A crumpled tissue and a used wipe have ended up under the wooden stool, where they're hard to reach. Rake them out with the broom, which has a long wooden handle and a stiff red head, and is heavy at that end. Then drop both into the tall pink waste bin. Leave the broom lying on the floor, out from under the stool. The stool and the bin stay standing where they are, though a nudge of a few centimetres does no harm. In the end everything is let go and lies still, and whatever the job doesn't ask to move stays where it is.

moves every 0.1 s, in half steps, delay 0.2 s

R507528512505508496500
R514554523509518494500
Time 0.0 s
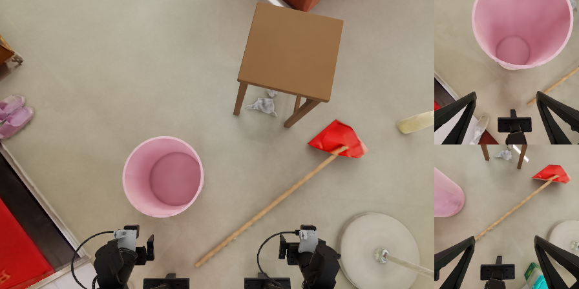C579 R577715207500588548600499502098 L439715205498589546600501501098

R519570529511524490500
R522562540520528487491
R528554549526530486491
R529550550529532485495
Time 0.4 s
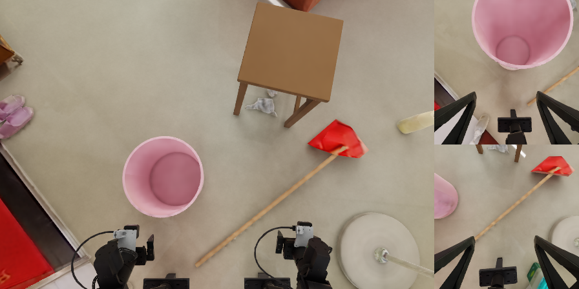C579 R578728209506588547600496494095 L439715205498589546600501501098

R532548554529534485500
R532548554530534484500
R532548554530534484500
R533548552530534484491
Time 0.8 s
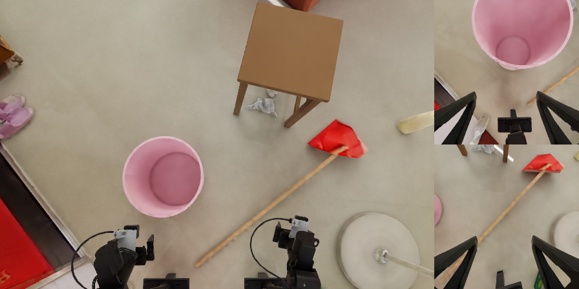C579 R582743214520584550597489479090 L439715205498589546600501501098

R533546555530536484491
R533550555529534485495
R532556554527534484495
R533556552529536485495
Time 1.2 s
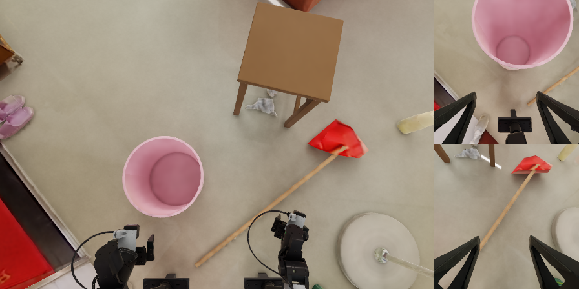C579 R585754219532579553593485467082 L439715205498589546600501501098

R531552551529534485500
R533552552530536484500
R533552552530536484500
R532552550530534484500
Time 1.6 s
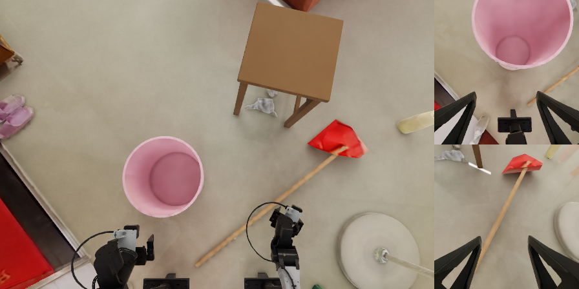C579 R588767224544573552586481453077 L439715205498589546600501501098

R532552547530534484491
R532550547530536484491
R528546545530534484495
R523526534526526489500
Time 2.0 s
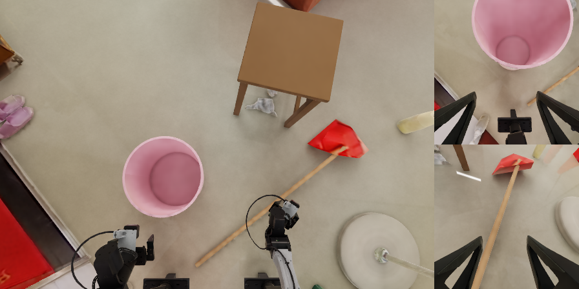C579 R592780230556566550577479440069 L439715205498589546600501501098

R521512533526524489500
R520504532524522489500
R518512528519520489500
R514514523515518491500
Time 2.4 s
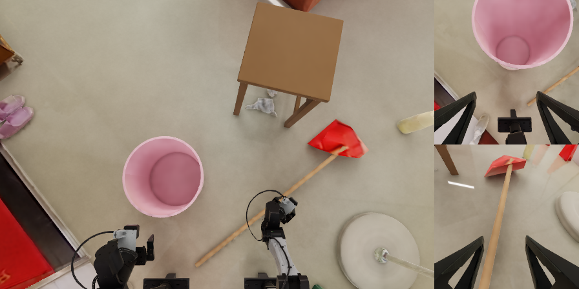C579 R595788233565559548569480430069 L439715205498589546600501501098

R511506519514514493500
R510502521514514493500
R510502518512512493500
R508504517512512493500
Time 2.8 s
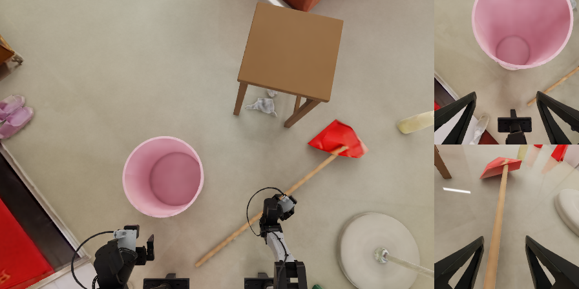C579 R596791235569556546565482426069 L439715205498589546600501501098

R507506512509510494500
R507506512509510494500
R505502510506508494500
R503496509506506494500
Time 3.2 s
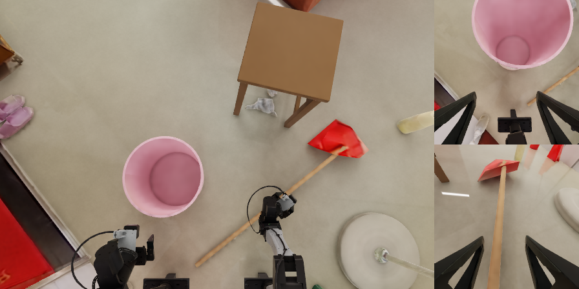C579 R597793236571554545562482424069 L439715205498589546600501501098

R503492507506506494500
R503494507505506496500
R502494504503506495500
R502496504503504495500
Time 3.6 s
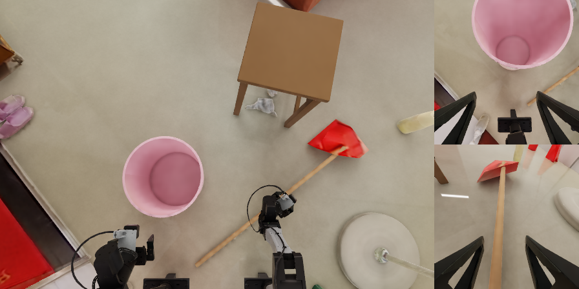C579 R597793237572553545561483423069 L439715205498589546600501501098

hold
hold
hold
hold
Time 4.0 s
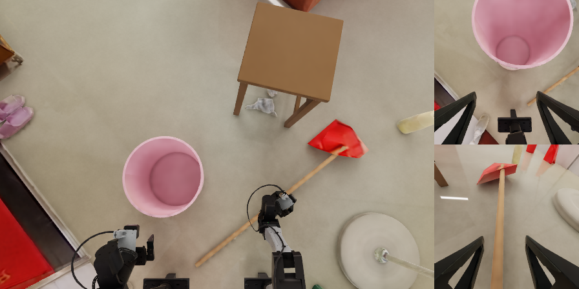C579 R597793237573551545560483422069 L439715205498589546600501501098

hold
hold
hold
R507524512
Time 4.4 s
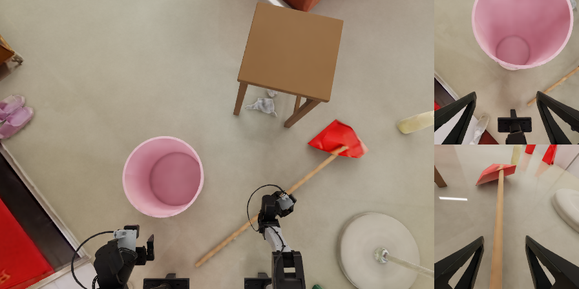C579 R597793237574550545560483421069 L439715205498589546600501501098

R515544521
R519556526
R518548524
R517532521
R514524519
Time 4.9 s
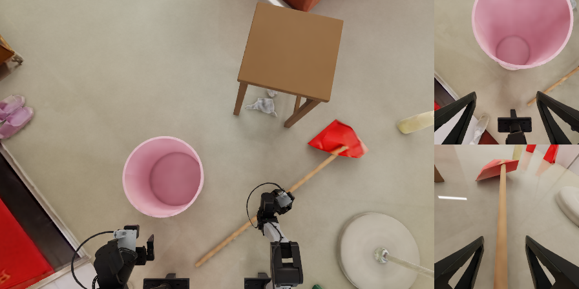C579 R599802240574551544559482421069 L439715205498589546600501501098

R509522515
R507522512
R506516509
R507516507
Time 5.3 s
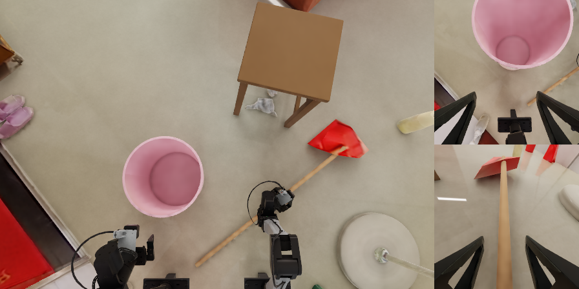C579 R600805242575550544559483421069 L439715205498589546600501501098

R507518504
R505522503
R504522501497496505500
R503516502498496503460
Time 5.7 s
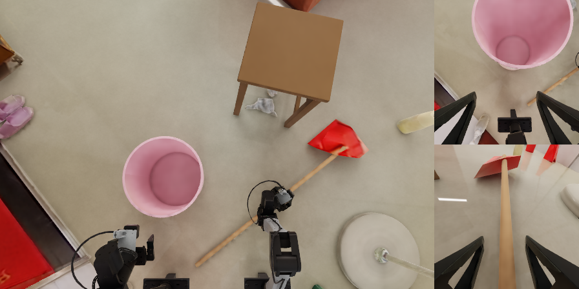C579 R600807242575549545559483421069 L439715205498589546600501501098

R505508503498496503460
R505506503498498503460
R505506503498498503471
R503506502498496503480
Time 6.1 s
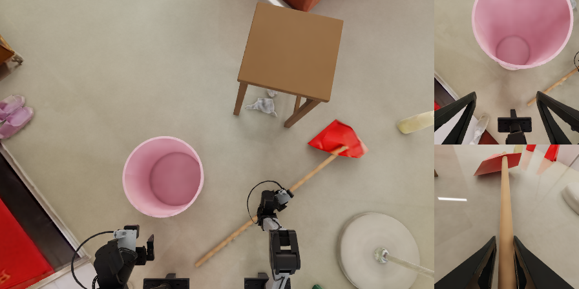C579 R600808242575549545559483421022 L439715205498589546600501501098

R503506502498496503479
R503506502498496503479
R502506501
R499506502
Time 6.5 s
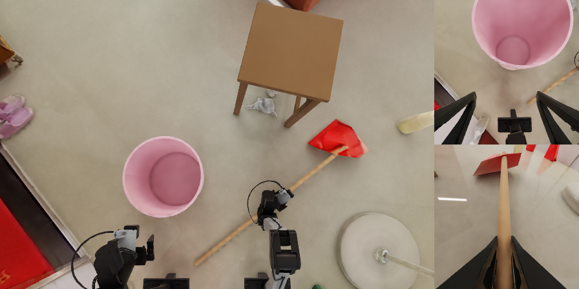C579 R601808243574550545559483421022 L439715205498589546600501501098

R497506501
R496506499
R497506498
R498504499
R498504499
R498504499
R498504499
R497504498
R497504498
R497504498
R498504499
R498460496
R498416496501498498490
R500382474496490495490
R502362453492482490490
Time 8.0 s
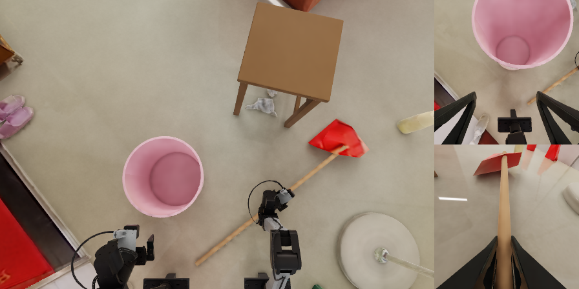C579 R601805242572552545561484422022 L439715205498589546600501501098

R498360434490476482490
R490360427492476476490
R475362424494480472490
R464362427495486471490
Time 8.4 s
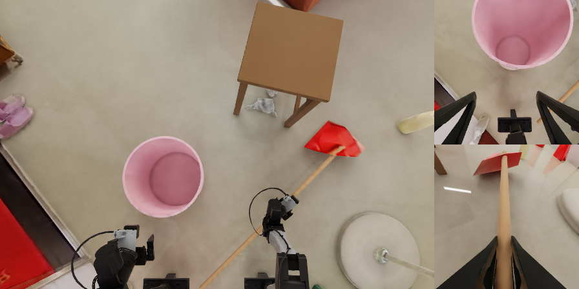C579 R598791228565558549571476434022 L439715205498589546600501501098

R459374438501492472490
R461384446504498472490
R473394446507504471490
R479398444509510468490
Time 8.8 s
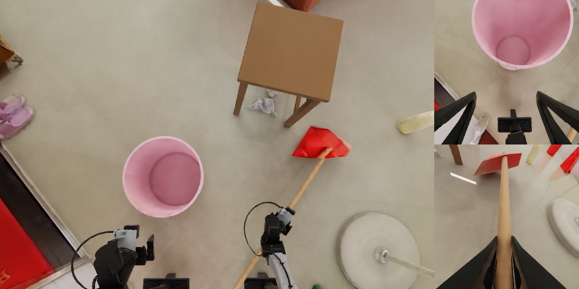C579 R587781218559561553580468449022 L439715205498589546600501501098

R480400439509514468490
R481402438512516467490
R479400441514518468490
R476398446515516467490
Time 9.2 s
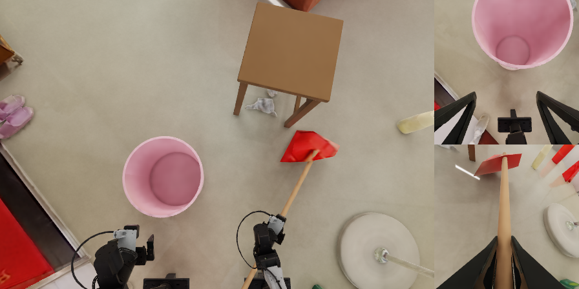C579 R579775210558562553581462456022 L439715205498589546600501501098

R473398449515514467490
R467400455516510465490
R465402463516506465490
R465404470518502462490
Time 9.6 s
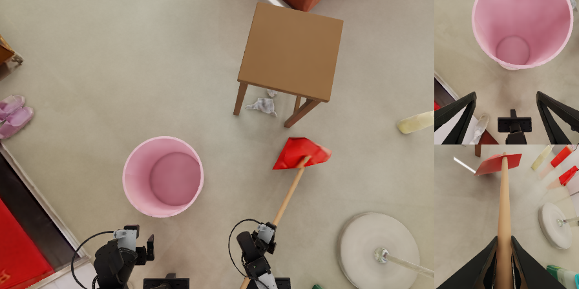C579 R568769202559563550580456460022 L439715205498589546600501501098

R460408484518496462490
R456408498519490460490
R451408509521486461490
R446412524521478464490
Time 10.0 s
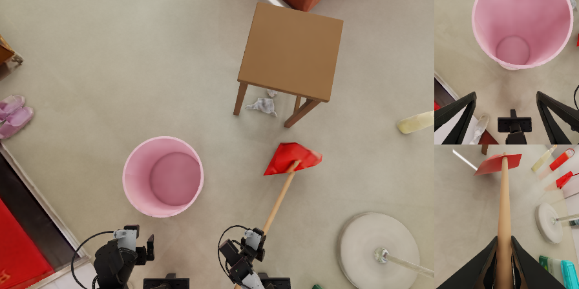C579 R556765197562562548579449466022 L439715205498589546600501501098

R441414536521474464490
R443418544522472466490
R461424541525474469490
R470428542524474470490
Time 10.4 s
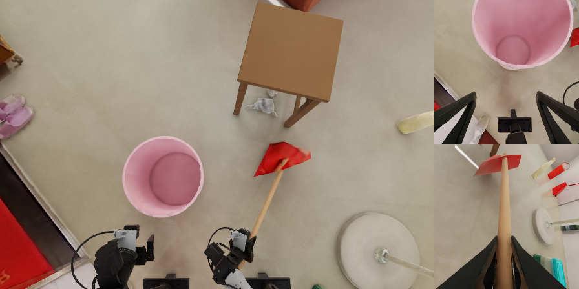C579 R543762198562560551577442475022 L439715205498589546600501501098

R474428543524474470490
R472430546525476469490
R471432545526474471490
R476434541526476471490
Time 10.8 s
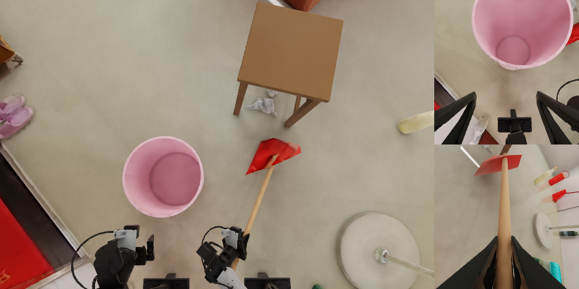C579 R539761201560560553577440479022 L439715205498589546600501501098

R482432538526476474490
R482434538526478474490
R483436537528478475490
R479436536527480477490
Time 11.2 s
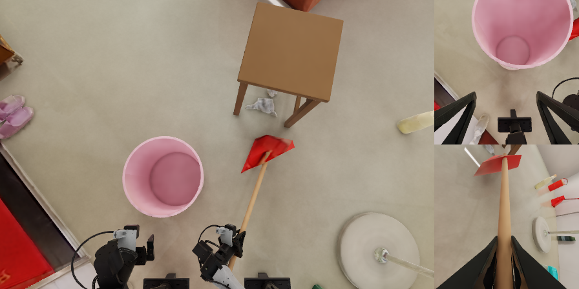C579 R536760203560558555576437484022 L439715205498589546600501501098

R479436536527480477490
R483438534528482480490
R490438530528484480490
R494438527529486481490
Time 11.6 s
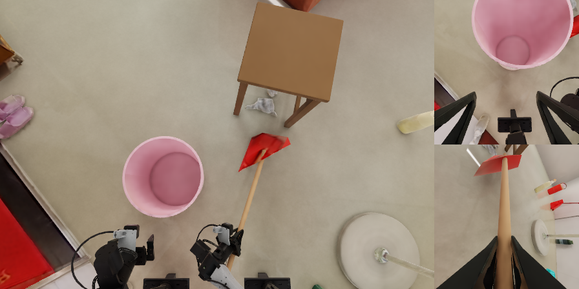C579 R533760204559558557575436487022 L439715205498589546600501501098

R495440526529486481490
R497440527529486481490
R497440527528486482490
R497440527528486482490
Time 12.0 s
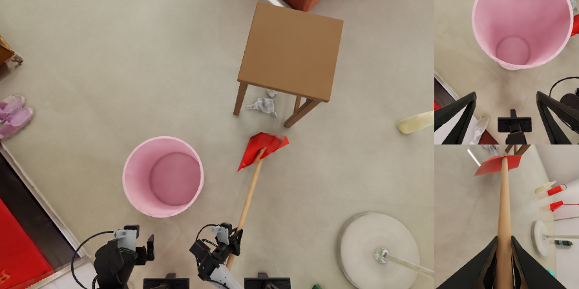C579 R532760204559557557575435488022 L439715205498589546600501501098

R501442527530490484490
R504444527529492485490
R509446527530494486490
R510450528529496488490
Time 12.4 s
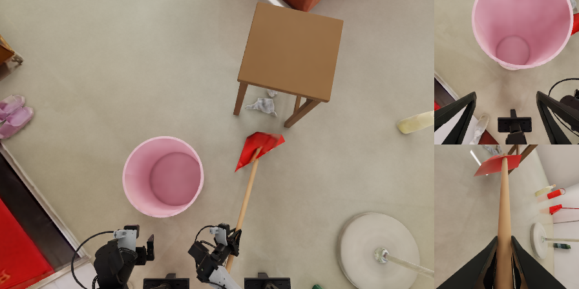C579 R531759204557557559574434492022 L439715205498589546600501501098

R510450528529496488490
R510452528529496488490
R510454525528496490490
R507456526528496490490
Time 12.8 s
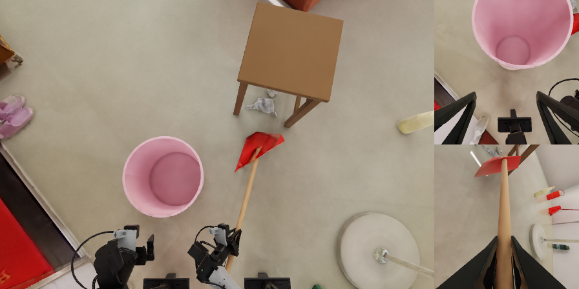C579 R531758204558556560574433492022 L439715205498589546600501501098

R504460527528496490490
R504462527527496491490
R503466525524496492490
R501472520522498493490
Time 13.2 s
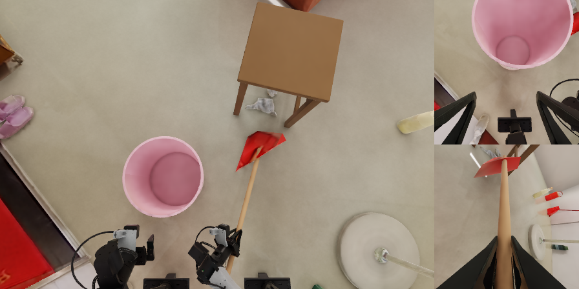C579 R532756205558553561573432490022 L439715205498589546600501501098

R500478519519498493490
R499480516516498494490
R499480516514496493490
R499480516514496493490
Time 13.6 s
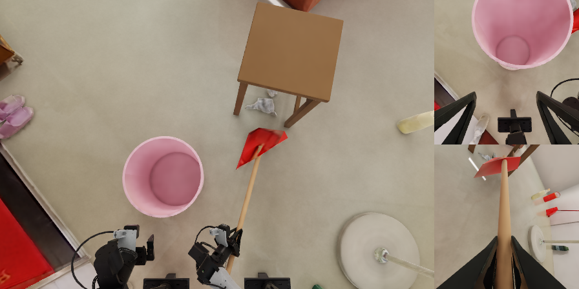C579 R532755205558552563573433488022 L439715205498589546600501501098

R499480516514496490490
R500480514514496490490
R502480516514496490490
R503480514512496489490
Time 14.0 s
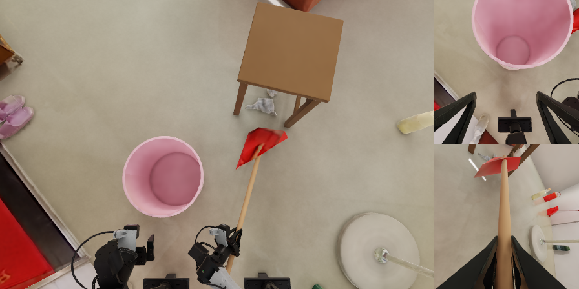C579 R532755205558552563574434487022 L439715205498589546600501501098

R503480514512496489490
R503480514512496489490
R503480514512496489490
R503482514512496489490
R508480543512494489490
R514478574514494490490
R517476595515494491490
R518470605517494489490
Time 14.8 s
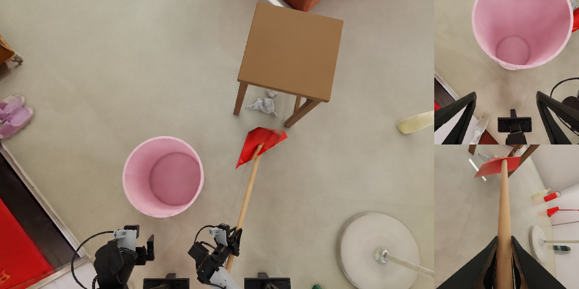C579 R533756210558553562574434488022 L439715205498589546600501501098

R512466610519492489490
R503464609521490490490
R500464614523490494490
R499462619524492496490
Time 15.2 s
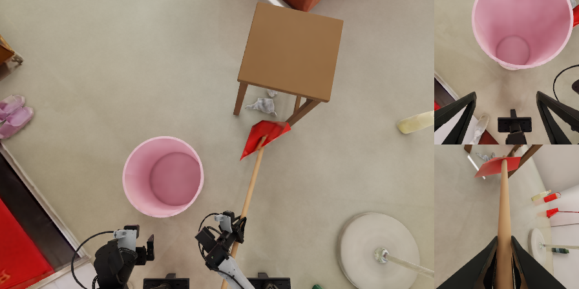C579 R537756222559552562572431490022 L439715205498589546600501501098

R499460616526494500490
R501462620527496506490
R500464621530496510490
R496464617530496512490
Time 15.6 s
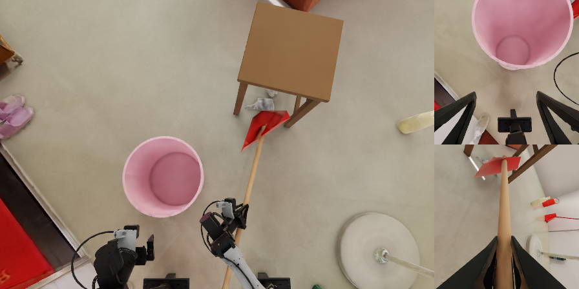C579 R540757233559551563570429492022 L439715205498589546600501501098

R492468622530496520490
R490470625531494525490
R486470620532494528490
R484474623533492533490
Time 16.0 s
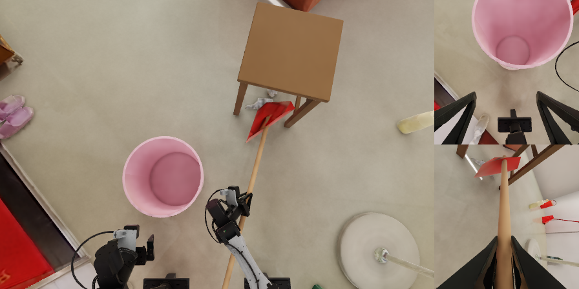C579 R545758245561549562567427491022 L439715205498589546600501501098

R484476628534492536490
R480474623534490539490
R482476627533490541490
R483478629535488542490
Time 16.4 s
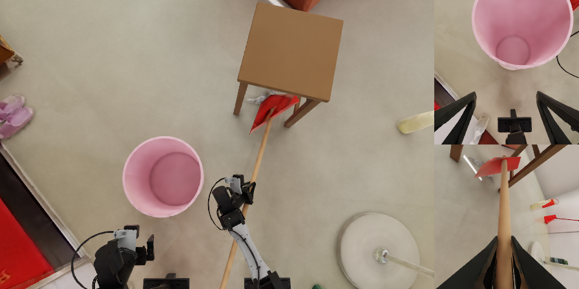C579 R549761258561551561571431487022 L439715205498589546600501501098

R480476623533486541490
R483480625535486542490
R485478629534484543490
R487476623535486542490
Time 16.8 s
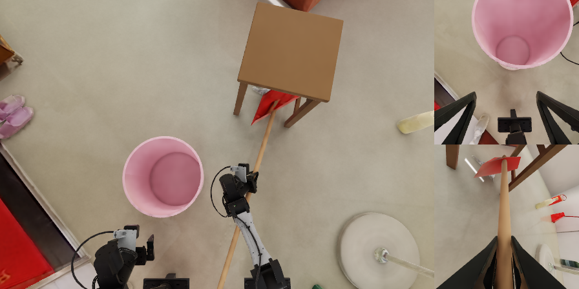C579 R552764269558554561576437484022 L439715205498589546600501501098

R493480624534486543490
R497482618532486542490
R501482615532486542490
R498478592531488537490
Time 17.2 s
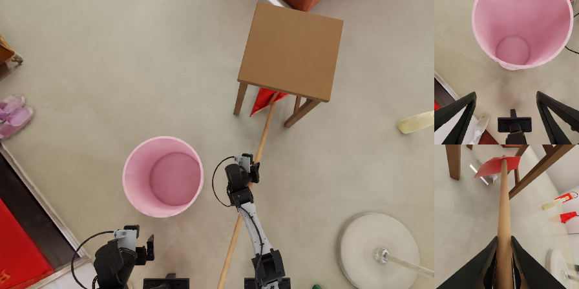C579 R554766280553557563581445482022 L439715205498589546600501501098

R496476583530488534490
R495476578530488531490
R497476582528488530490
R496474579528488530490
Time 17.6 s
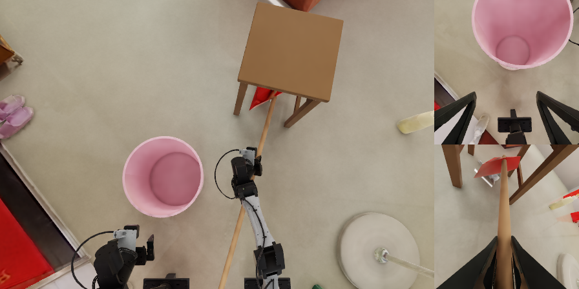C579 R556768287548559564586453479022 L439715205498589546600501501098

R495472573527488527490
R494472568526488526490
R494470565525486524490
R494470565525486524490
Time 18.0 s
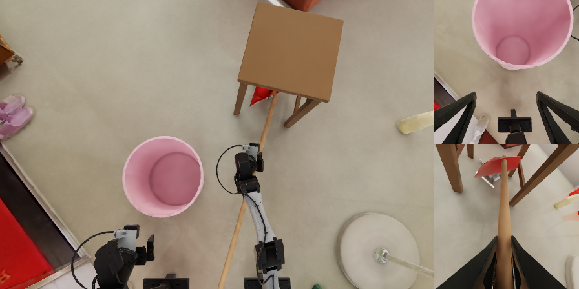C579 R558769290547560565587457477022 L439715205498589546600501501098

R494470565525486524490
R491470561525486521490
R488468554525486521490
R488468552524484518490
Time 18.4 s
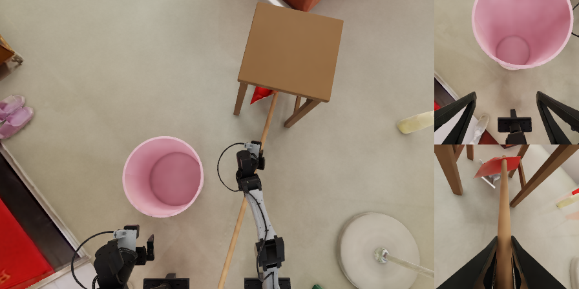C579 R559770293545561565588459476022 L439715205498589546600501501098

R487466549524484518490
R486466551524484518490
R486466551524484518490
R484466550522484517490
R479466546522486514490
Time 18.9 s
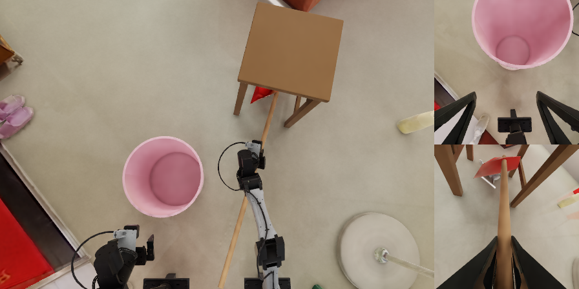C579 R560770293544561565589461476022 L439715205498589546600501501098

R473466542523486513490
R466468538521488511490
R465468535522488510490
R465466532522490510490
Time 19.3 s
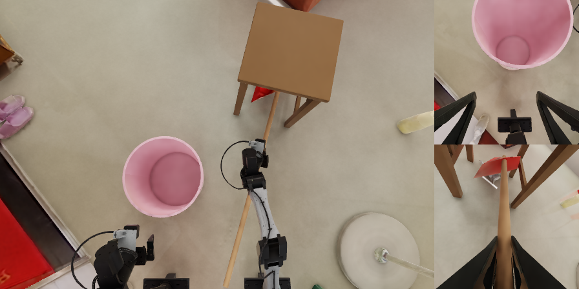C579 R562770295542562566590463477022 L439715205498589546600501501098

R470466531521492509490
R481464528522496507490
R488462526521500504490
R492462523521502504490
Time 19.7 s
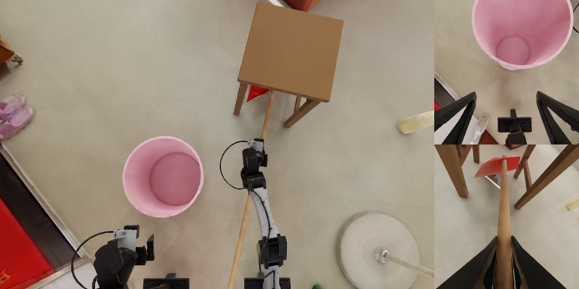C579 R559771296537563568592466482022 L439715205498589546600501501098

R497464519519504503490
R499470516516504501490
R502474511513504502490
R502478508512504500490
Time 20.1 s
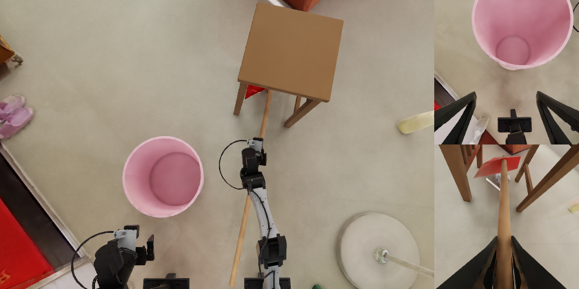C579 R558769298536561571593468481022 L439715205498589546600501501098

R505480508509504501490
R505480508509504501490
R505480508509504501490
R502480508509502501490
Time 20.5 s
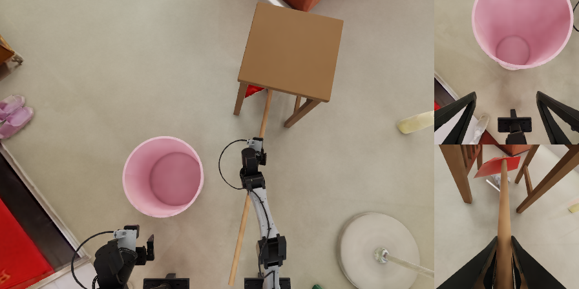C579 R558769298536560571593468480022 L439715205498589546600501501098

R502482508507502500490
R499482509507500500490
R499482509507500500490
R499482509509500501490
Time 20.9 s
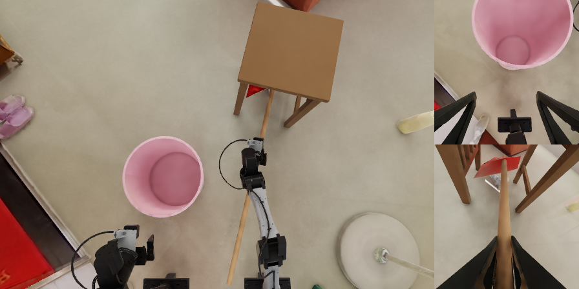C579 R559769298537560571592468479022 L439715205498589546600501501098

R497484508508498503490
R497484508508498503490
R496484509506498502490
R496482509508498503490
R496482509508498503490
R498482511508498503490
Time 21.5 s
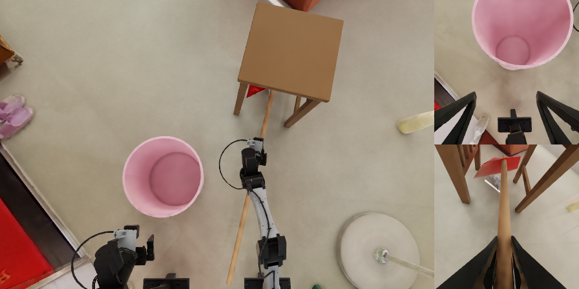C579 R559769298537560571592468479022 L439715205498589546600501501098

R500456514509500504490
R503432521511500505490
R505430544513500509490
R507436566517500511490
R510466576519500522490
R517516569515500531490
R523564546504498541490
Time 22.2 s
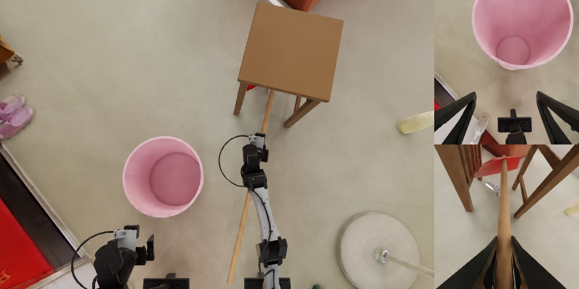C579 R558753305536553577593473475022 L439715205498589546600501501098

R519594534496494547490
R511602531494492553490
R501588534499490557490
R494568534505488558490
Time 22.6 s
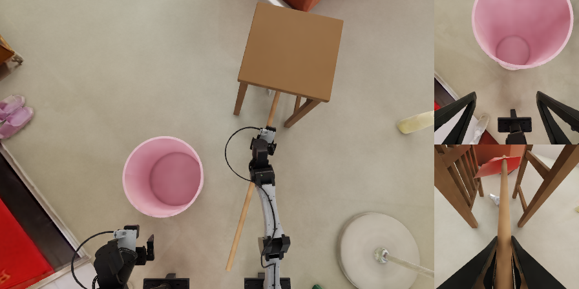C579 R566756311528556578595496470022 L439715205498589546600501501098

R491544539512488558490
R493530543515488558490
R498526547519488555490
R506532547519488551490
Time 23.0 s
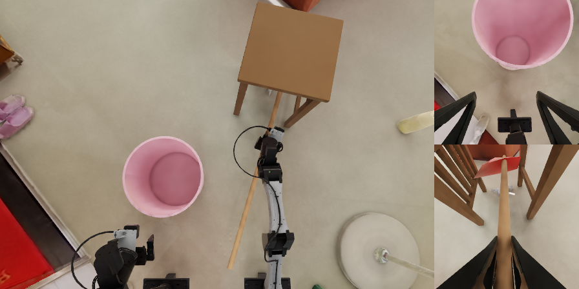C579 R568762312514561578592520468022 L439715205498589546600501501098

R508534539518488545490
R508534536517488537490
R505536532515488529490
R505542529512488522490
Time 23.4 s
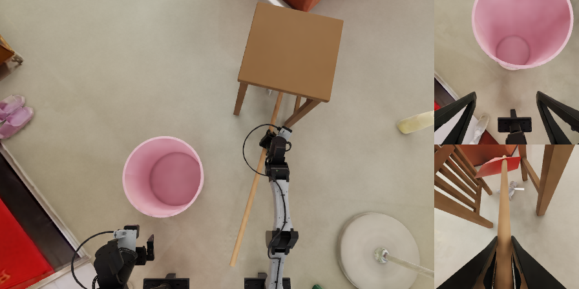C579 R571763315503558581585541467022 L439715205498589546600501501098

R505548525508486517490
R508552524507486514490
R510554521506486513490
R510550521508486513490
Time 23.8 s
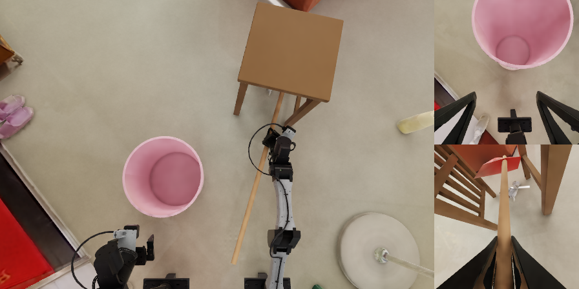C579 R572764316499556583581549467022 L439715205498589546600501501098

R507538519509486508490
R504528519509486504490
R501526520512486500490
R501524520510486499490
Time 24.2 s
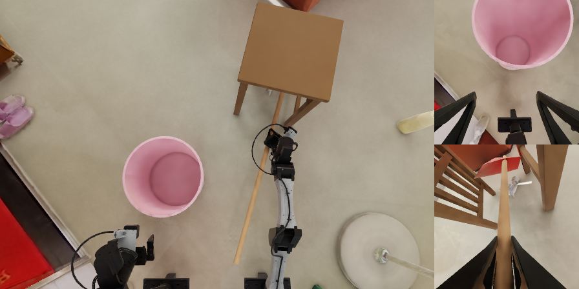C579 R573767316496557582578553466022 L439715205498589546600501501098

R501526520511486498490
R502524518509486497490
R501520517509486497490
R495510516509488497490
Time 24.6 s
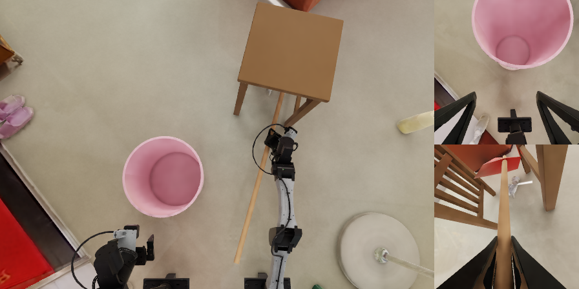C579 R574770317495557582577554467022 L439715205498589546600501501098

R490492515511490498490
R486470517516492498490
R489458517517494499490
R489458517516496501490
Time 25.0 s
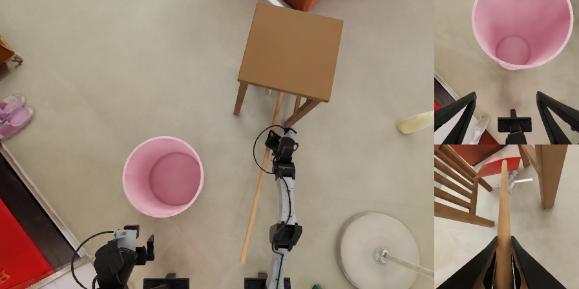C579 R575776316493559580579552468022 L439715205498589546600501501098

R491458518514498500490
R494458517516498498490
R496458517516500498490
R499462516516500498490
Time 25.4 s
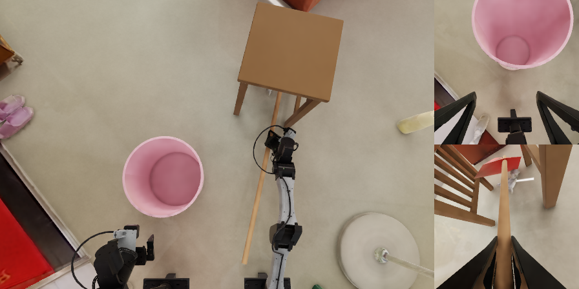C579 R574775316492559580579553469022 L439715205498589546600501501098

R501464517514500500490
R502464516514500500490
R499478504507500500490
R497494491502500501490
R491496470496500502490
R486492448492500502490
R480476428489502502490
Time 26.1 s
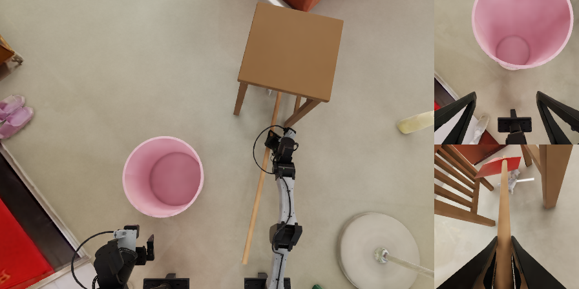C579 R574777316492559580580552470022 L439715205498589546600501501098

R475472417488502504490
R469476413488502504490
R467478412488502504490
R469482413488504504490
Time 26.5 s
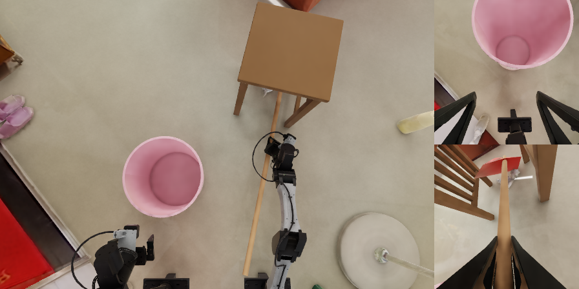C579 R572772304492563577580550468022 L439715205498589546600501501098

R470482411488504504490
R471482409488504504490
R473484406488506504490
R474484404486506503490
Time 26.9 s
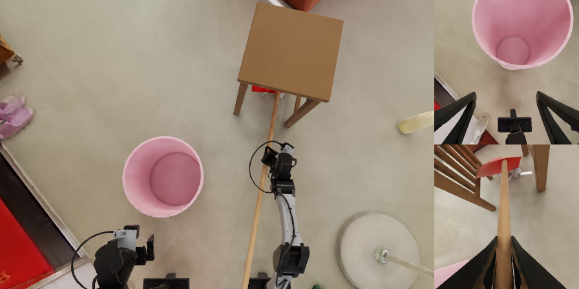C579 R566766290490567574581549467022 L439715205498589546600501501098

R476482401486506503490
R486490429489506502490
R488492427489506502490
R486492422487508501490
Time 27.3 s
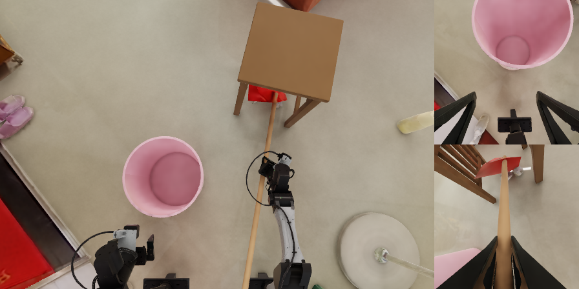C579 R562762279489569571580548465022 L439715205498589546600501501098

R490498431489508502490
R489494429487508501490
R489498433487506501490
R491502430487506501490
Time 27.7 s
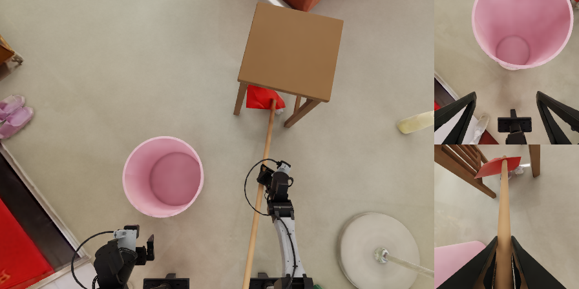C579 R560759271489571570580548464022 L439715205498589546600501501098

R494506443488506500490
R497508450490508501490
R498512456491508499490
R499514454491508499490
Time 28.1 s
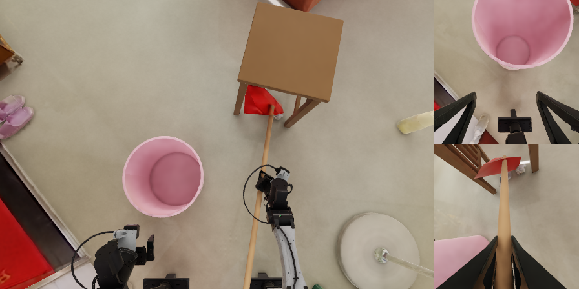C579 R558756264488572568580548463022 L439715205498589546600501501098

R501512455489508498490
R503512459489508498490
R503514462489508498490
R503516462491508499490
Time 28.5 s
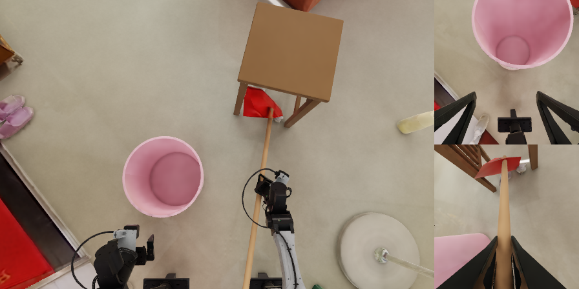C579 R556754260488573567579548462022 L439715205498589546600501501098

R502516461489506498490
R504518464491506499490
R505518470492506497490
R506522476492508497490
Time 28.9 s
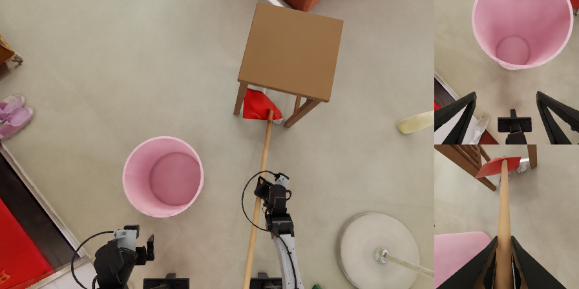C579 R556754258488574567579548462022 L439715205498589546600501501098

R507522478492508497490
R506522480492508497490
R506522480492506497490
R506520483492506497490
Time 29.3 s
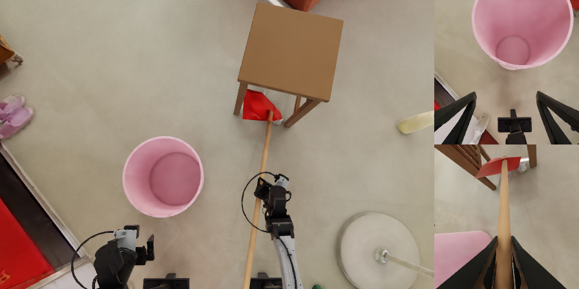C579 R556754257489574566579547461022 L439715205498589546600501501098

R506518487494506498490
R504514491496504499490
R503514492
R503512495
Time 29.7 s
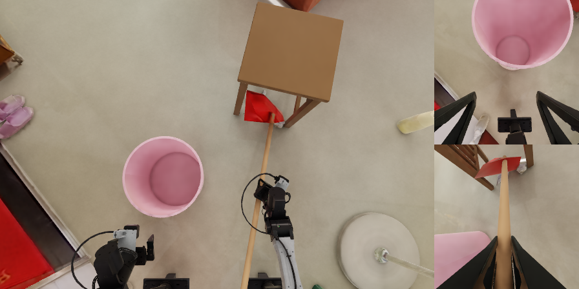C579 R556755256491574566579546459022 L439715205498589546600501501098

R502512497
R502512497
R502512497
R502512497
R502512497
R502512497
R501512496
R501510496
R501510496
R501510496
R501510496
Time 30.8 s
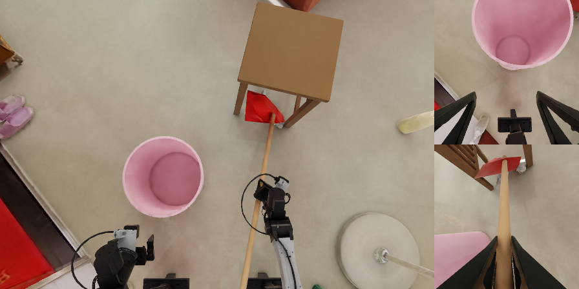C579 R556755256491574566579546459022 L439715205498589546600501501098

R501510496
R501510496
R501510496
R501476513491498492490
R503442528487498484490
R503420543485496476490
R503412547485494471490
R497436541487490465490
R491454539491486463490
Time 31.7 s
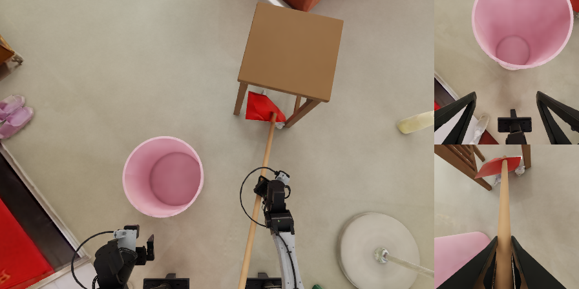C579 R556747261497582557582535454022 L439715205498589546600501501098

R489468531495486468490
R493480526497486472490
R497482522499490476490
R499488521498490477490
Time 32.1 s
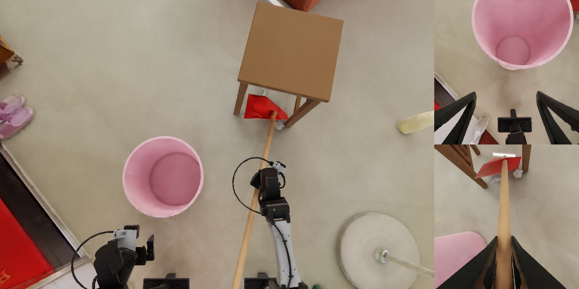C579 R554745265503585552587523457022 L439715205498589546600501501098

R499492521498492477490
R498494518497494479490
R497498515496494481490
R500498512496494483490
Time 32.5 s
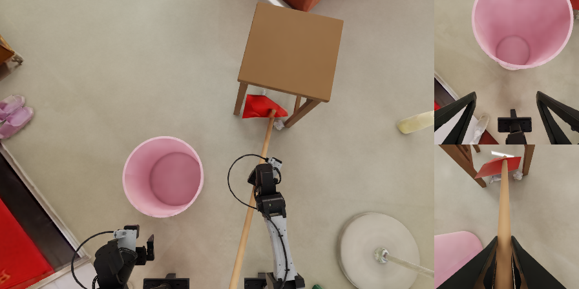C579 R553745268508586550591515460022 L439715205498589546600501501098

R505498508497496486490
R505496503498498489490
R506496502499498490490
R506496502499498490490
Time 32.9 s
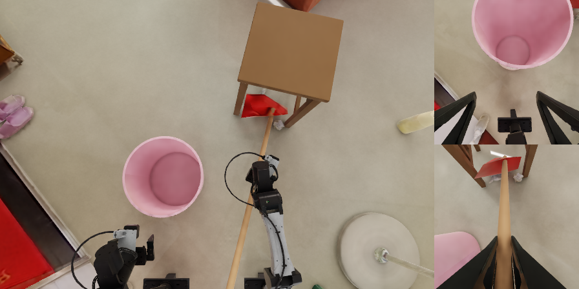C579 R552746269509586550591512461022 L439715205498589546600501501098

R506498502499498490490
R506498502498500492490
R506498502
R507498500
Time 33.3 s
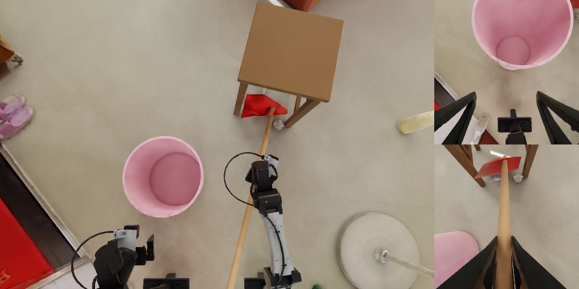C579 R552745269511586550592510463022 L439715205498589546600501501098

R507498500
R508500498
R507500500
R506500499
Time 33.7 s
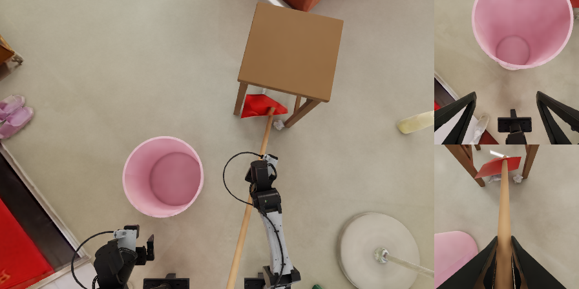C579 R552745269512586549593508463022 L439715205498589546600501501098

hold
hold
hold
hold
hold
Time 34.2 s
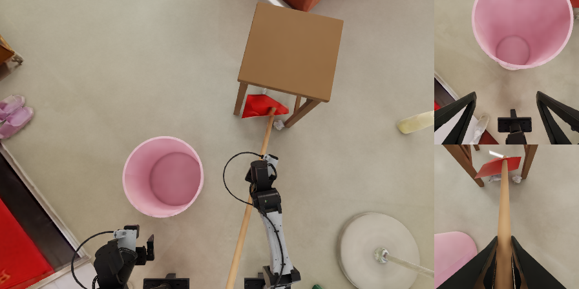C579 R552745269513586549593508463022 L439715205498589546600501501098

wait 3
R497514491498500503490
R491528480494500506490
R487522458490500508490
R485510431485500509490
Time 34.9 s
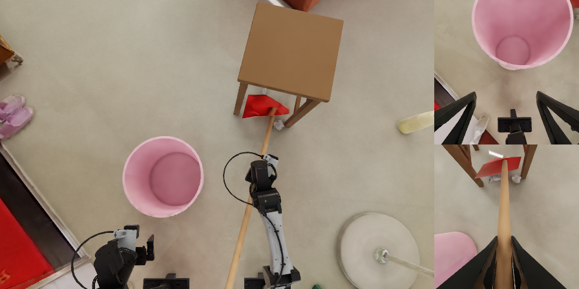C579 R552746270513586550592508462022 L439715205498589546600501501098

R482492403481498511490
R481480383476498511490
R479480367476496511490
R480484363476496511490
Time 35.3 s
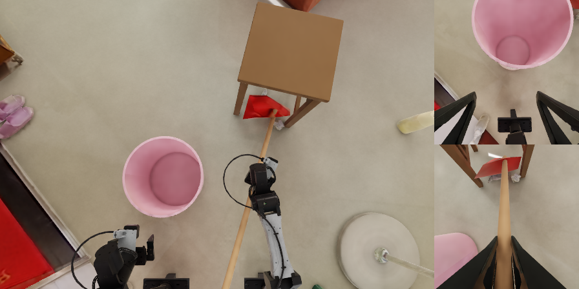C579 R552746264513586549591509460022 L439715205498589546600501501098

R486494360478496507490
R492498361481496507490
R496504392482496505490
R497508395483498504490
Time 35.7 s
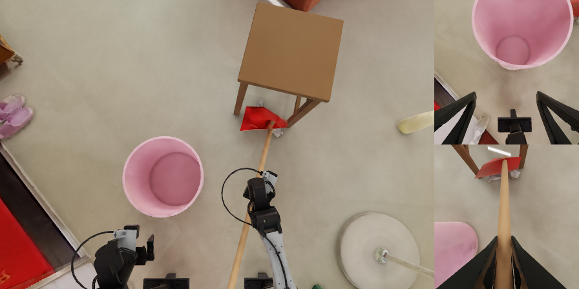C579 R549742249510588547592510461022 L439715205498589546600501501098

R494510396484496502490
R493512407487494501490
R491508396486492500490
R490508391486490500490
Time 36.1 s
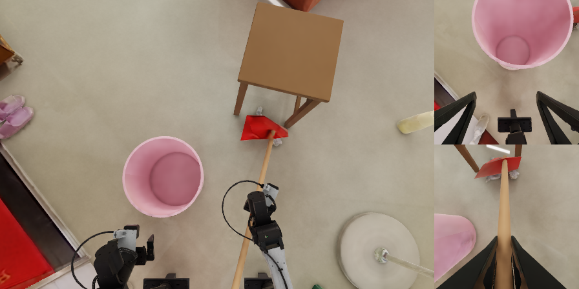C579 R550742238511588545591509459022 L439715205498589546600501501098

R490510405486492500490
R487510399486490500490
R485510395486490500490
R489512407487490498490
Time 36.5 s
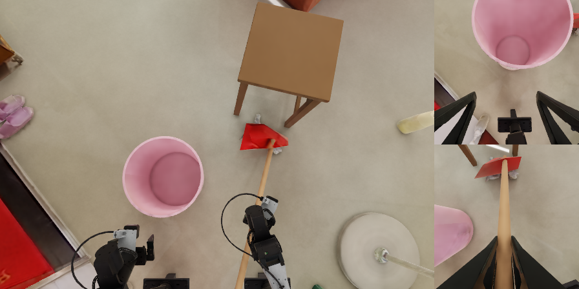C579 R549741227511589545592508461022 L439715205498589546600501501098

R488510397487488498490
R489512395487488498490
R493514407488490497490
R492504416495492492490
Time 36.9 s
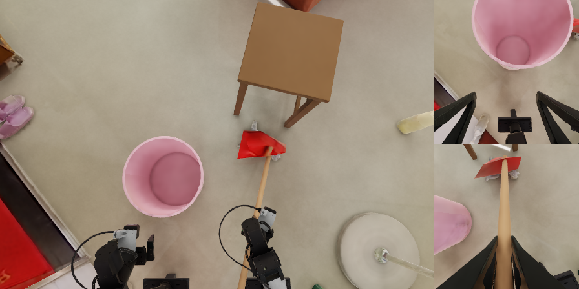C579 R546741216511589545593507464022 L439715205498589546600501501098

R492496428504494486490
R495498445504496486490
R500486452515498484490
R503474462525502480490
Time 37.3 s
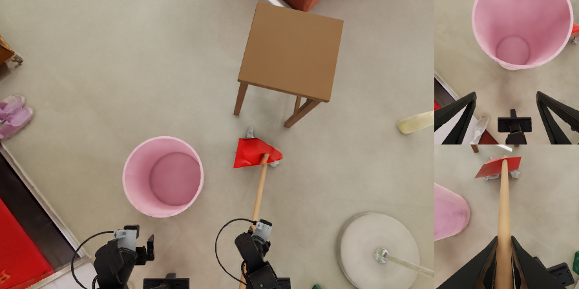C579 R543740206511588545595504469022 L439715205498589546600501501098

R505466463535504475490
R508452469542506472490
R520458487537510479490
R532468502529514481490
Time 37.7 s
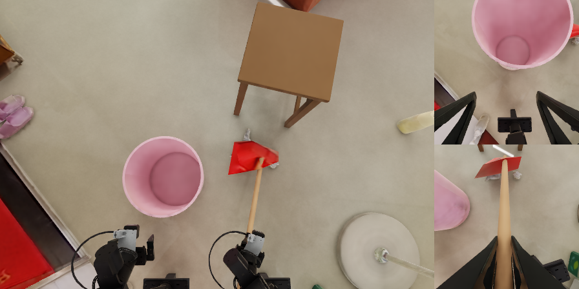C579 R537739198513584552597500475022 L439715205498589546600501501098

R542478508523516484490
R545486508516514482490
R541488507514512483490
R537488505513510484490
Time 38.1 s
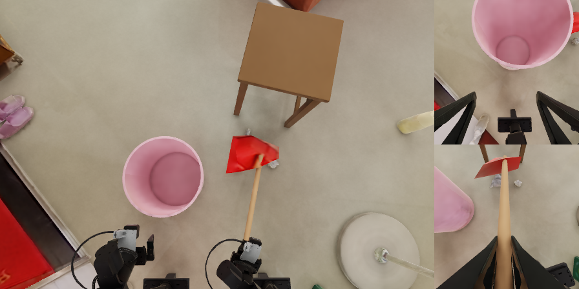C579 R537736198515580558596501473022 L439715205498589546600501501098

R533488505511508486490
R530486505511506486490
R523486508511506490490
R516488508508504491490
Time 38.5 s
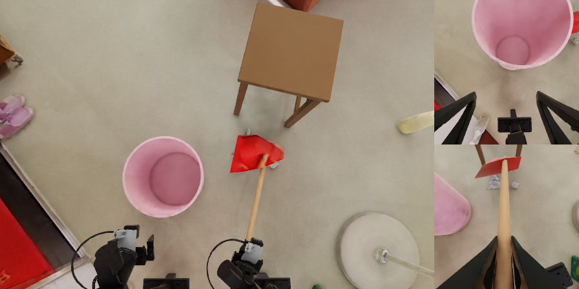C579 R540736197520578560596498471022 L439715205498589546600501501098

R510492507506502494490
R506496506
R502498504
R502498504
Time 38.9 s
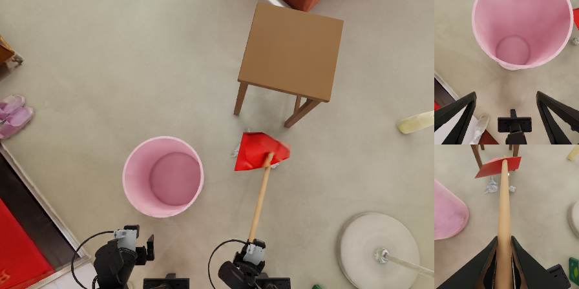C579 R541735198522576561595497470022 L439715205498589546600501501098

R502498504
R502498504
R502498504
R502498504
R501496503
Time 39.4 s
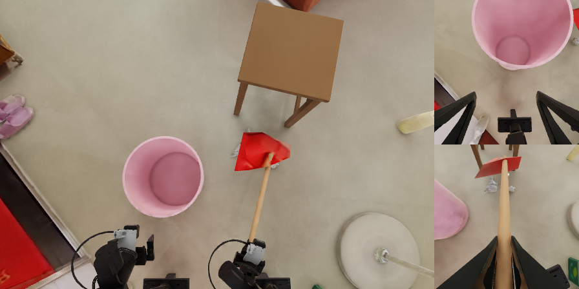C579 R541735198522576561595496471022 L439715205498589546600501501098

R501496503
R501496503
R501496503
R525504490508512495490
R550510478513522492490
R576522468515532488490
R592524465518538483490
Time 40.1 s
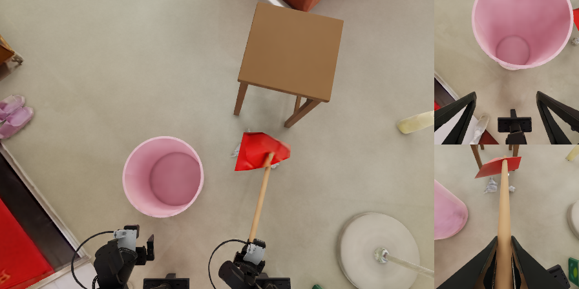C579 R543736197523575561595497468022 L439715205498589546600501501098

R597530472519538481490
R600536479519538479490
R580528487515530481490
R574530503513526480490
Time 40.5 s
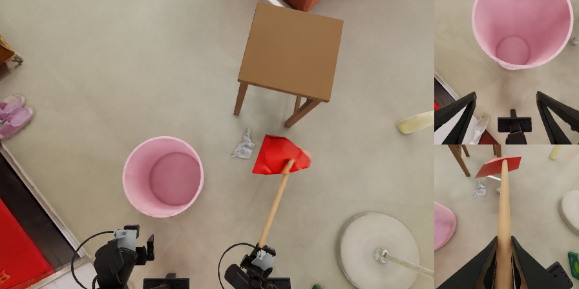C579 R556744192537570561588496452022 L439715205498589546600501501098

R573532516513524480490
R573536524514522478490
R575538532511518476490
R568538542511512476490
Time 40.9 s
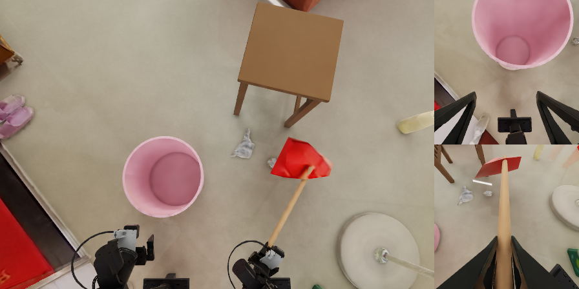C579 R565751193546566559581495442022 L439715205498589546600501501098

R563538553513508477490
R539518547512504482490
R531516556513500484490
R530518565514500485490
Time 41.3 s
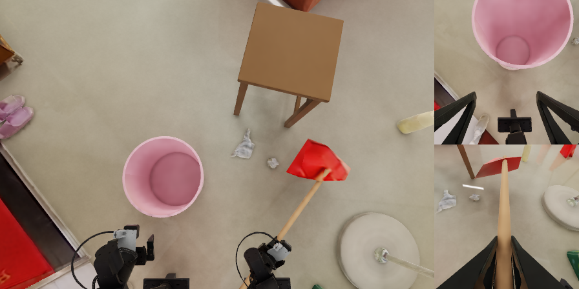C579 R576760196556562555576490435022 L439715205498589546600501501098

R536532573514500485490
R528524559511502490490
R523524563513500494490
R521524574518498495490
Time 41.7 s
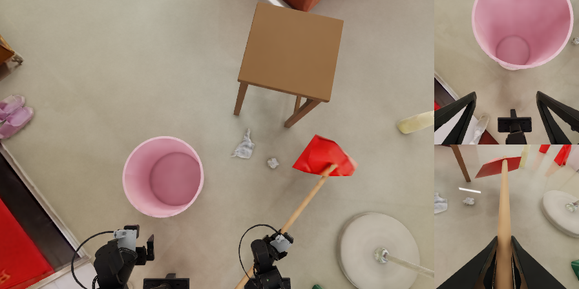C579 R582767202561557554573484434022 L439715205498589546600501501098

R524530587521498497490
R514520574521498501490
R512518577522496503490
R509520585526494505490
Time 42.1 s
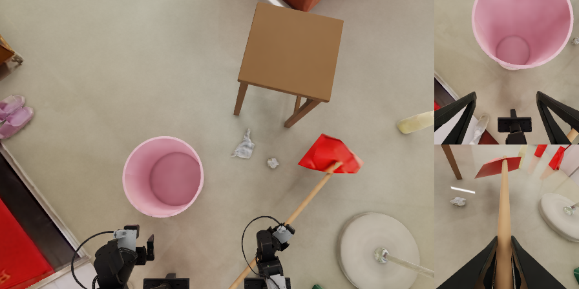C579 R589775209567554551570477433022 L439715205498589546600501501098

R515530598526492505490
R508520584524492506490
R504518589528490509490
R502516604531488511490
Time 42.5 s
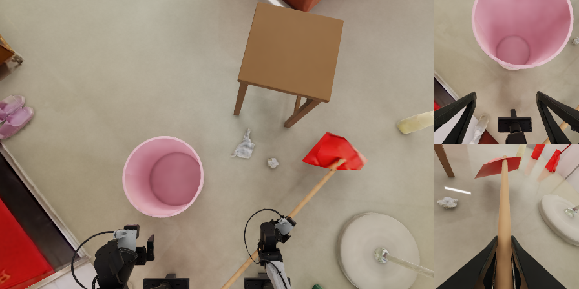C579 R594783213570553548568473432022 L439715205498589546600501501098

R505520618534488510490
R502528611533488512490
R498534599533486512490
R489536583533486512490
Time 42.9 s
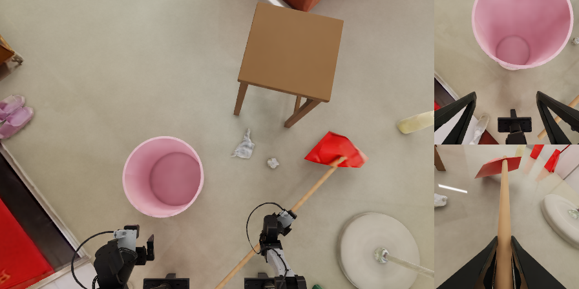C579 R598791220572551547566471431022 L439715205498589546600501501098

R482538572532486514490
R479516562531486515490
R477518554526486515490
R477522550523486515490
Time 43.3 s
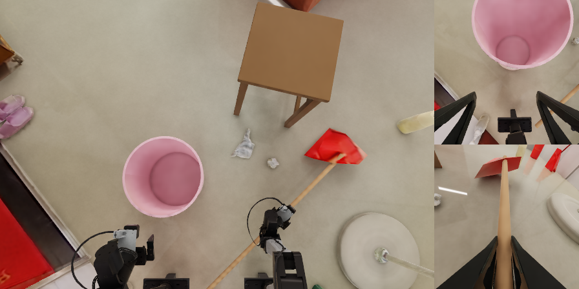C579 R599799224572549549566473430022 L439715205498589546600501501098

R476530549523486515490
R476522544521484516490
R477520540519484515490
R476520537516484515490
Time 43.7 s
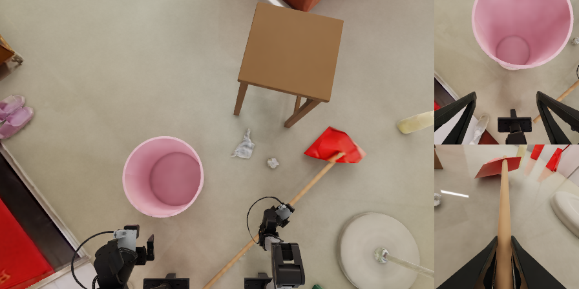C579 R599803226572547551566475429022 L439715205498589546600501501098

R476524537516484515490
R476524537515484514490
R476526537513484516490
R475526534512484515490
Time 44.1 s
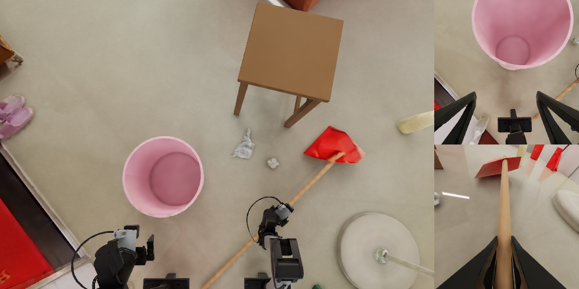C579 R599805226572546551566477428022 L439715205498589546600501501098

R475526531510484514490
R476522530509484515533
R475518527509484515533
R475520524506482516527
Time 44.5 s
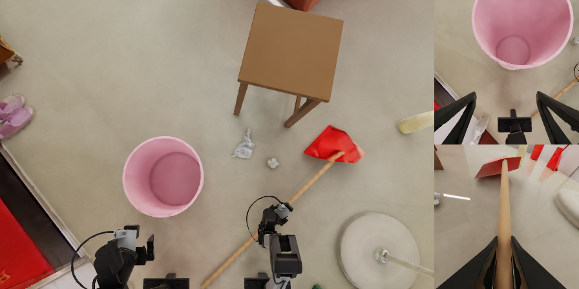C579 R600806227573544552565479427027 L439715205498589546600501501098

R466550504487476520500
R462568497477472521500
R460574495474470521500
R460574495474470521500
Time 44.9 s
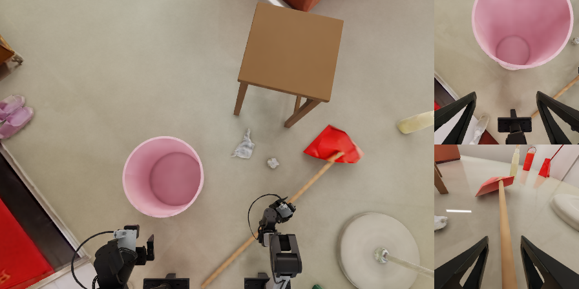C579 R602799231577534554561487422054 L439715205498589546600501501098

R459572497474470521500
R461566501477472521500
R465550506482476520500
R469536511489478517500
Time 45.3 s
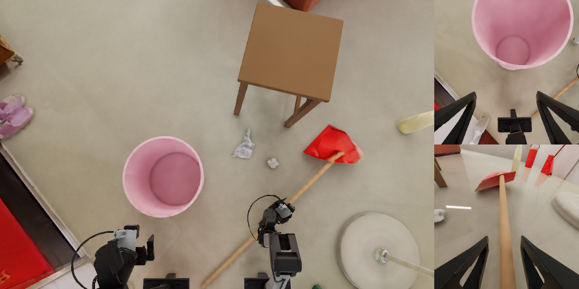C579 R600804229574540554564483425054 L439715205498589546600501501098

R474524514496482514500
R479516515500486512500
R484510513501490510500
R488504511501492506500
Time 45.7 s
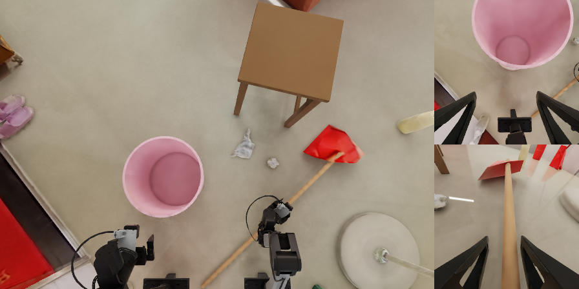C579 R598808229568547556570483430054 L439715205498589546600501501098

R495498508
R496498507
R496498507
R497496505
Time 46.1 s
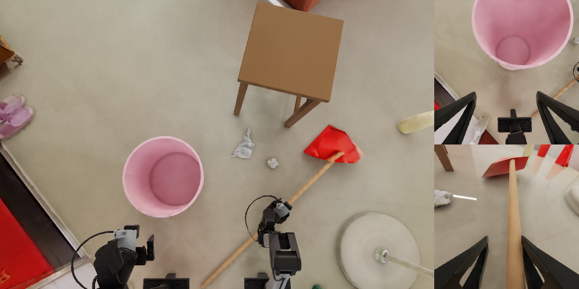C579 R597808230567548557571484431054 L439715205498589546600501501098

R497496505
R497498505
R497498505
R497498505
R497496505
R498498503
R498498503
R498498503
R498498503
R501498503
R501498503
hold
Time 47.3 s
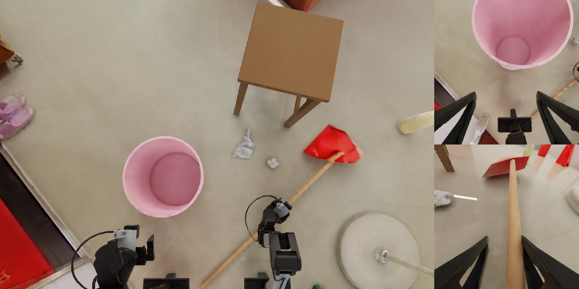C579 R597808230566548558571485431054 L439715205498589546600501501098

hold
hold
hold
R503454499500502500514
R503412499500502500514
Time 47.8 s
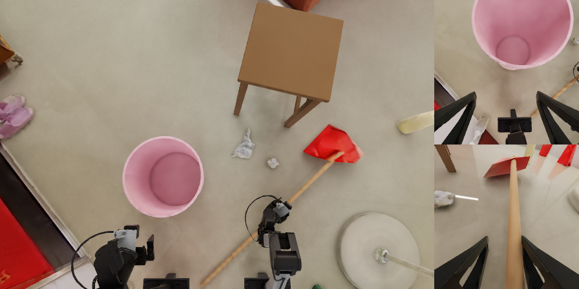C579 R596808230565548559572485432054 L439715205498589546600501501098

R503378499498502499521
R504370501498502499514
R501424506482496502512
R497474512467490507505
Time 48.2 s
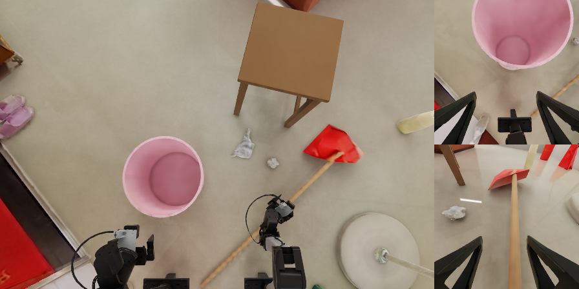C579 R595788235563544564574492433082 L439715205498589546600501501098

R493518536459482512505
R490536548456476517500
R486542558455472518500
R482554560454470520500
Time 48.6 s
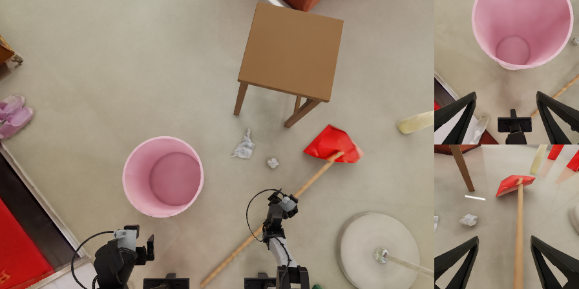C579 R594784243555553564580490440087 L439715205498589546600501501098

R485556526460478514500
R485556523460478514505
R484554528459476516505
R491540528466482511500
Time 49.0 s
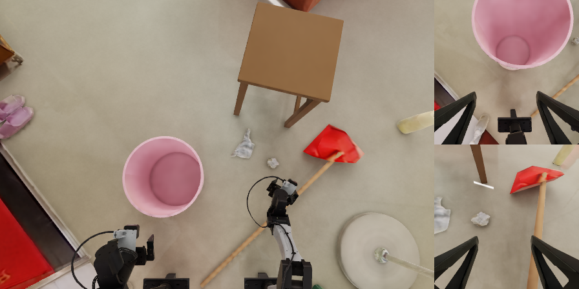C579 R591789254540567562588490454089 L439715205498589546600501501098

R491538532468480513500
R486546532462478514500
R492542523469484511500
R493542522468482513500
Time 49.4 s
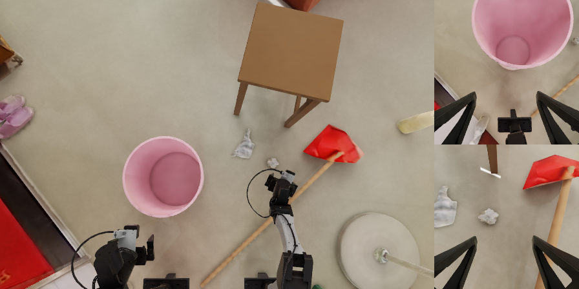C579 R588792266526577558594493467092 L439715205498589546600501501098

R492542512466482511500
R495538523466482511500
R496534507473488509500
R495534492472490506507
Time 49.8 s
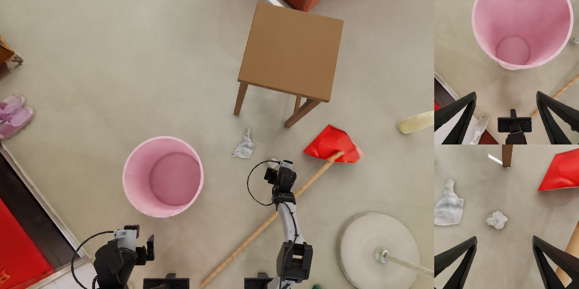C579 R586795274517583554597496476092 L439715205498589546600501501098

R498534489474492507507
R501530498477492506500
R502528497478494505500
R505528492479494503500
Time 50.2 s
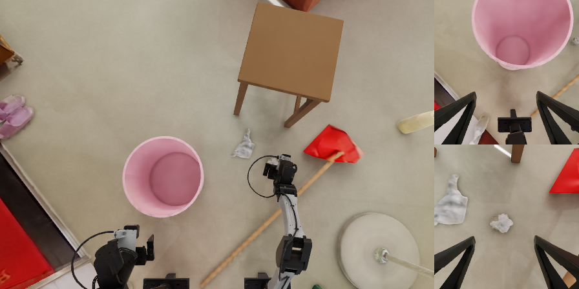C579 R584797277510587548598499483098 L439715205498589546600501501098

R504526491480496501500
R504526491482496502500
R505526492482496502500
R507524490483498501500
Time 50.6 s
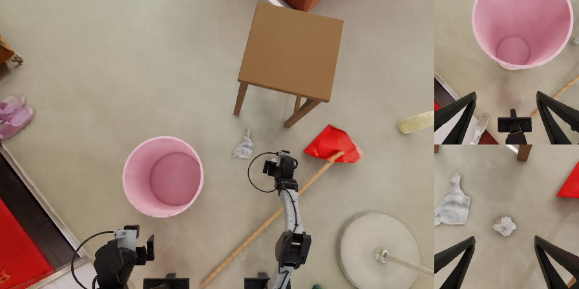C579 R584798280506589545599500486098 L439715205498589546600501501098

R508522484486500500500
R510522478486502500500
R510520478487502498500
R512520482489502498500
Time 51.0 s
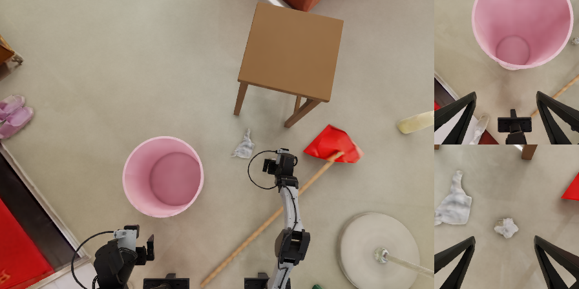C579 R583798281504590543599501488098 L439715205498589546600501501098

R513518484489502498500
R511516486492502497500
R509510489494502498500
R504504493
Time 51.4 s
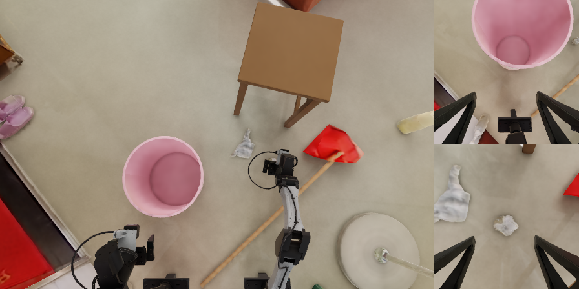C579 R584800279504591540599501488098 L439715205498589546600501501098

hold
hold
hold
hold
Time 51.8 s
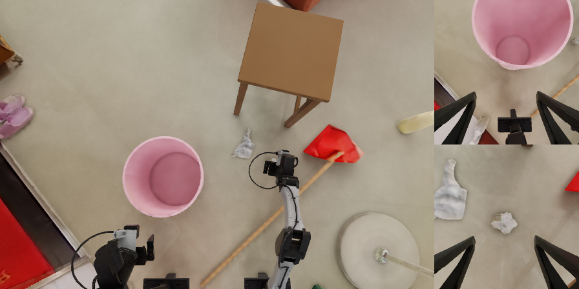C579 R584801278504592539599501488098 L439715205498589546600501501098

R500528512
R497554522
R496568528
R495570523
R495552518
R497526519507500500500
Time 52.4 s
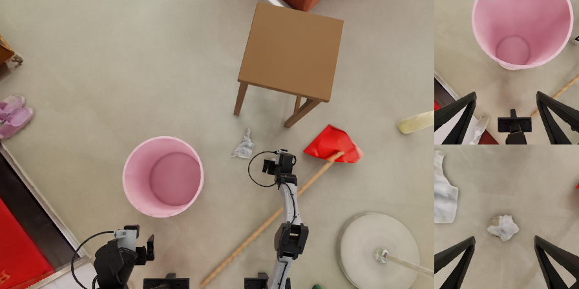C579 R585813279504593535599500487098 L439715205498589546600501501098

R496514521510500499500
R496510521510500499500
R495514518508500498500
R496518514
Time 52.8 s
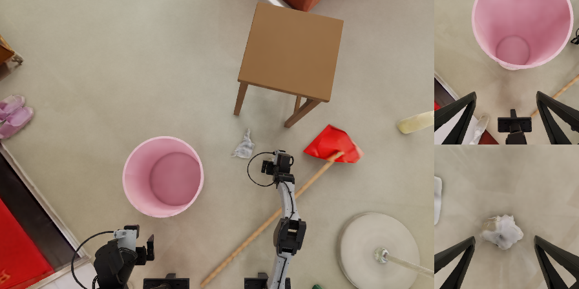C579 R585817280504593537599500487098 L439715205498589546600501501098

R496516509
R496514509
R497510512
R494512513
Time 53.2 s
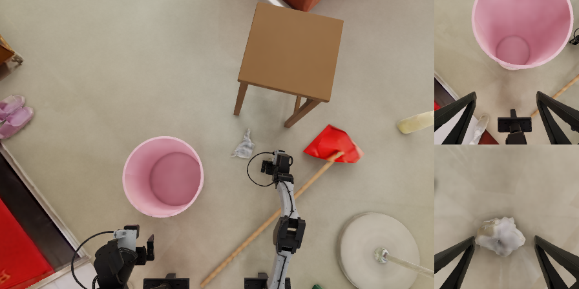C579 R585820280505593537599500487098 L439715205498589546600501501098

R495510511
R495506508504500501460
R495500511504500501460
R495498511504500501460
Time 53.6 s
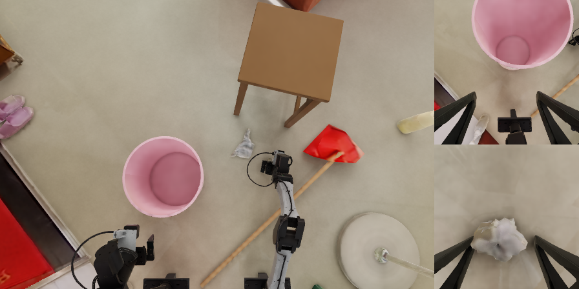C579 R585822280505593537599500487070 L439715205498589546600501501098

R493498510504500501460
R495500508504500501460
R496500507504500501460
R495500504502500501460
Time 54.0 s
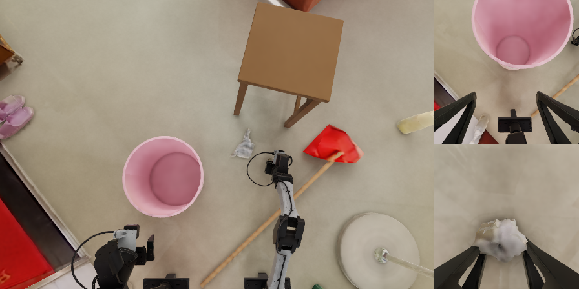C579 R585821281505592538599500487055 L439715205498589546600501501098

R496502499
R495504497
R495502497
R497502498
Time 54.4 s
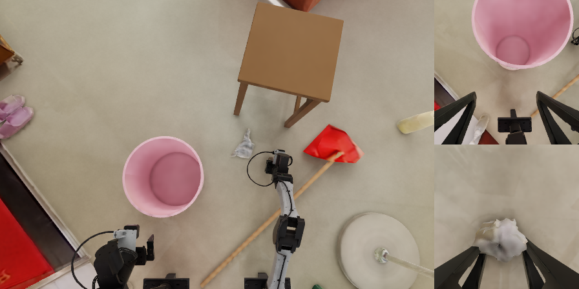C579 R585821282505592539599500487055 L439715205498589546600501501098

R497502498
R497502498
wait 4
R499456497
R498410499
R487368498506496499490
R473328504513494499490
R477342514517494499490
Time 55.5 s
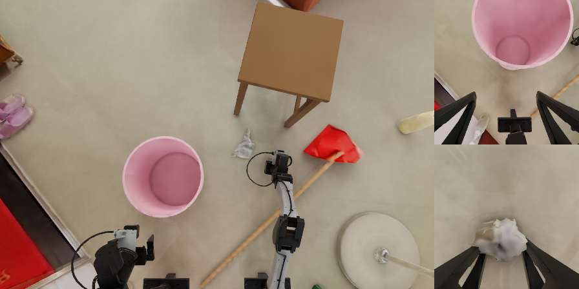C579 R584817279504593535599500487055 L439715205498589546600501501098

R465342513524492499490
R457356500523490501490
R446356488523488501490
R437334502529488502490
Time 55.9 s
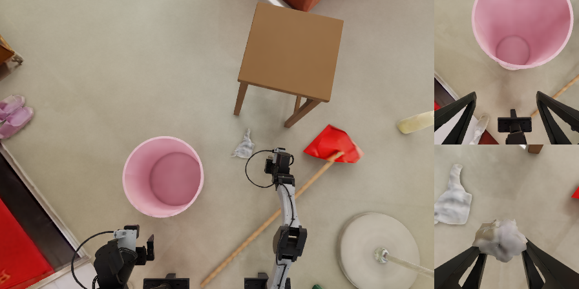C579 R578799279503591542600500491055 L439715205498589546600501501098

R455358511528490501490
R456356512529490502490
R457360503528490501490
R447352494529490502490
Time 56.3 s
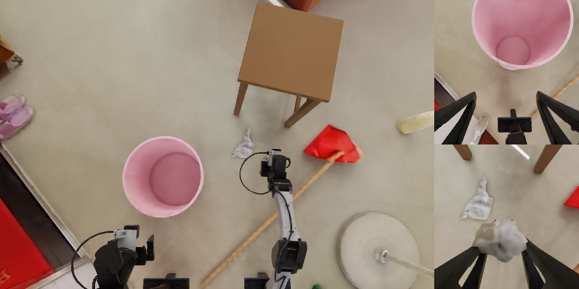C579 R569781280500586551600501498055 L439715205498589546600501501098

R439330494532488502490
R453358498528490501490
R456360498527490503490
R457362493525490502490
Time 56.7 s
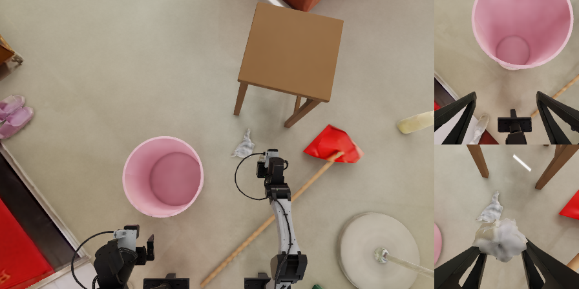C579 R560764279496580560600502504055 L439715205498589546600501501098

R449344491528490501490
R460356495527492503490
R456338495531490504490
R458334492531492504490
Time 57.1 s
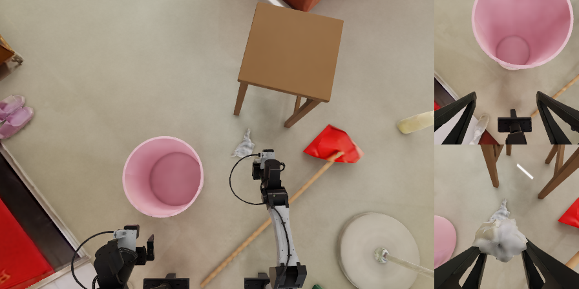C579 R553752279492576565600502509055 L439715205498589546600501501098

R448328488532490502490
R460356488528492501490
R454356482529490502490
R452360478527490503490
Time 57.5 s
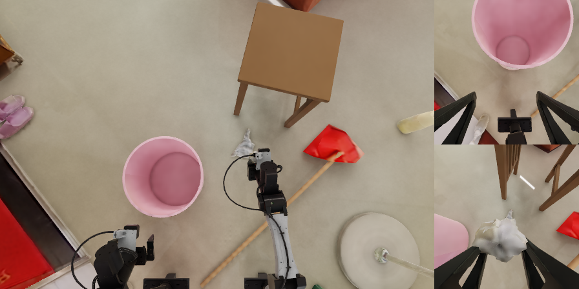C579 R545737279488569571599502514055 L439715205498589546600501501098

R436358477528486504490
R419352474530484505490
R415370469528482504490
R422388466526484505490
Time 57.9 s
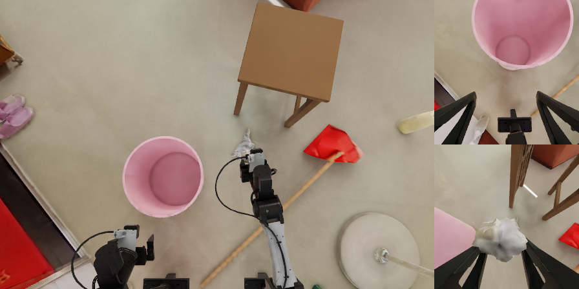C579 R532723278481562576597502523055 L439715205498589546600501501098

R443404470523488505490
R445414471523488505490
R439414472524486506490
R434412474524486506490
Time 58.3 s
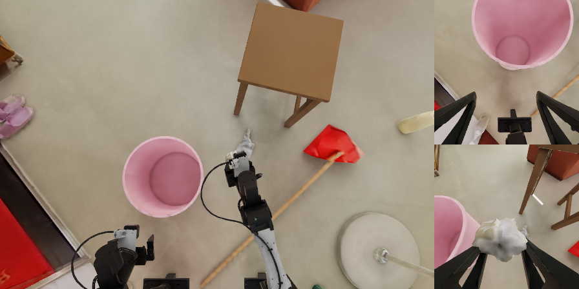C579 R521720275474560576595502531055 L439715205498589546600501501098

R426416474526484507490
R424420474527484510490
R422426478527484510490
R422434478524484511490
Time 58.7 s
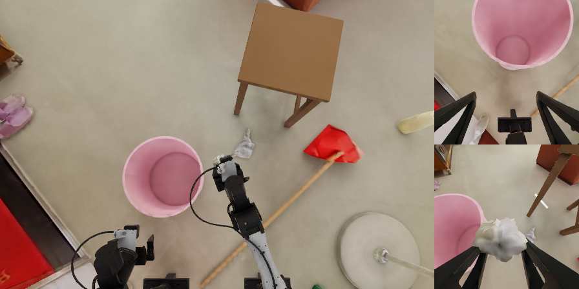C579 R506717271465557575591502541055 L439715205498589546600501501098

R419442478522482510490
R418452480522482510490
R446456488518488509490
R443464492518488509490
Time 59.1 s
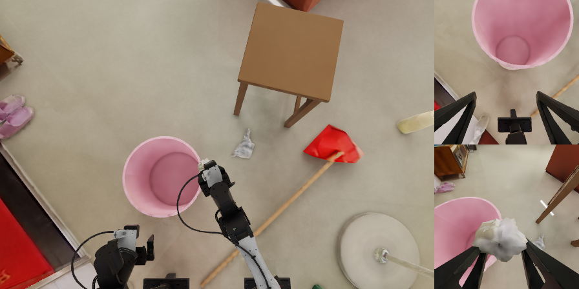C579 R494714267458552574587502549055 L439715205498589546600501501098

R437474495516486508490
R418480490516484508490
R433482492513486506490
R430472490515484507490
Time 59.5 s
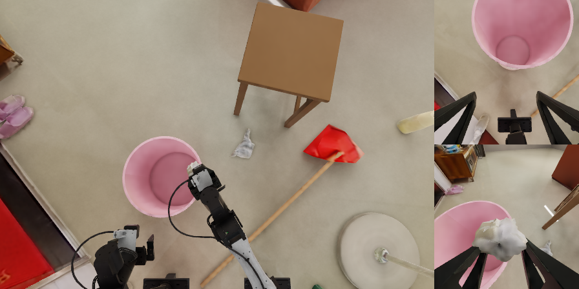C579 R482715264451550572583502555055 L439715205498589546600501501098

R431458493518484509490
R427454491520484510490
R439458494518486509490
R442464491516486508490
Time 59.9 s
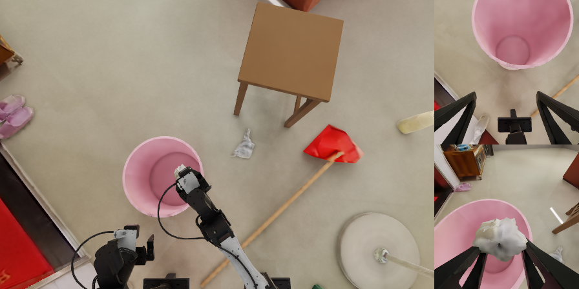C579 R471716262446548569579502561055 L439715205498589546600501501098

R451464494516488508490
R459462497516490508490
R463460498516490508490
R468458498515490510490
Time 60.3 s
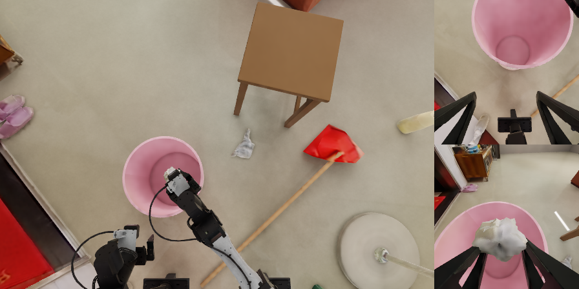C579 R464717260442546567576502565054 L439715205498589546600501501098

R471458500515492510490
R476460501513492509490
R476460501515494507490
R475462498515492507490
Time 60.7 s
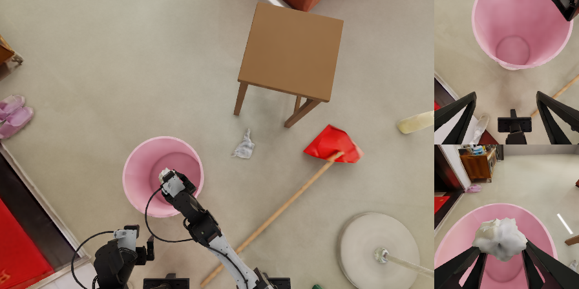C579 R460717259439545565574502567054 L439715205498589546600501501098

R477464499513494506490
R483464501513494506540
R489464502513496506540
R496466502511496505538
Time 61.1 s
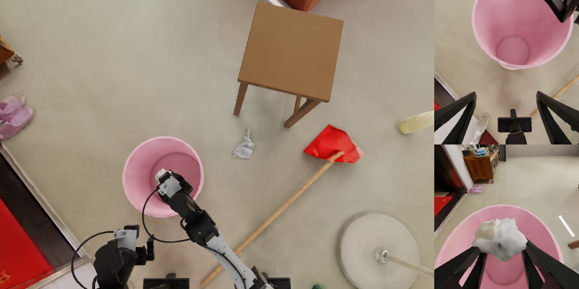C579 R457717259437544565572502569076 L439715205498589546600501501098

R496466502511498505507
R496466502510498507500
R496466502510498507500
R496466502510498507500
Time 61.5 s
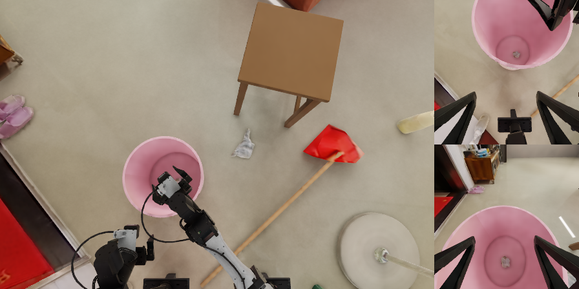C579 R457717259437544565572502569098 L439715205498589546600501501098

R499470502508498505500
R500476500507498504500
R501484498
R504488498
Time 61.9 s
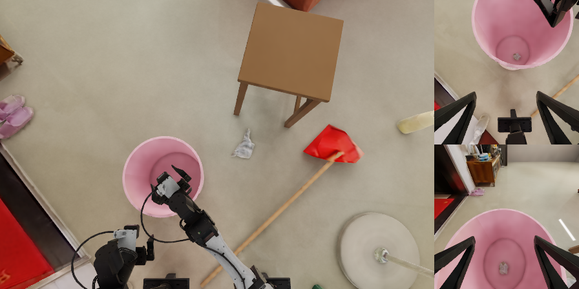C579 R456714259436540565571501570098 L439715205498589546600501501098

R504492498
R504494498
R505494496
R506494499
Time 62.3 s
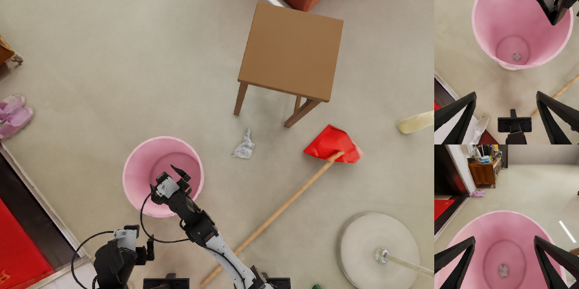C579 R456713259435539565571500570098 L439715205498589546600501501098

R506494499
R504494498
R504494498
R504496498
R504496498
R502498497
R501504498
R500508500
R500510500
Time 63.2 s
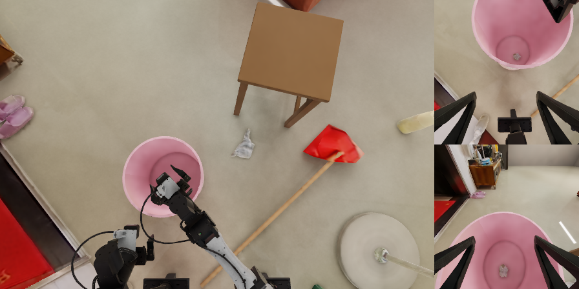C579 R456712259435538566571500570098 L439715205498589546600501501098

R500508500
R500508500
R500506500
hold
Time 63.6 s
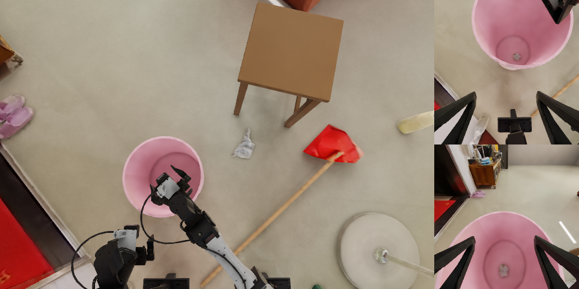C579 R456712259435539565571500570098 L439715205498589546600501501098

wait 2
R528504511497506498500
R558508521495512497500
R580508528493518496500
R571498527497516498500
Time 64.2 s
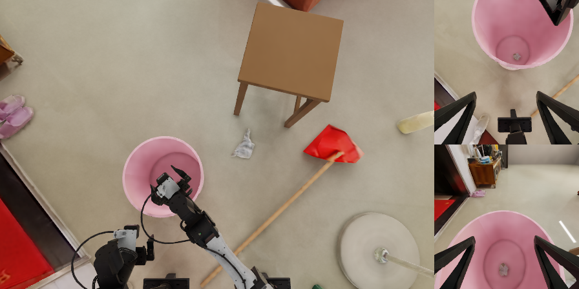C579 R458714259436541565572500570098 L439715205498589546600501501098

R574492529497518498500
R574496526496518499500
R586506530492520497500
R571506527494518498500
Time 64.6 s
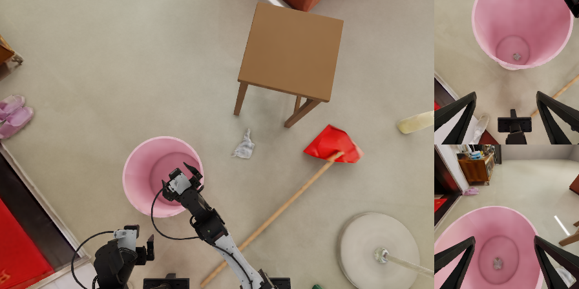C579 R470715263442543569577501564098 L439715205498589546600501501098

R574504529494520498500
R575506527492520497500
R587508528491522496500
R573504524493518496500
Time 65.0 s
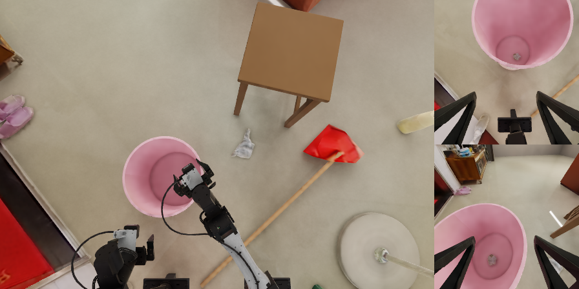C579 R481716267448546572582502558098 L439715205498589546600501501098

R577506524493520496500
R577508524493520496500
R588512526492522495500
R573508524493518496500
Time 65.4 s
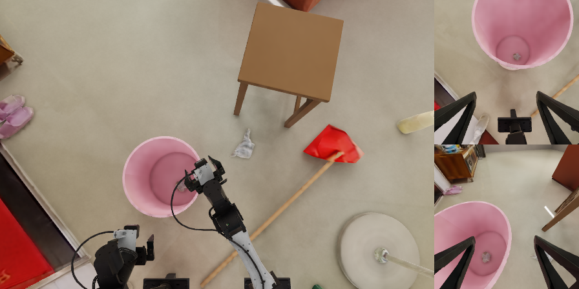C579 R491716271454549574586502552098 L439715205498589546600501501098

R577508524493520496500
R577508524492520497500
R588506526492522497500
R573502524495518497500
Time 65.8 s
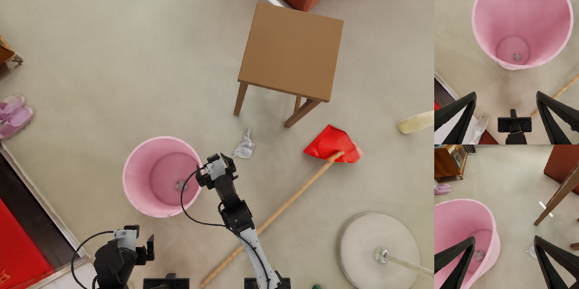C579 R502719275461553576590502545098 L439715205498589546600501501098

R574504526495520497500
R571508527495520497500
R573514531495522497500
R581534536495526497500
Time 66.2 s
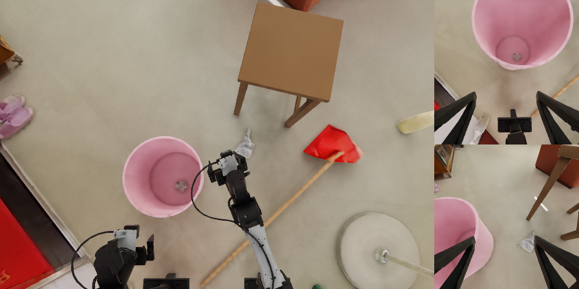C579 R513720278469556577593501537098 L439715205498589546600501501098

R583552542492528497500
R570560539492526497500
R562576540492528497500
R555594543492528497500
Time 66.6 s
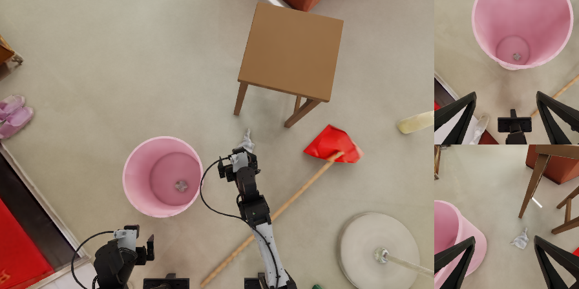C579 R525721281478557579596501526098 L439715205498589546600501501098

R550598544492526497500
R546606547494528498500
R543608547497530498500
R540610545498530499500
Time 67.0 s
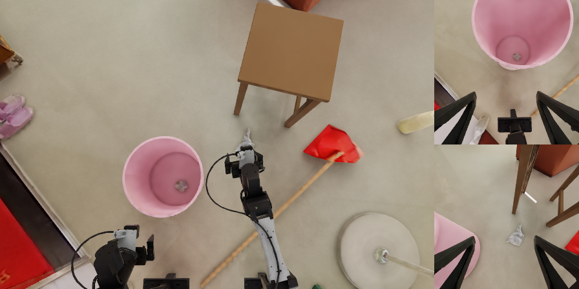C579 R532733285488560579599501515098 L439715205498589546600501501098

R537612546498530499500
R538614544500530500500
R539614542500530500500
R533590533501526498500
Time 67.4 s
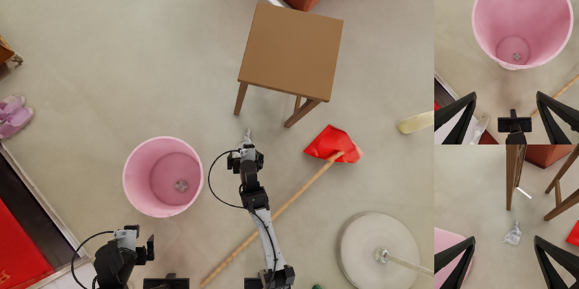C579 R535745288495562579600500505098 L439715205498589546600501501098

R532588535501526498500
R532592535501526498500
R536606536500528500500
R532598528498524499500
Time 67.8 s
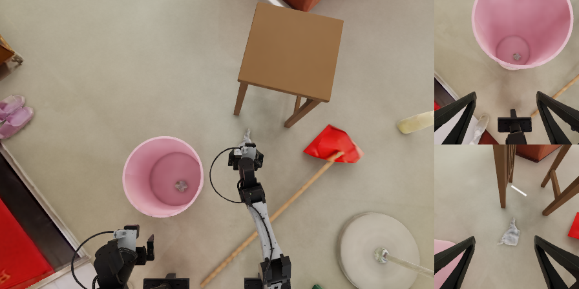C579 R538755292503561579600500496098 L439715205498589546600501501098

R534602525497526498500
R536602526498528499500
R538610530501530498500
R534592525499524497500
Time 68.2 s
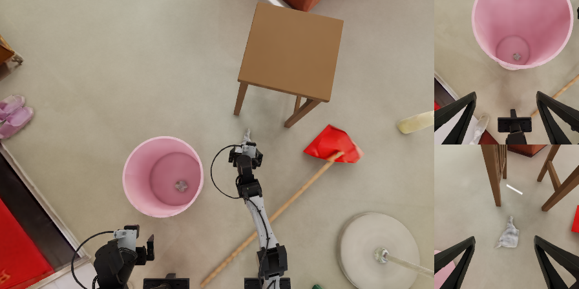C579 R541769295511562577599500486098 L439715205498589546600501501098

R536590526501526498500
R535582530503526499500
R536582536506528499500
R535578527503526499500
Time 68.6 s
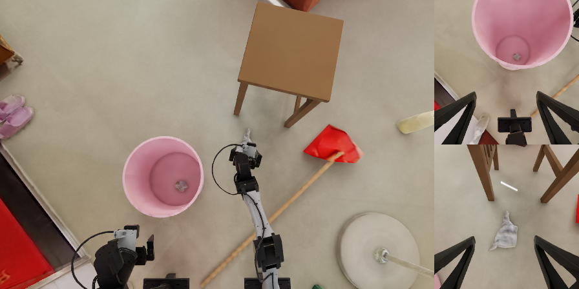C579 R544781297518563575597500477098 L439715205498589546600501501098

R535578520501524498500
R533568519501522498500
R530560520502520497500
R530558517502518497500
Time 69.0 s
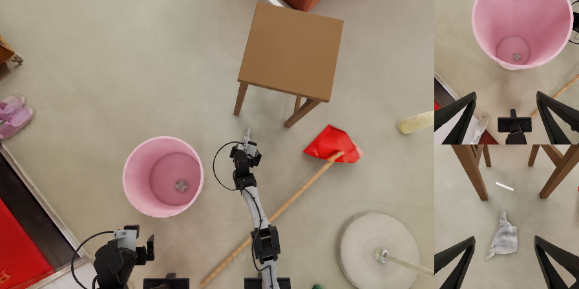C579 R546789299523564574596500471098 L439715205498589546600501501098

R528556511499518497500
R528554509499516497500
R526550507499516497500
R527552503498514496500
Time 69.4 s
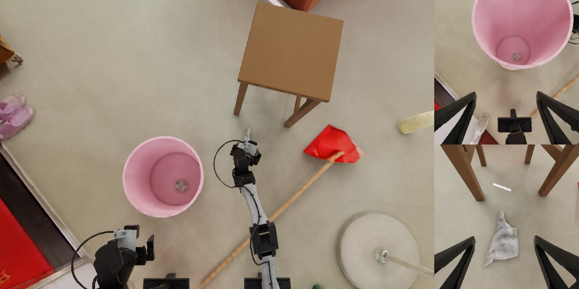C579 R547793302526563574594501466098 L439715205498589546600501501098

R527552503498514496500
R527554503498514496500
R525550502498512496500
R523544501498510496500
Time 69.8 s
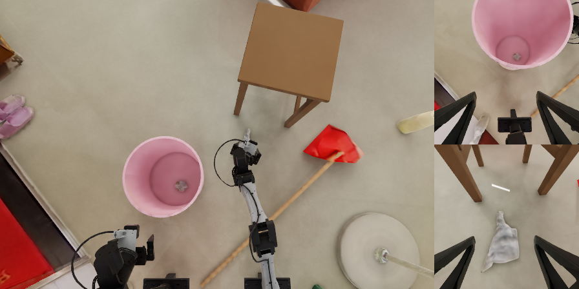C579 R548795302528562573593501463098 L439715205498589546600501501098

R523540498496510495500
R522536500498510496500
R522536500498508496500
R521540497496508495500
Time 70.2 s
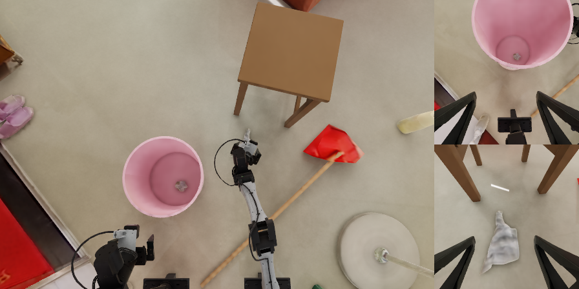C579 R548796303529562573593501463098 L439715205498589546600501501098

R519536496495508497500
R511522498497506498500
R504504501
R499492502
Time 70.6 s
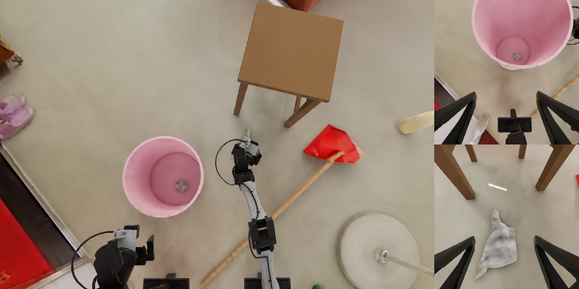C579 R551801302532563571591499459098 L439715205498589546600501501098

R497492501
R497496498
R497498498
R498498499
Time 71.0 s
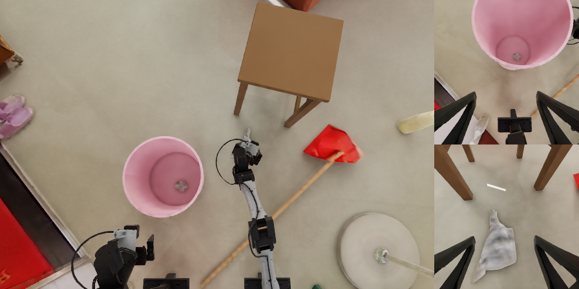C579 R551801302533563571591499459098 L439715205498589546600501501098

R497496501
R497496501
R497496501
R497494501
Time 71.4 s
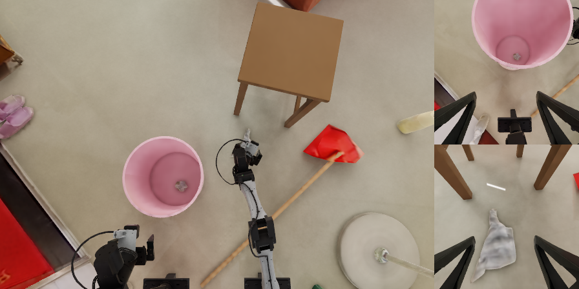C579 R551801302533563570591498459098 L439715205498589546600501501098

R497494501
R492520516504498498500
R488546530507500497500
R488564537507500497500
R494588520
R497592501
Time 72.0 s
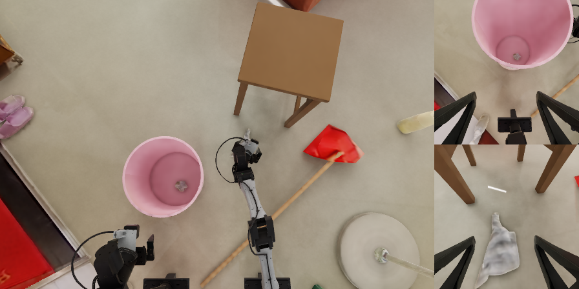C579 R550802307533559573591501458098 L439715205498589546600501501098

R498568496
R498548499
R496536502
R497534501
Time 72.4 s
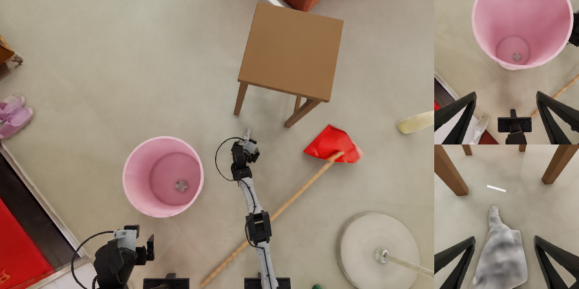C579 R550813308533561572591500458098 L439715205498589546600501501098

R497540498
R498538496
R498538496
R497534498
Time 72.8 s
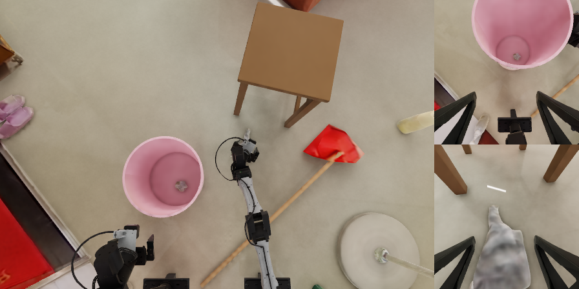C579 R550815308534561572591500458098 L439715205498589546600501501098

R498534499
R497530501
R497526498502500497460
R497522498502500497460
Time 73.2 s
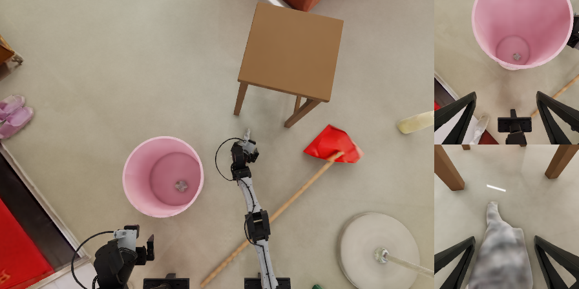C579 R550818308534561572591499458098 L439715205498589546600501501098

R497518498502500497460
R497524493499500497460
R496524495499498497460
R497526493497498498469
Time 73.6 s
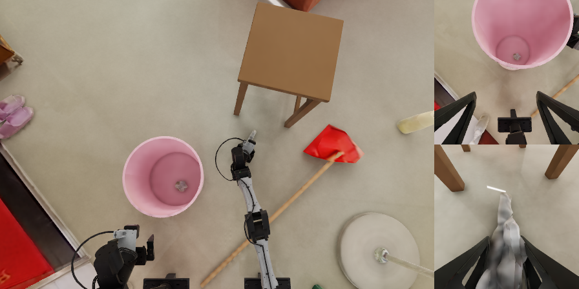C579 R550817308534559573590500457032 L439715205498589546600501501098

R501526491495500497473
R502524489494500498473
R502524489494498498473
R502522489493498500490
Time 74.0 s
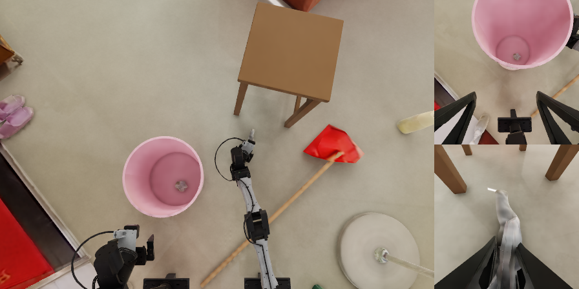C579 R550817309535558574590501457028 L439715205498589546600501501098

R502522489493498500490
R502522489493498500490
R502522489493498500490
R500522488493498500490
R499520490493498500490
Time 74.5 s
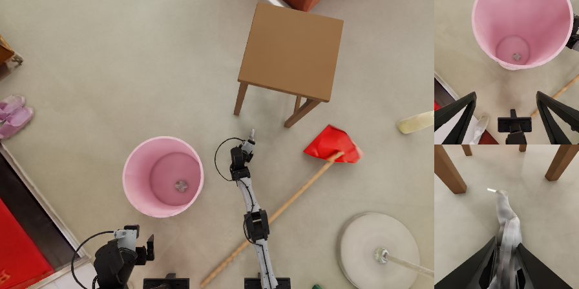C579 R550818309535557574590501457028 L439715205498589546600501501098

R498520489493498500490
R499520490491498499490
R500520488491498499490
R499518490494498498490
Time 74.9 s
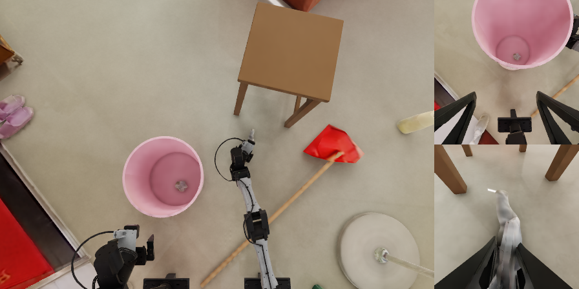C579 R550818309534557575590501457028 L439715205498589546600501501098

R499516490494500498490
R501516491494500498490
R502516489494500498490
R504516491494500498490
R502516489494500498490
R502516489494500498490
R502516489494500498490
R502516489493500500490
R502516489493500500490
R502516489493500500490
R500470488493500500490
R500422488494498498490
R495378482496494499490
R489334488503488499490
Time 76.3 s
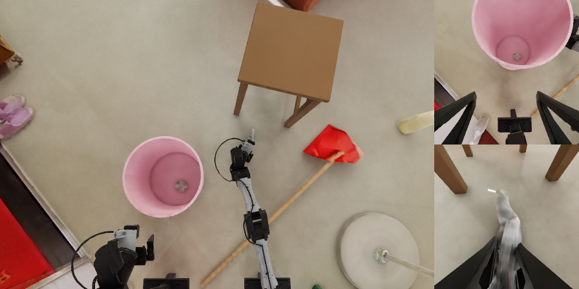C579 R550818306534560572591498459028 L439715205498589546600501501098

R486336507513490502490
R486338536527496506490
R487342561536500507490
R490350560538502508490
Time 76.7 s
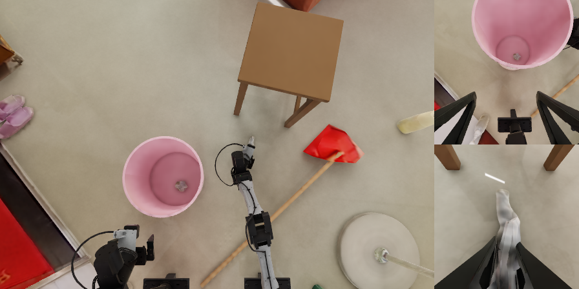C579 R550816298532569565593491465027 L439715205498589546600501501098

R490350560539502506490
R490348563541504507490
R491352561539504506490
R492366557536504507490
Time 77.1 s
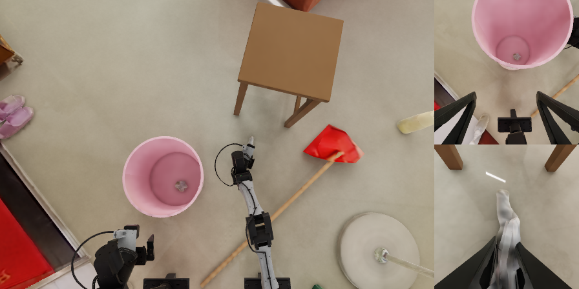C579 R549812299531568566593492465027 L439715205498589546600501501098

R487350535533496505490
R484344506527488503490
R480348480517480499490
R470356473513472499490
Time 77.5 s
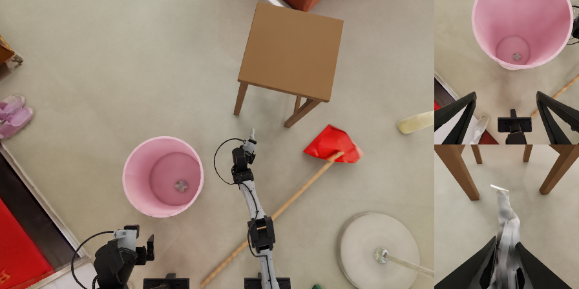C579 R548789304528558577594500466027 L439715205498589546600501501098

R464372472510468499490
R460390467504466498490
R459400464502466497490
R459402461499466497490
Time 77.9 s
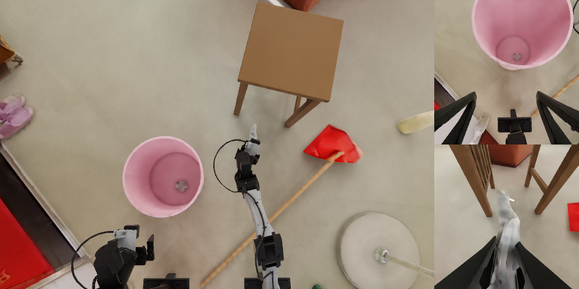C579 R546764301520550584597503476027 L439715205498589546600501501098

R459404457498466496490
R459404457496464495490
R460406455496464495490
R459408457494464494490
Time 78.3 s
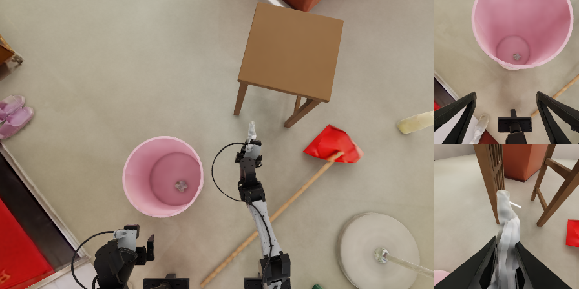C579 R541737296506543590600503491027 L439715205498589546600501501098

R457404460496464495490
R454398461498464496490
R445408457498464496490
R437420454495464497490
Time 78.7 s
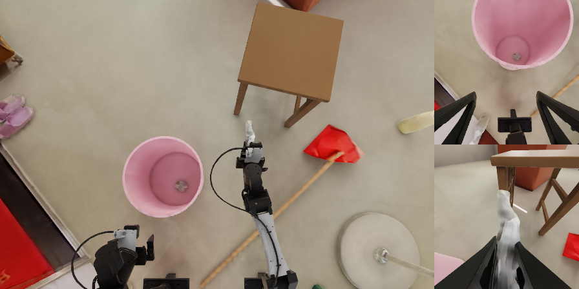C579 R537716291494538592600502505027 L439715205498589546600501501098

R420446450493462496490
R410464451493462496490
R403488451491464496490
R402500456492466497490
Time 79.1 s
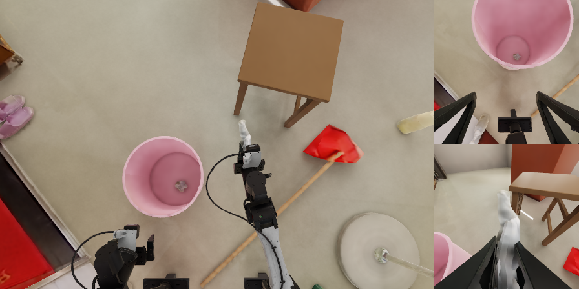C579 R526701285481535592598501520027 L439715205498589546600501501098

R417506463492472497490
R419512464494474498490
R416514464496474499490
R408514462497474501490
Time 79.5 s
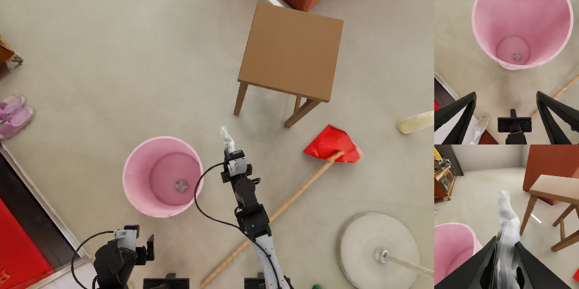C579 R514699279469535588595500533027 L439715205498589546600501501098

R402520460497474501490
R403526463497474501490
R404530468497474501490
R428528479498480499490
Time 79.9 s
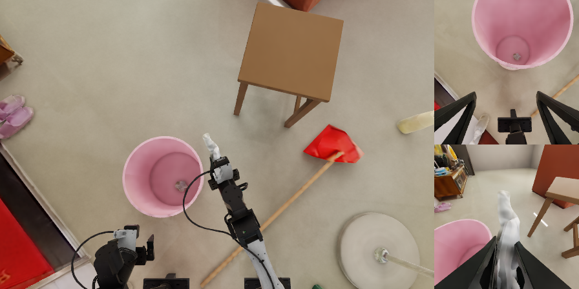C579 R501698273460535585591500542027 L439715205498589546600501501098

R427528481498480499490
R420534479498480499490
R407538475497478501490
R419542481496480499490
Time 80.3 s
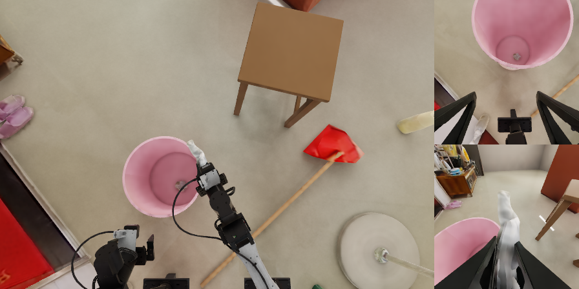C579 R491698268453533582587500549027 L439715205498589546600501501098

R417548484496480499490
R415554488495480497490
R406558487495478497490
R413560491493480496490
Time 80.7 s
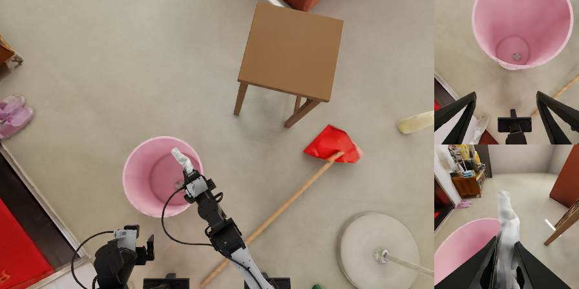C579 R479696262445530578582500557027 L439715205498589546600501501098

R419558493495482497490
R433554497495484497490
R439550498495486497490
R441548500495486497490
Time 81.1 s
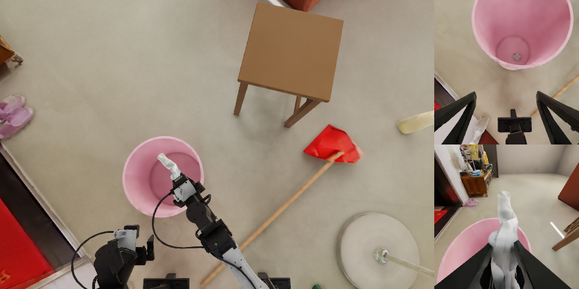C579 R470698259440530574578500563027 L439715205498589546600501501098

R444550502495486497490
R448554502493488496490
R455556504493488496490
R457556503493490496490
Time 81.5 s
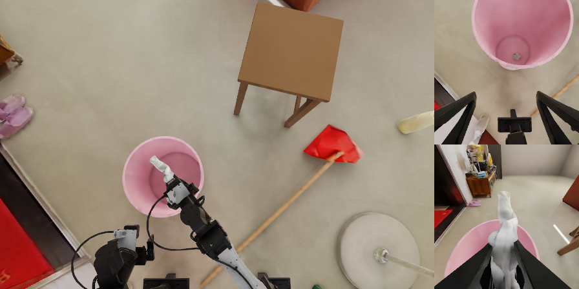C579 R465697257437529572575500566027 L439715205498589546600501501098

R457556503493490496490
R455556504493490496490
R458556506493490496490
R464556508493492496540
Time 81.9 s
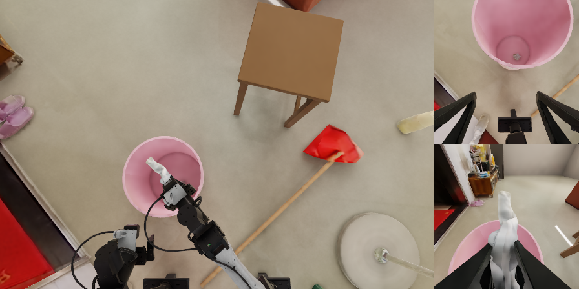C579 R463698256436529571574500567027 L439715205498589546600501501098

R470554509493492496540
R475552510493494496540
R475554510493494496535
R475554510493494496530
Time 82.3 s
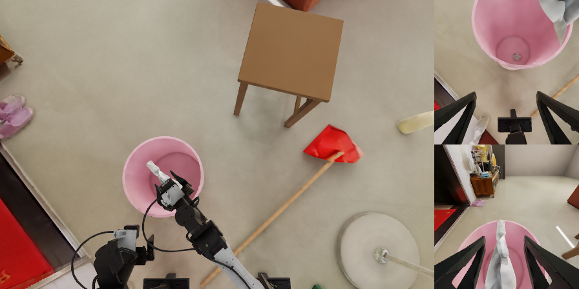C579 R461698256435529570573500568077 L439715205498589546600501501098

R477550509493494496514
R482540505493496496500
R490520501
R499500497
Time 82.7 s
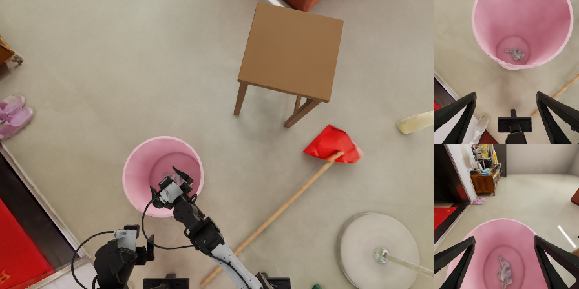C579 R459705258434532568572501569098 L439715205498589546600501501098

R502490497
R504490498
R504490498
R506492499
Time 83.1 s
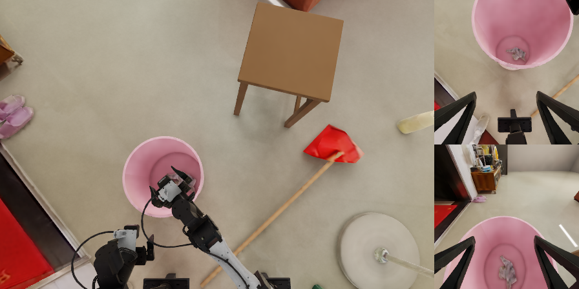C579 R458706257434533567571501570098 L439715205498589546600501501098

R506494499
R504494498
R504494498
R504494498
R503494499
R503494499
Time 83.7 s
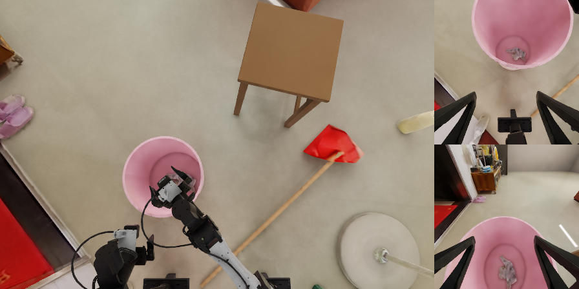C579 R458706257434533567571501570098 L439715205498589546600501501098

R503492499
R503496499
R503496499
R503496499
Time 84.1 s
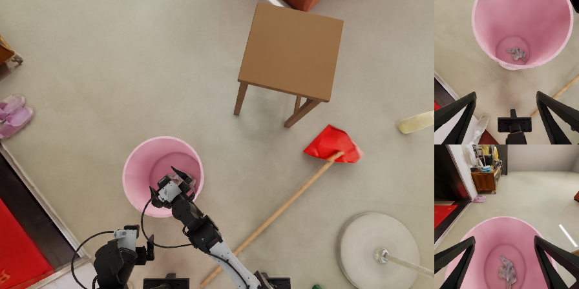C579 R458705257434533567571501570098 L439715205498589546600501501098

R503496499
R501496498
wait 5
R529498488496500495500
R557500478492500490500
R581502467487502487500
R565502478490502489500
R567512481489502488500
R564530479485500486500
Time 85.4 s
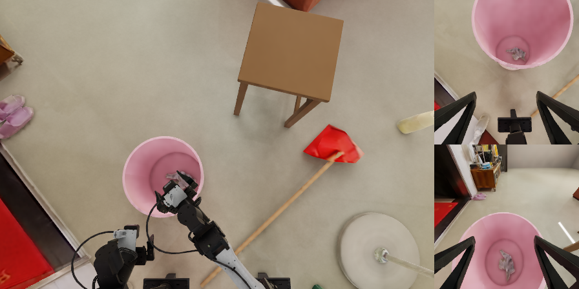C579 R468700252436536568573500569098 L439715205498589546600501501098

R571548475479500481500
R558540480482500484500
R552528482487498487500
R543528482486498489500
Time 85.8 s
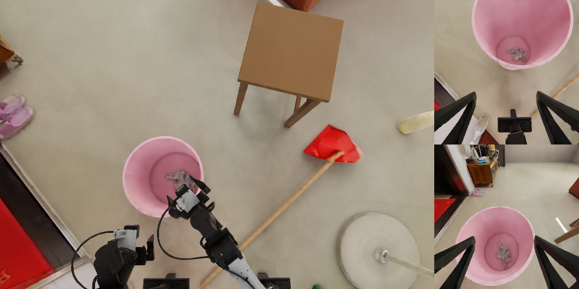C579 R478701248439543566574500568098 L439715205498589546600501501098

R540534483486498489500
R536532488488498490500
R531534489488498490500
R524530492489498491500
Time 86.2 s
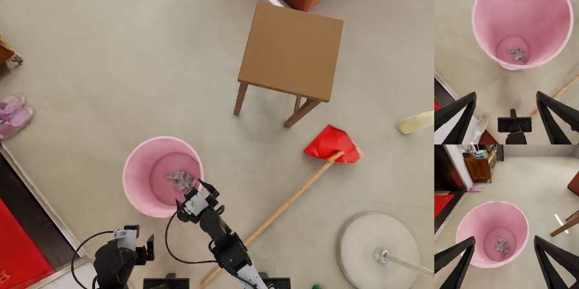C579 R484701246440547565574500568098 L439715205498589546600501501098

R520530494489498491500
R520528494491498492500
R520528494491498492500
R522524495492498495500
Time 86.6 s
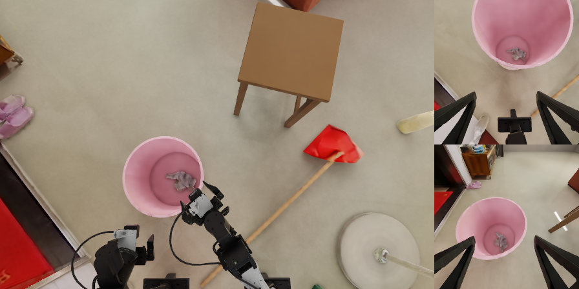C579 R487702244441550564573500568098 L439715205498589546600501501098

R515524495492498495500
R510524499493498496500
R504526501493498496500
R503526502493498496500
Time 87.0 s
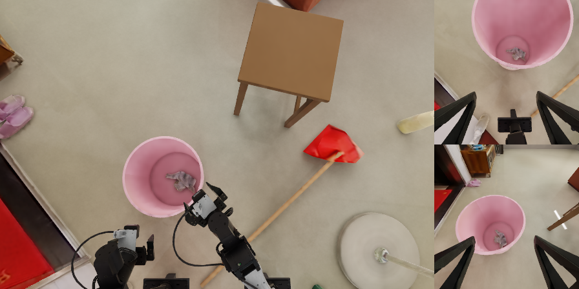C579 R489702243442551563574500568098 L439715205498589546600501501098

R503526502493500496500
R502524504493500496500
R502522504495500497500
R499518504
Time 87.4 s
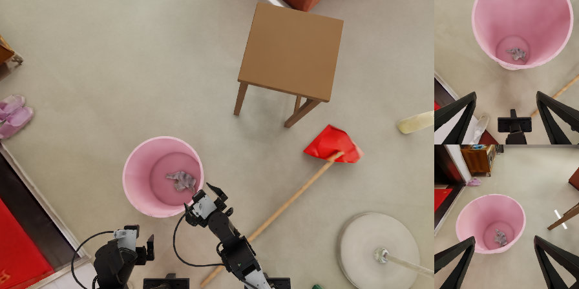C579 R490703243442553562573500568098 L439715205498589546600501501098

R499516504
R498510503
R498508503
R498506503
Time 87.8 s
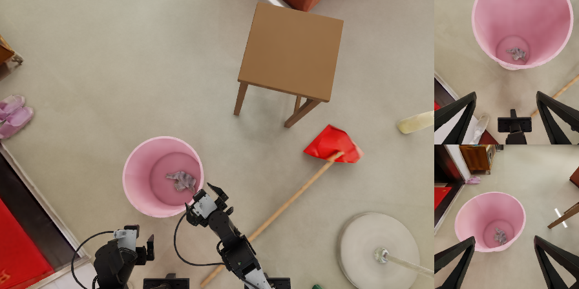C579 R490704243442554562573500568098 L439715205498589546600501501098

R498506503
R498506503
R498506503
R498504503
R498502503
R498502503
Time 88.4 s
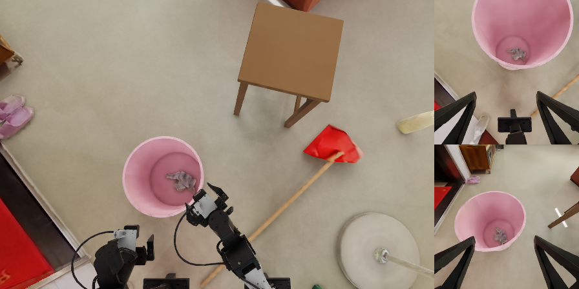C579 R490705243443554561573501568098 L439715205498589546600501501098

R498502503
hold
hold
R499496502
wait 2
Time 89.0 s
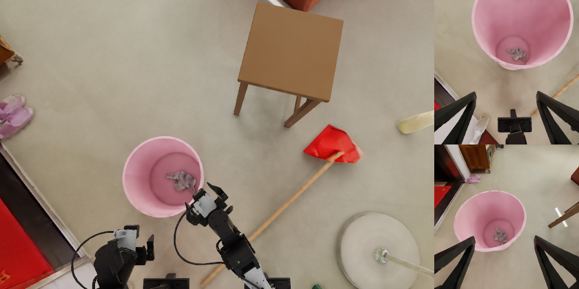C579 R490705243443555561573501568098 L439715205498589546600501501098

hold
hold
hold
hold
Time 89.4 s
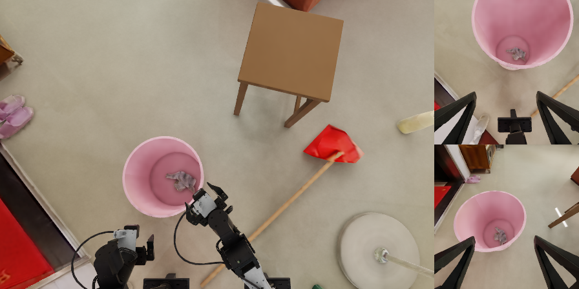C579 R490705243443554561573501568098 L439715205498589546600501501098

hold
hold
hold
hold
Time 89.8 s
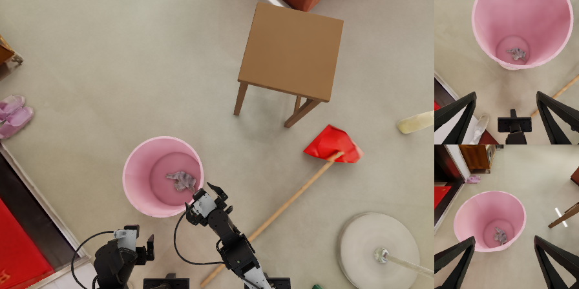C579 R490705243443554561573501568098 L439715205498589546600501501098

hold
hold
hold
hold
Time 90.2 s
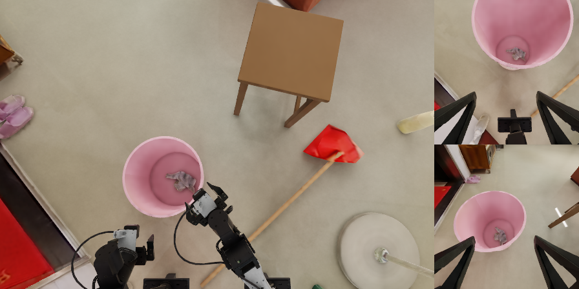C579 R490705243443554561573501568098 L439715205498589546600501501098

done
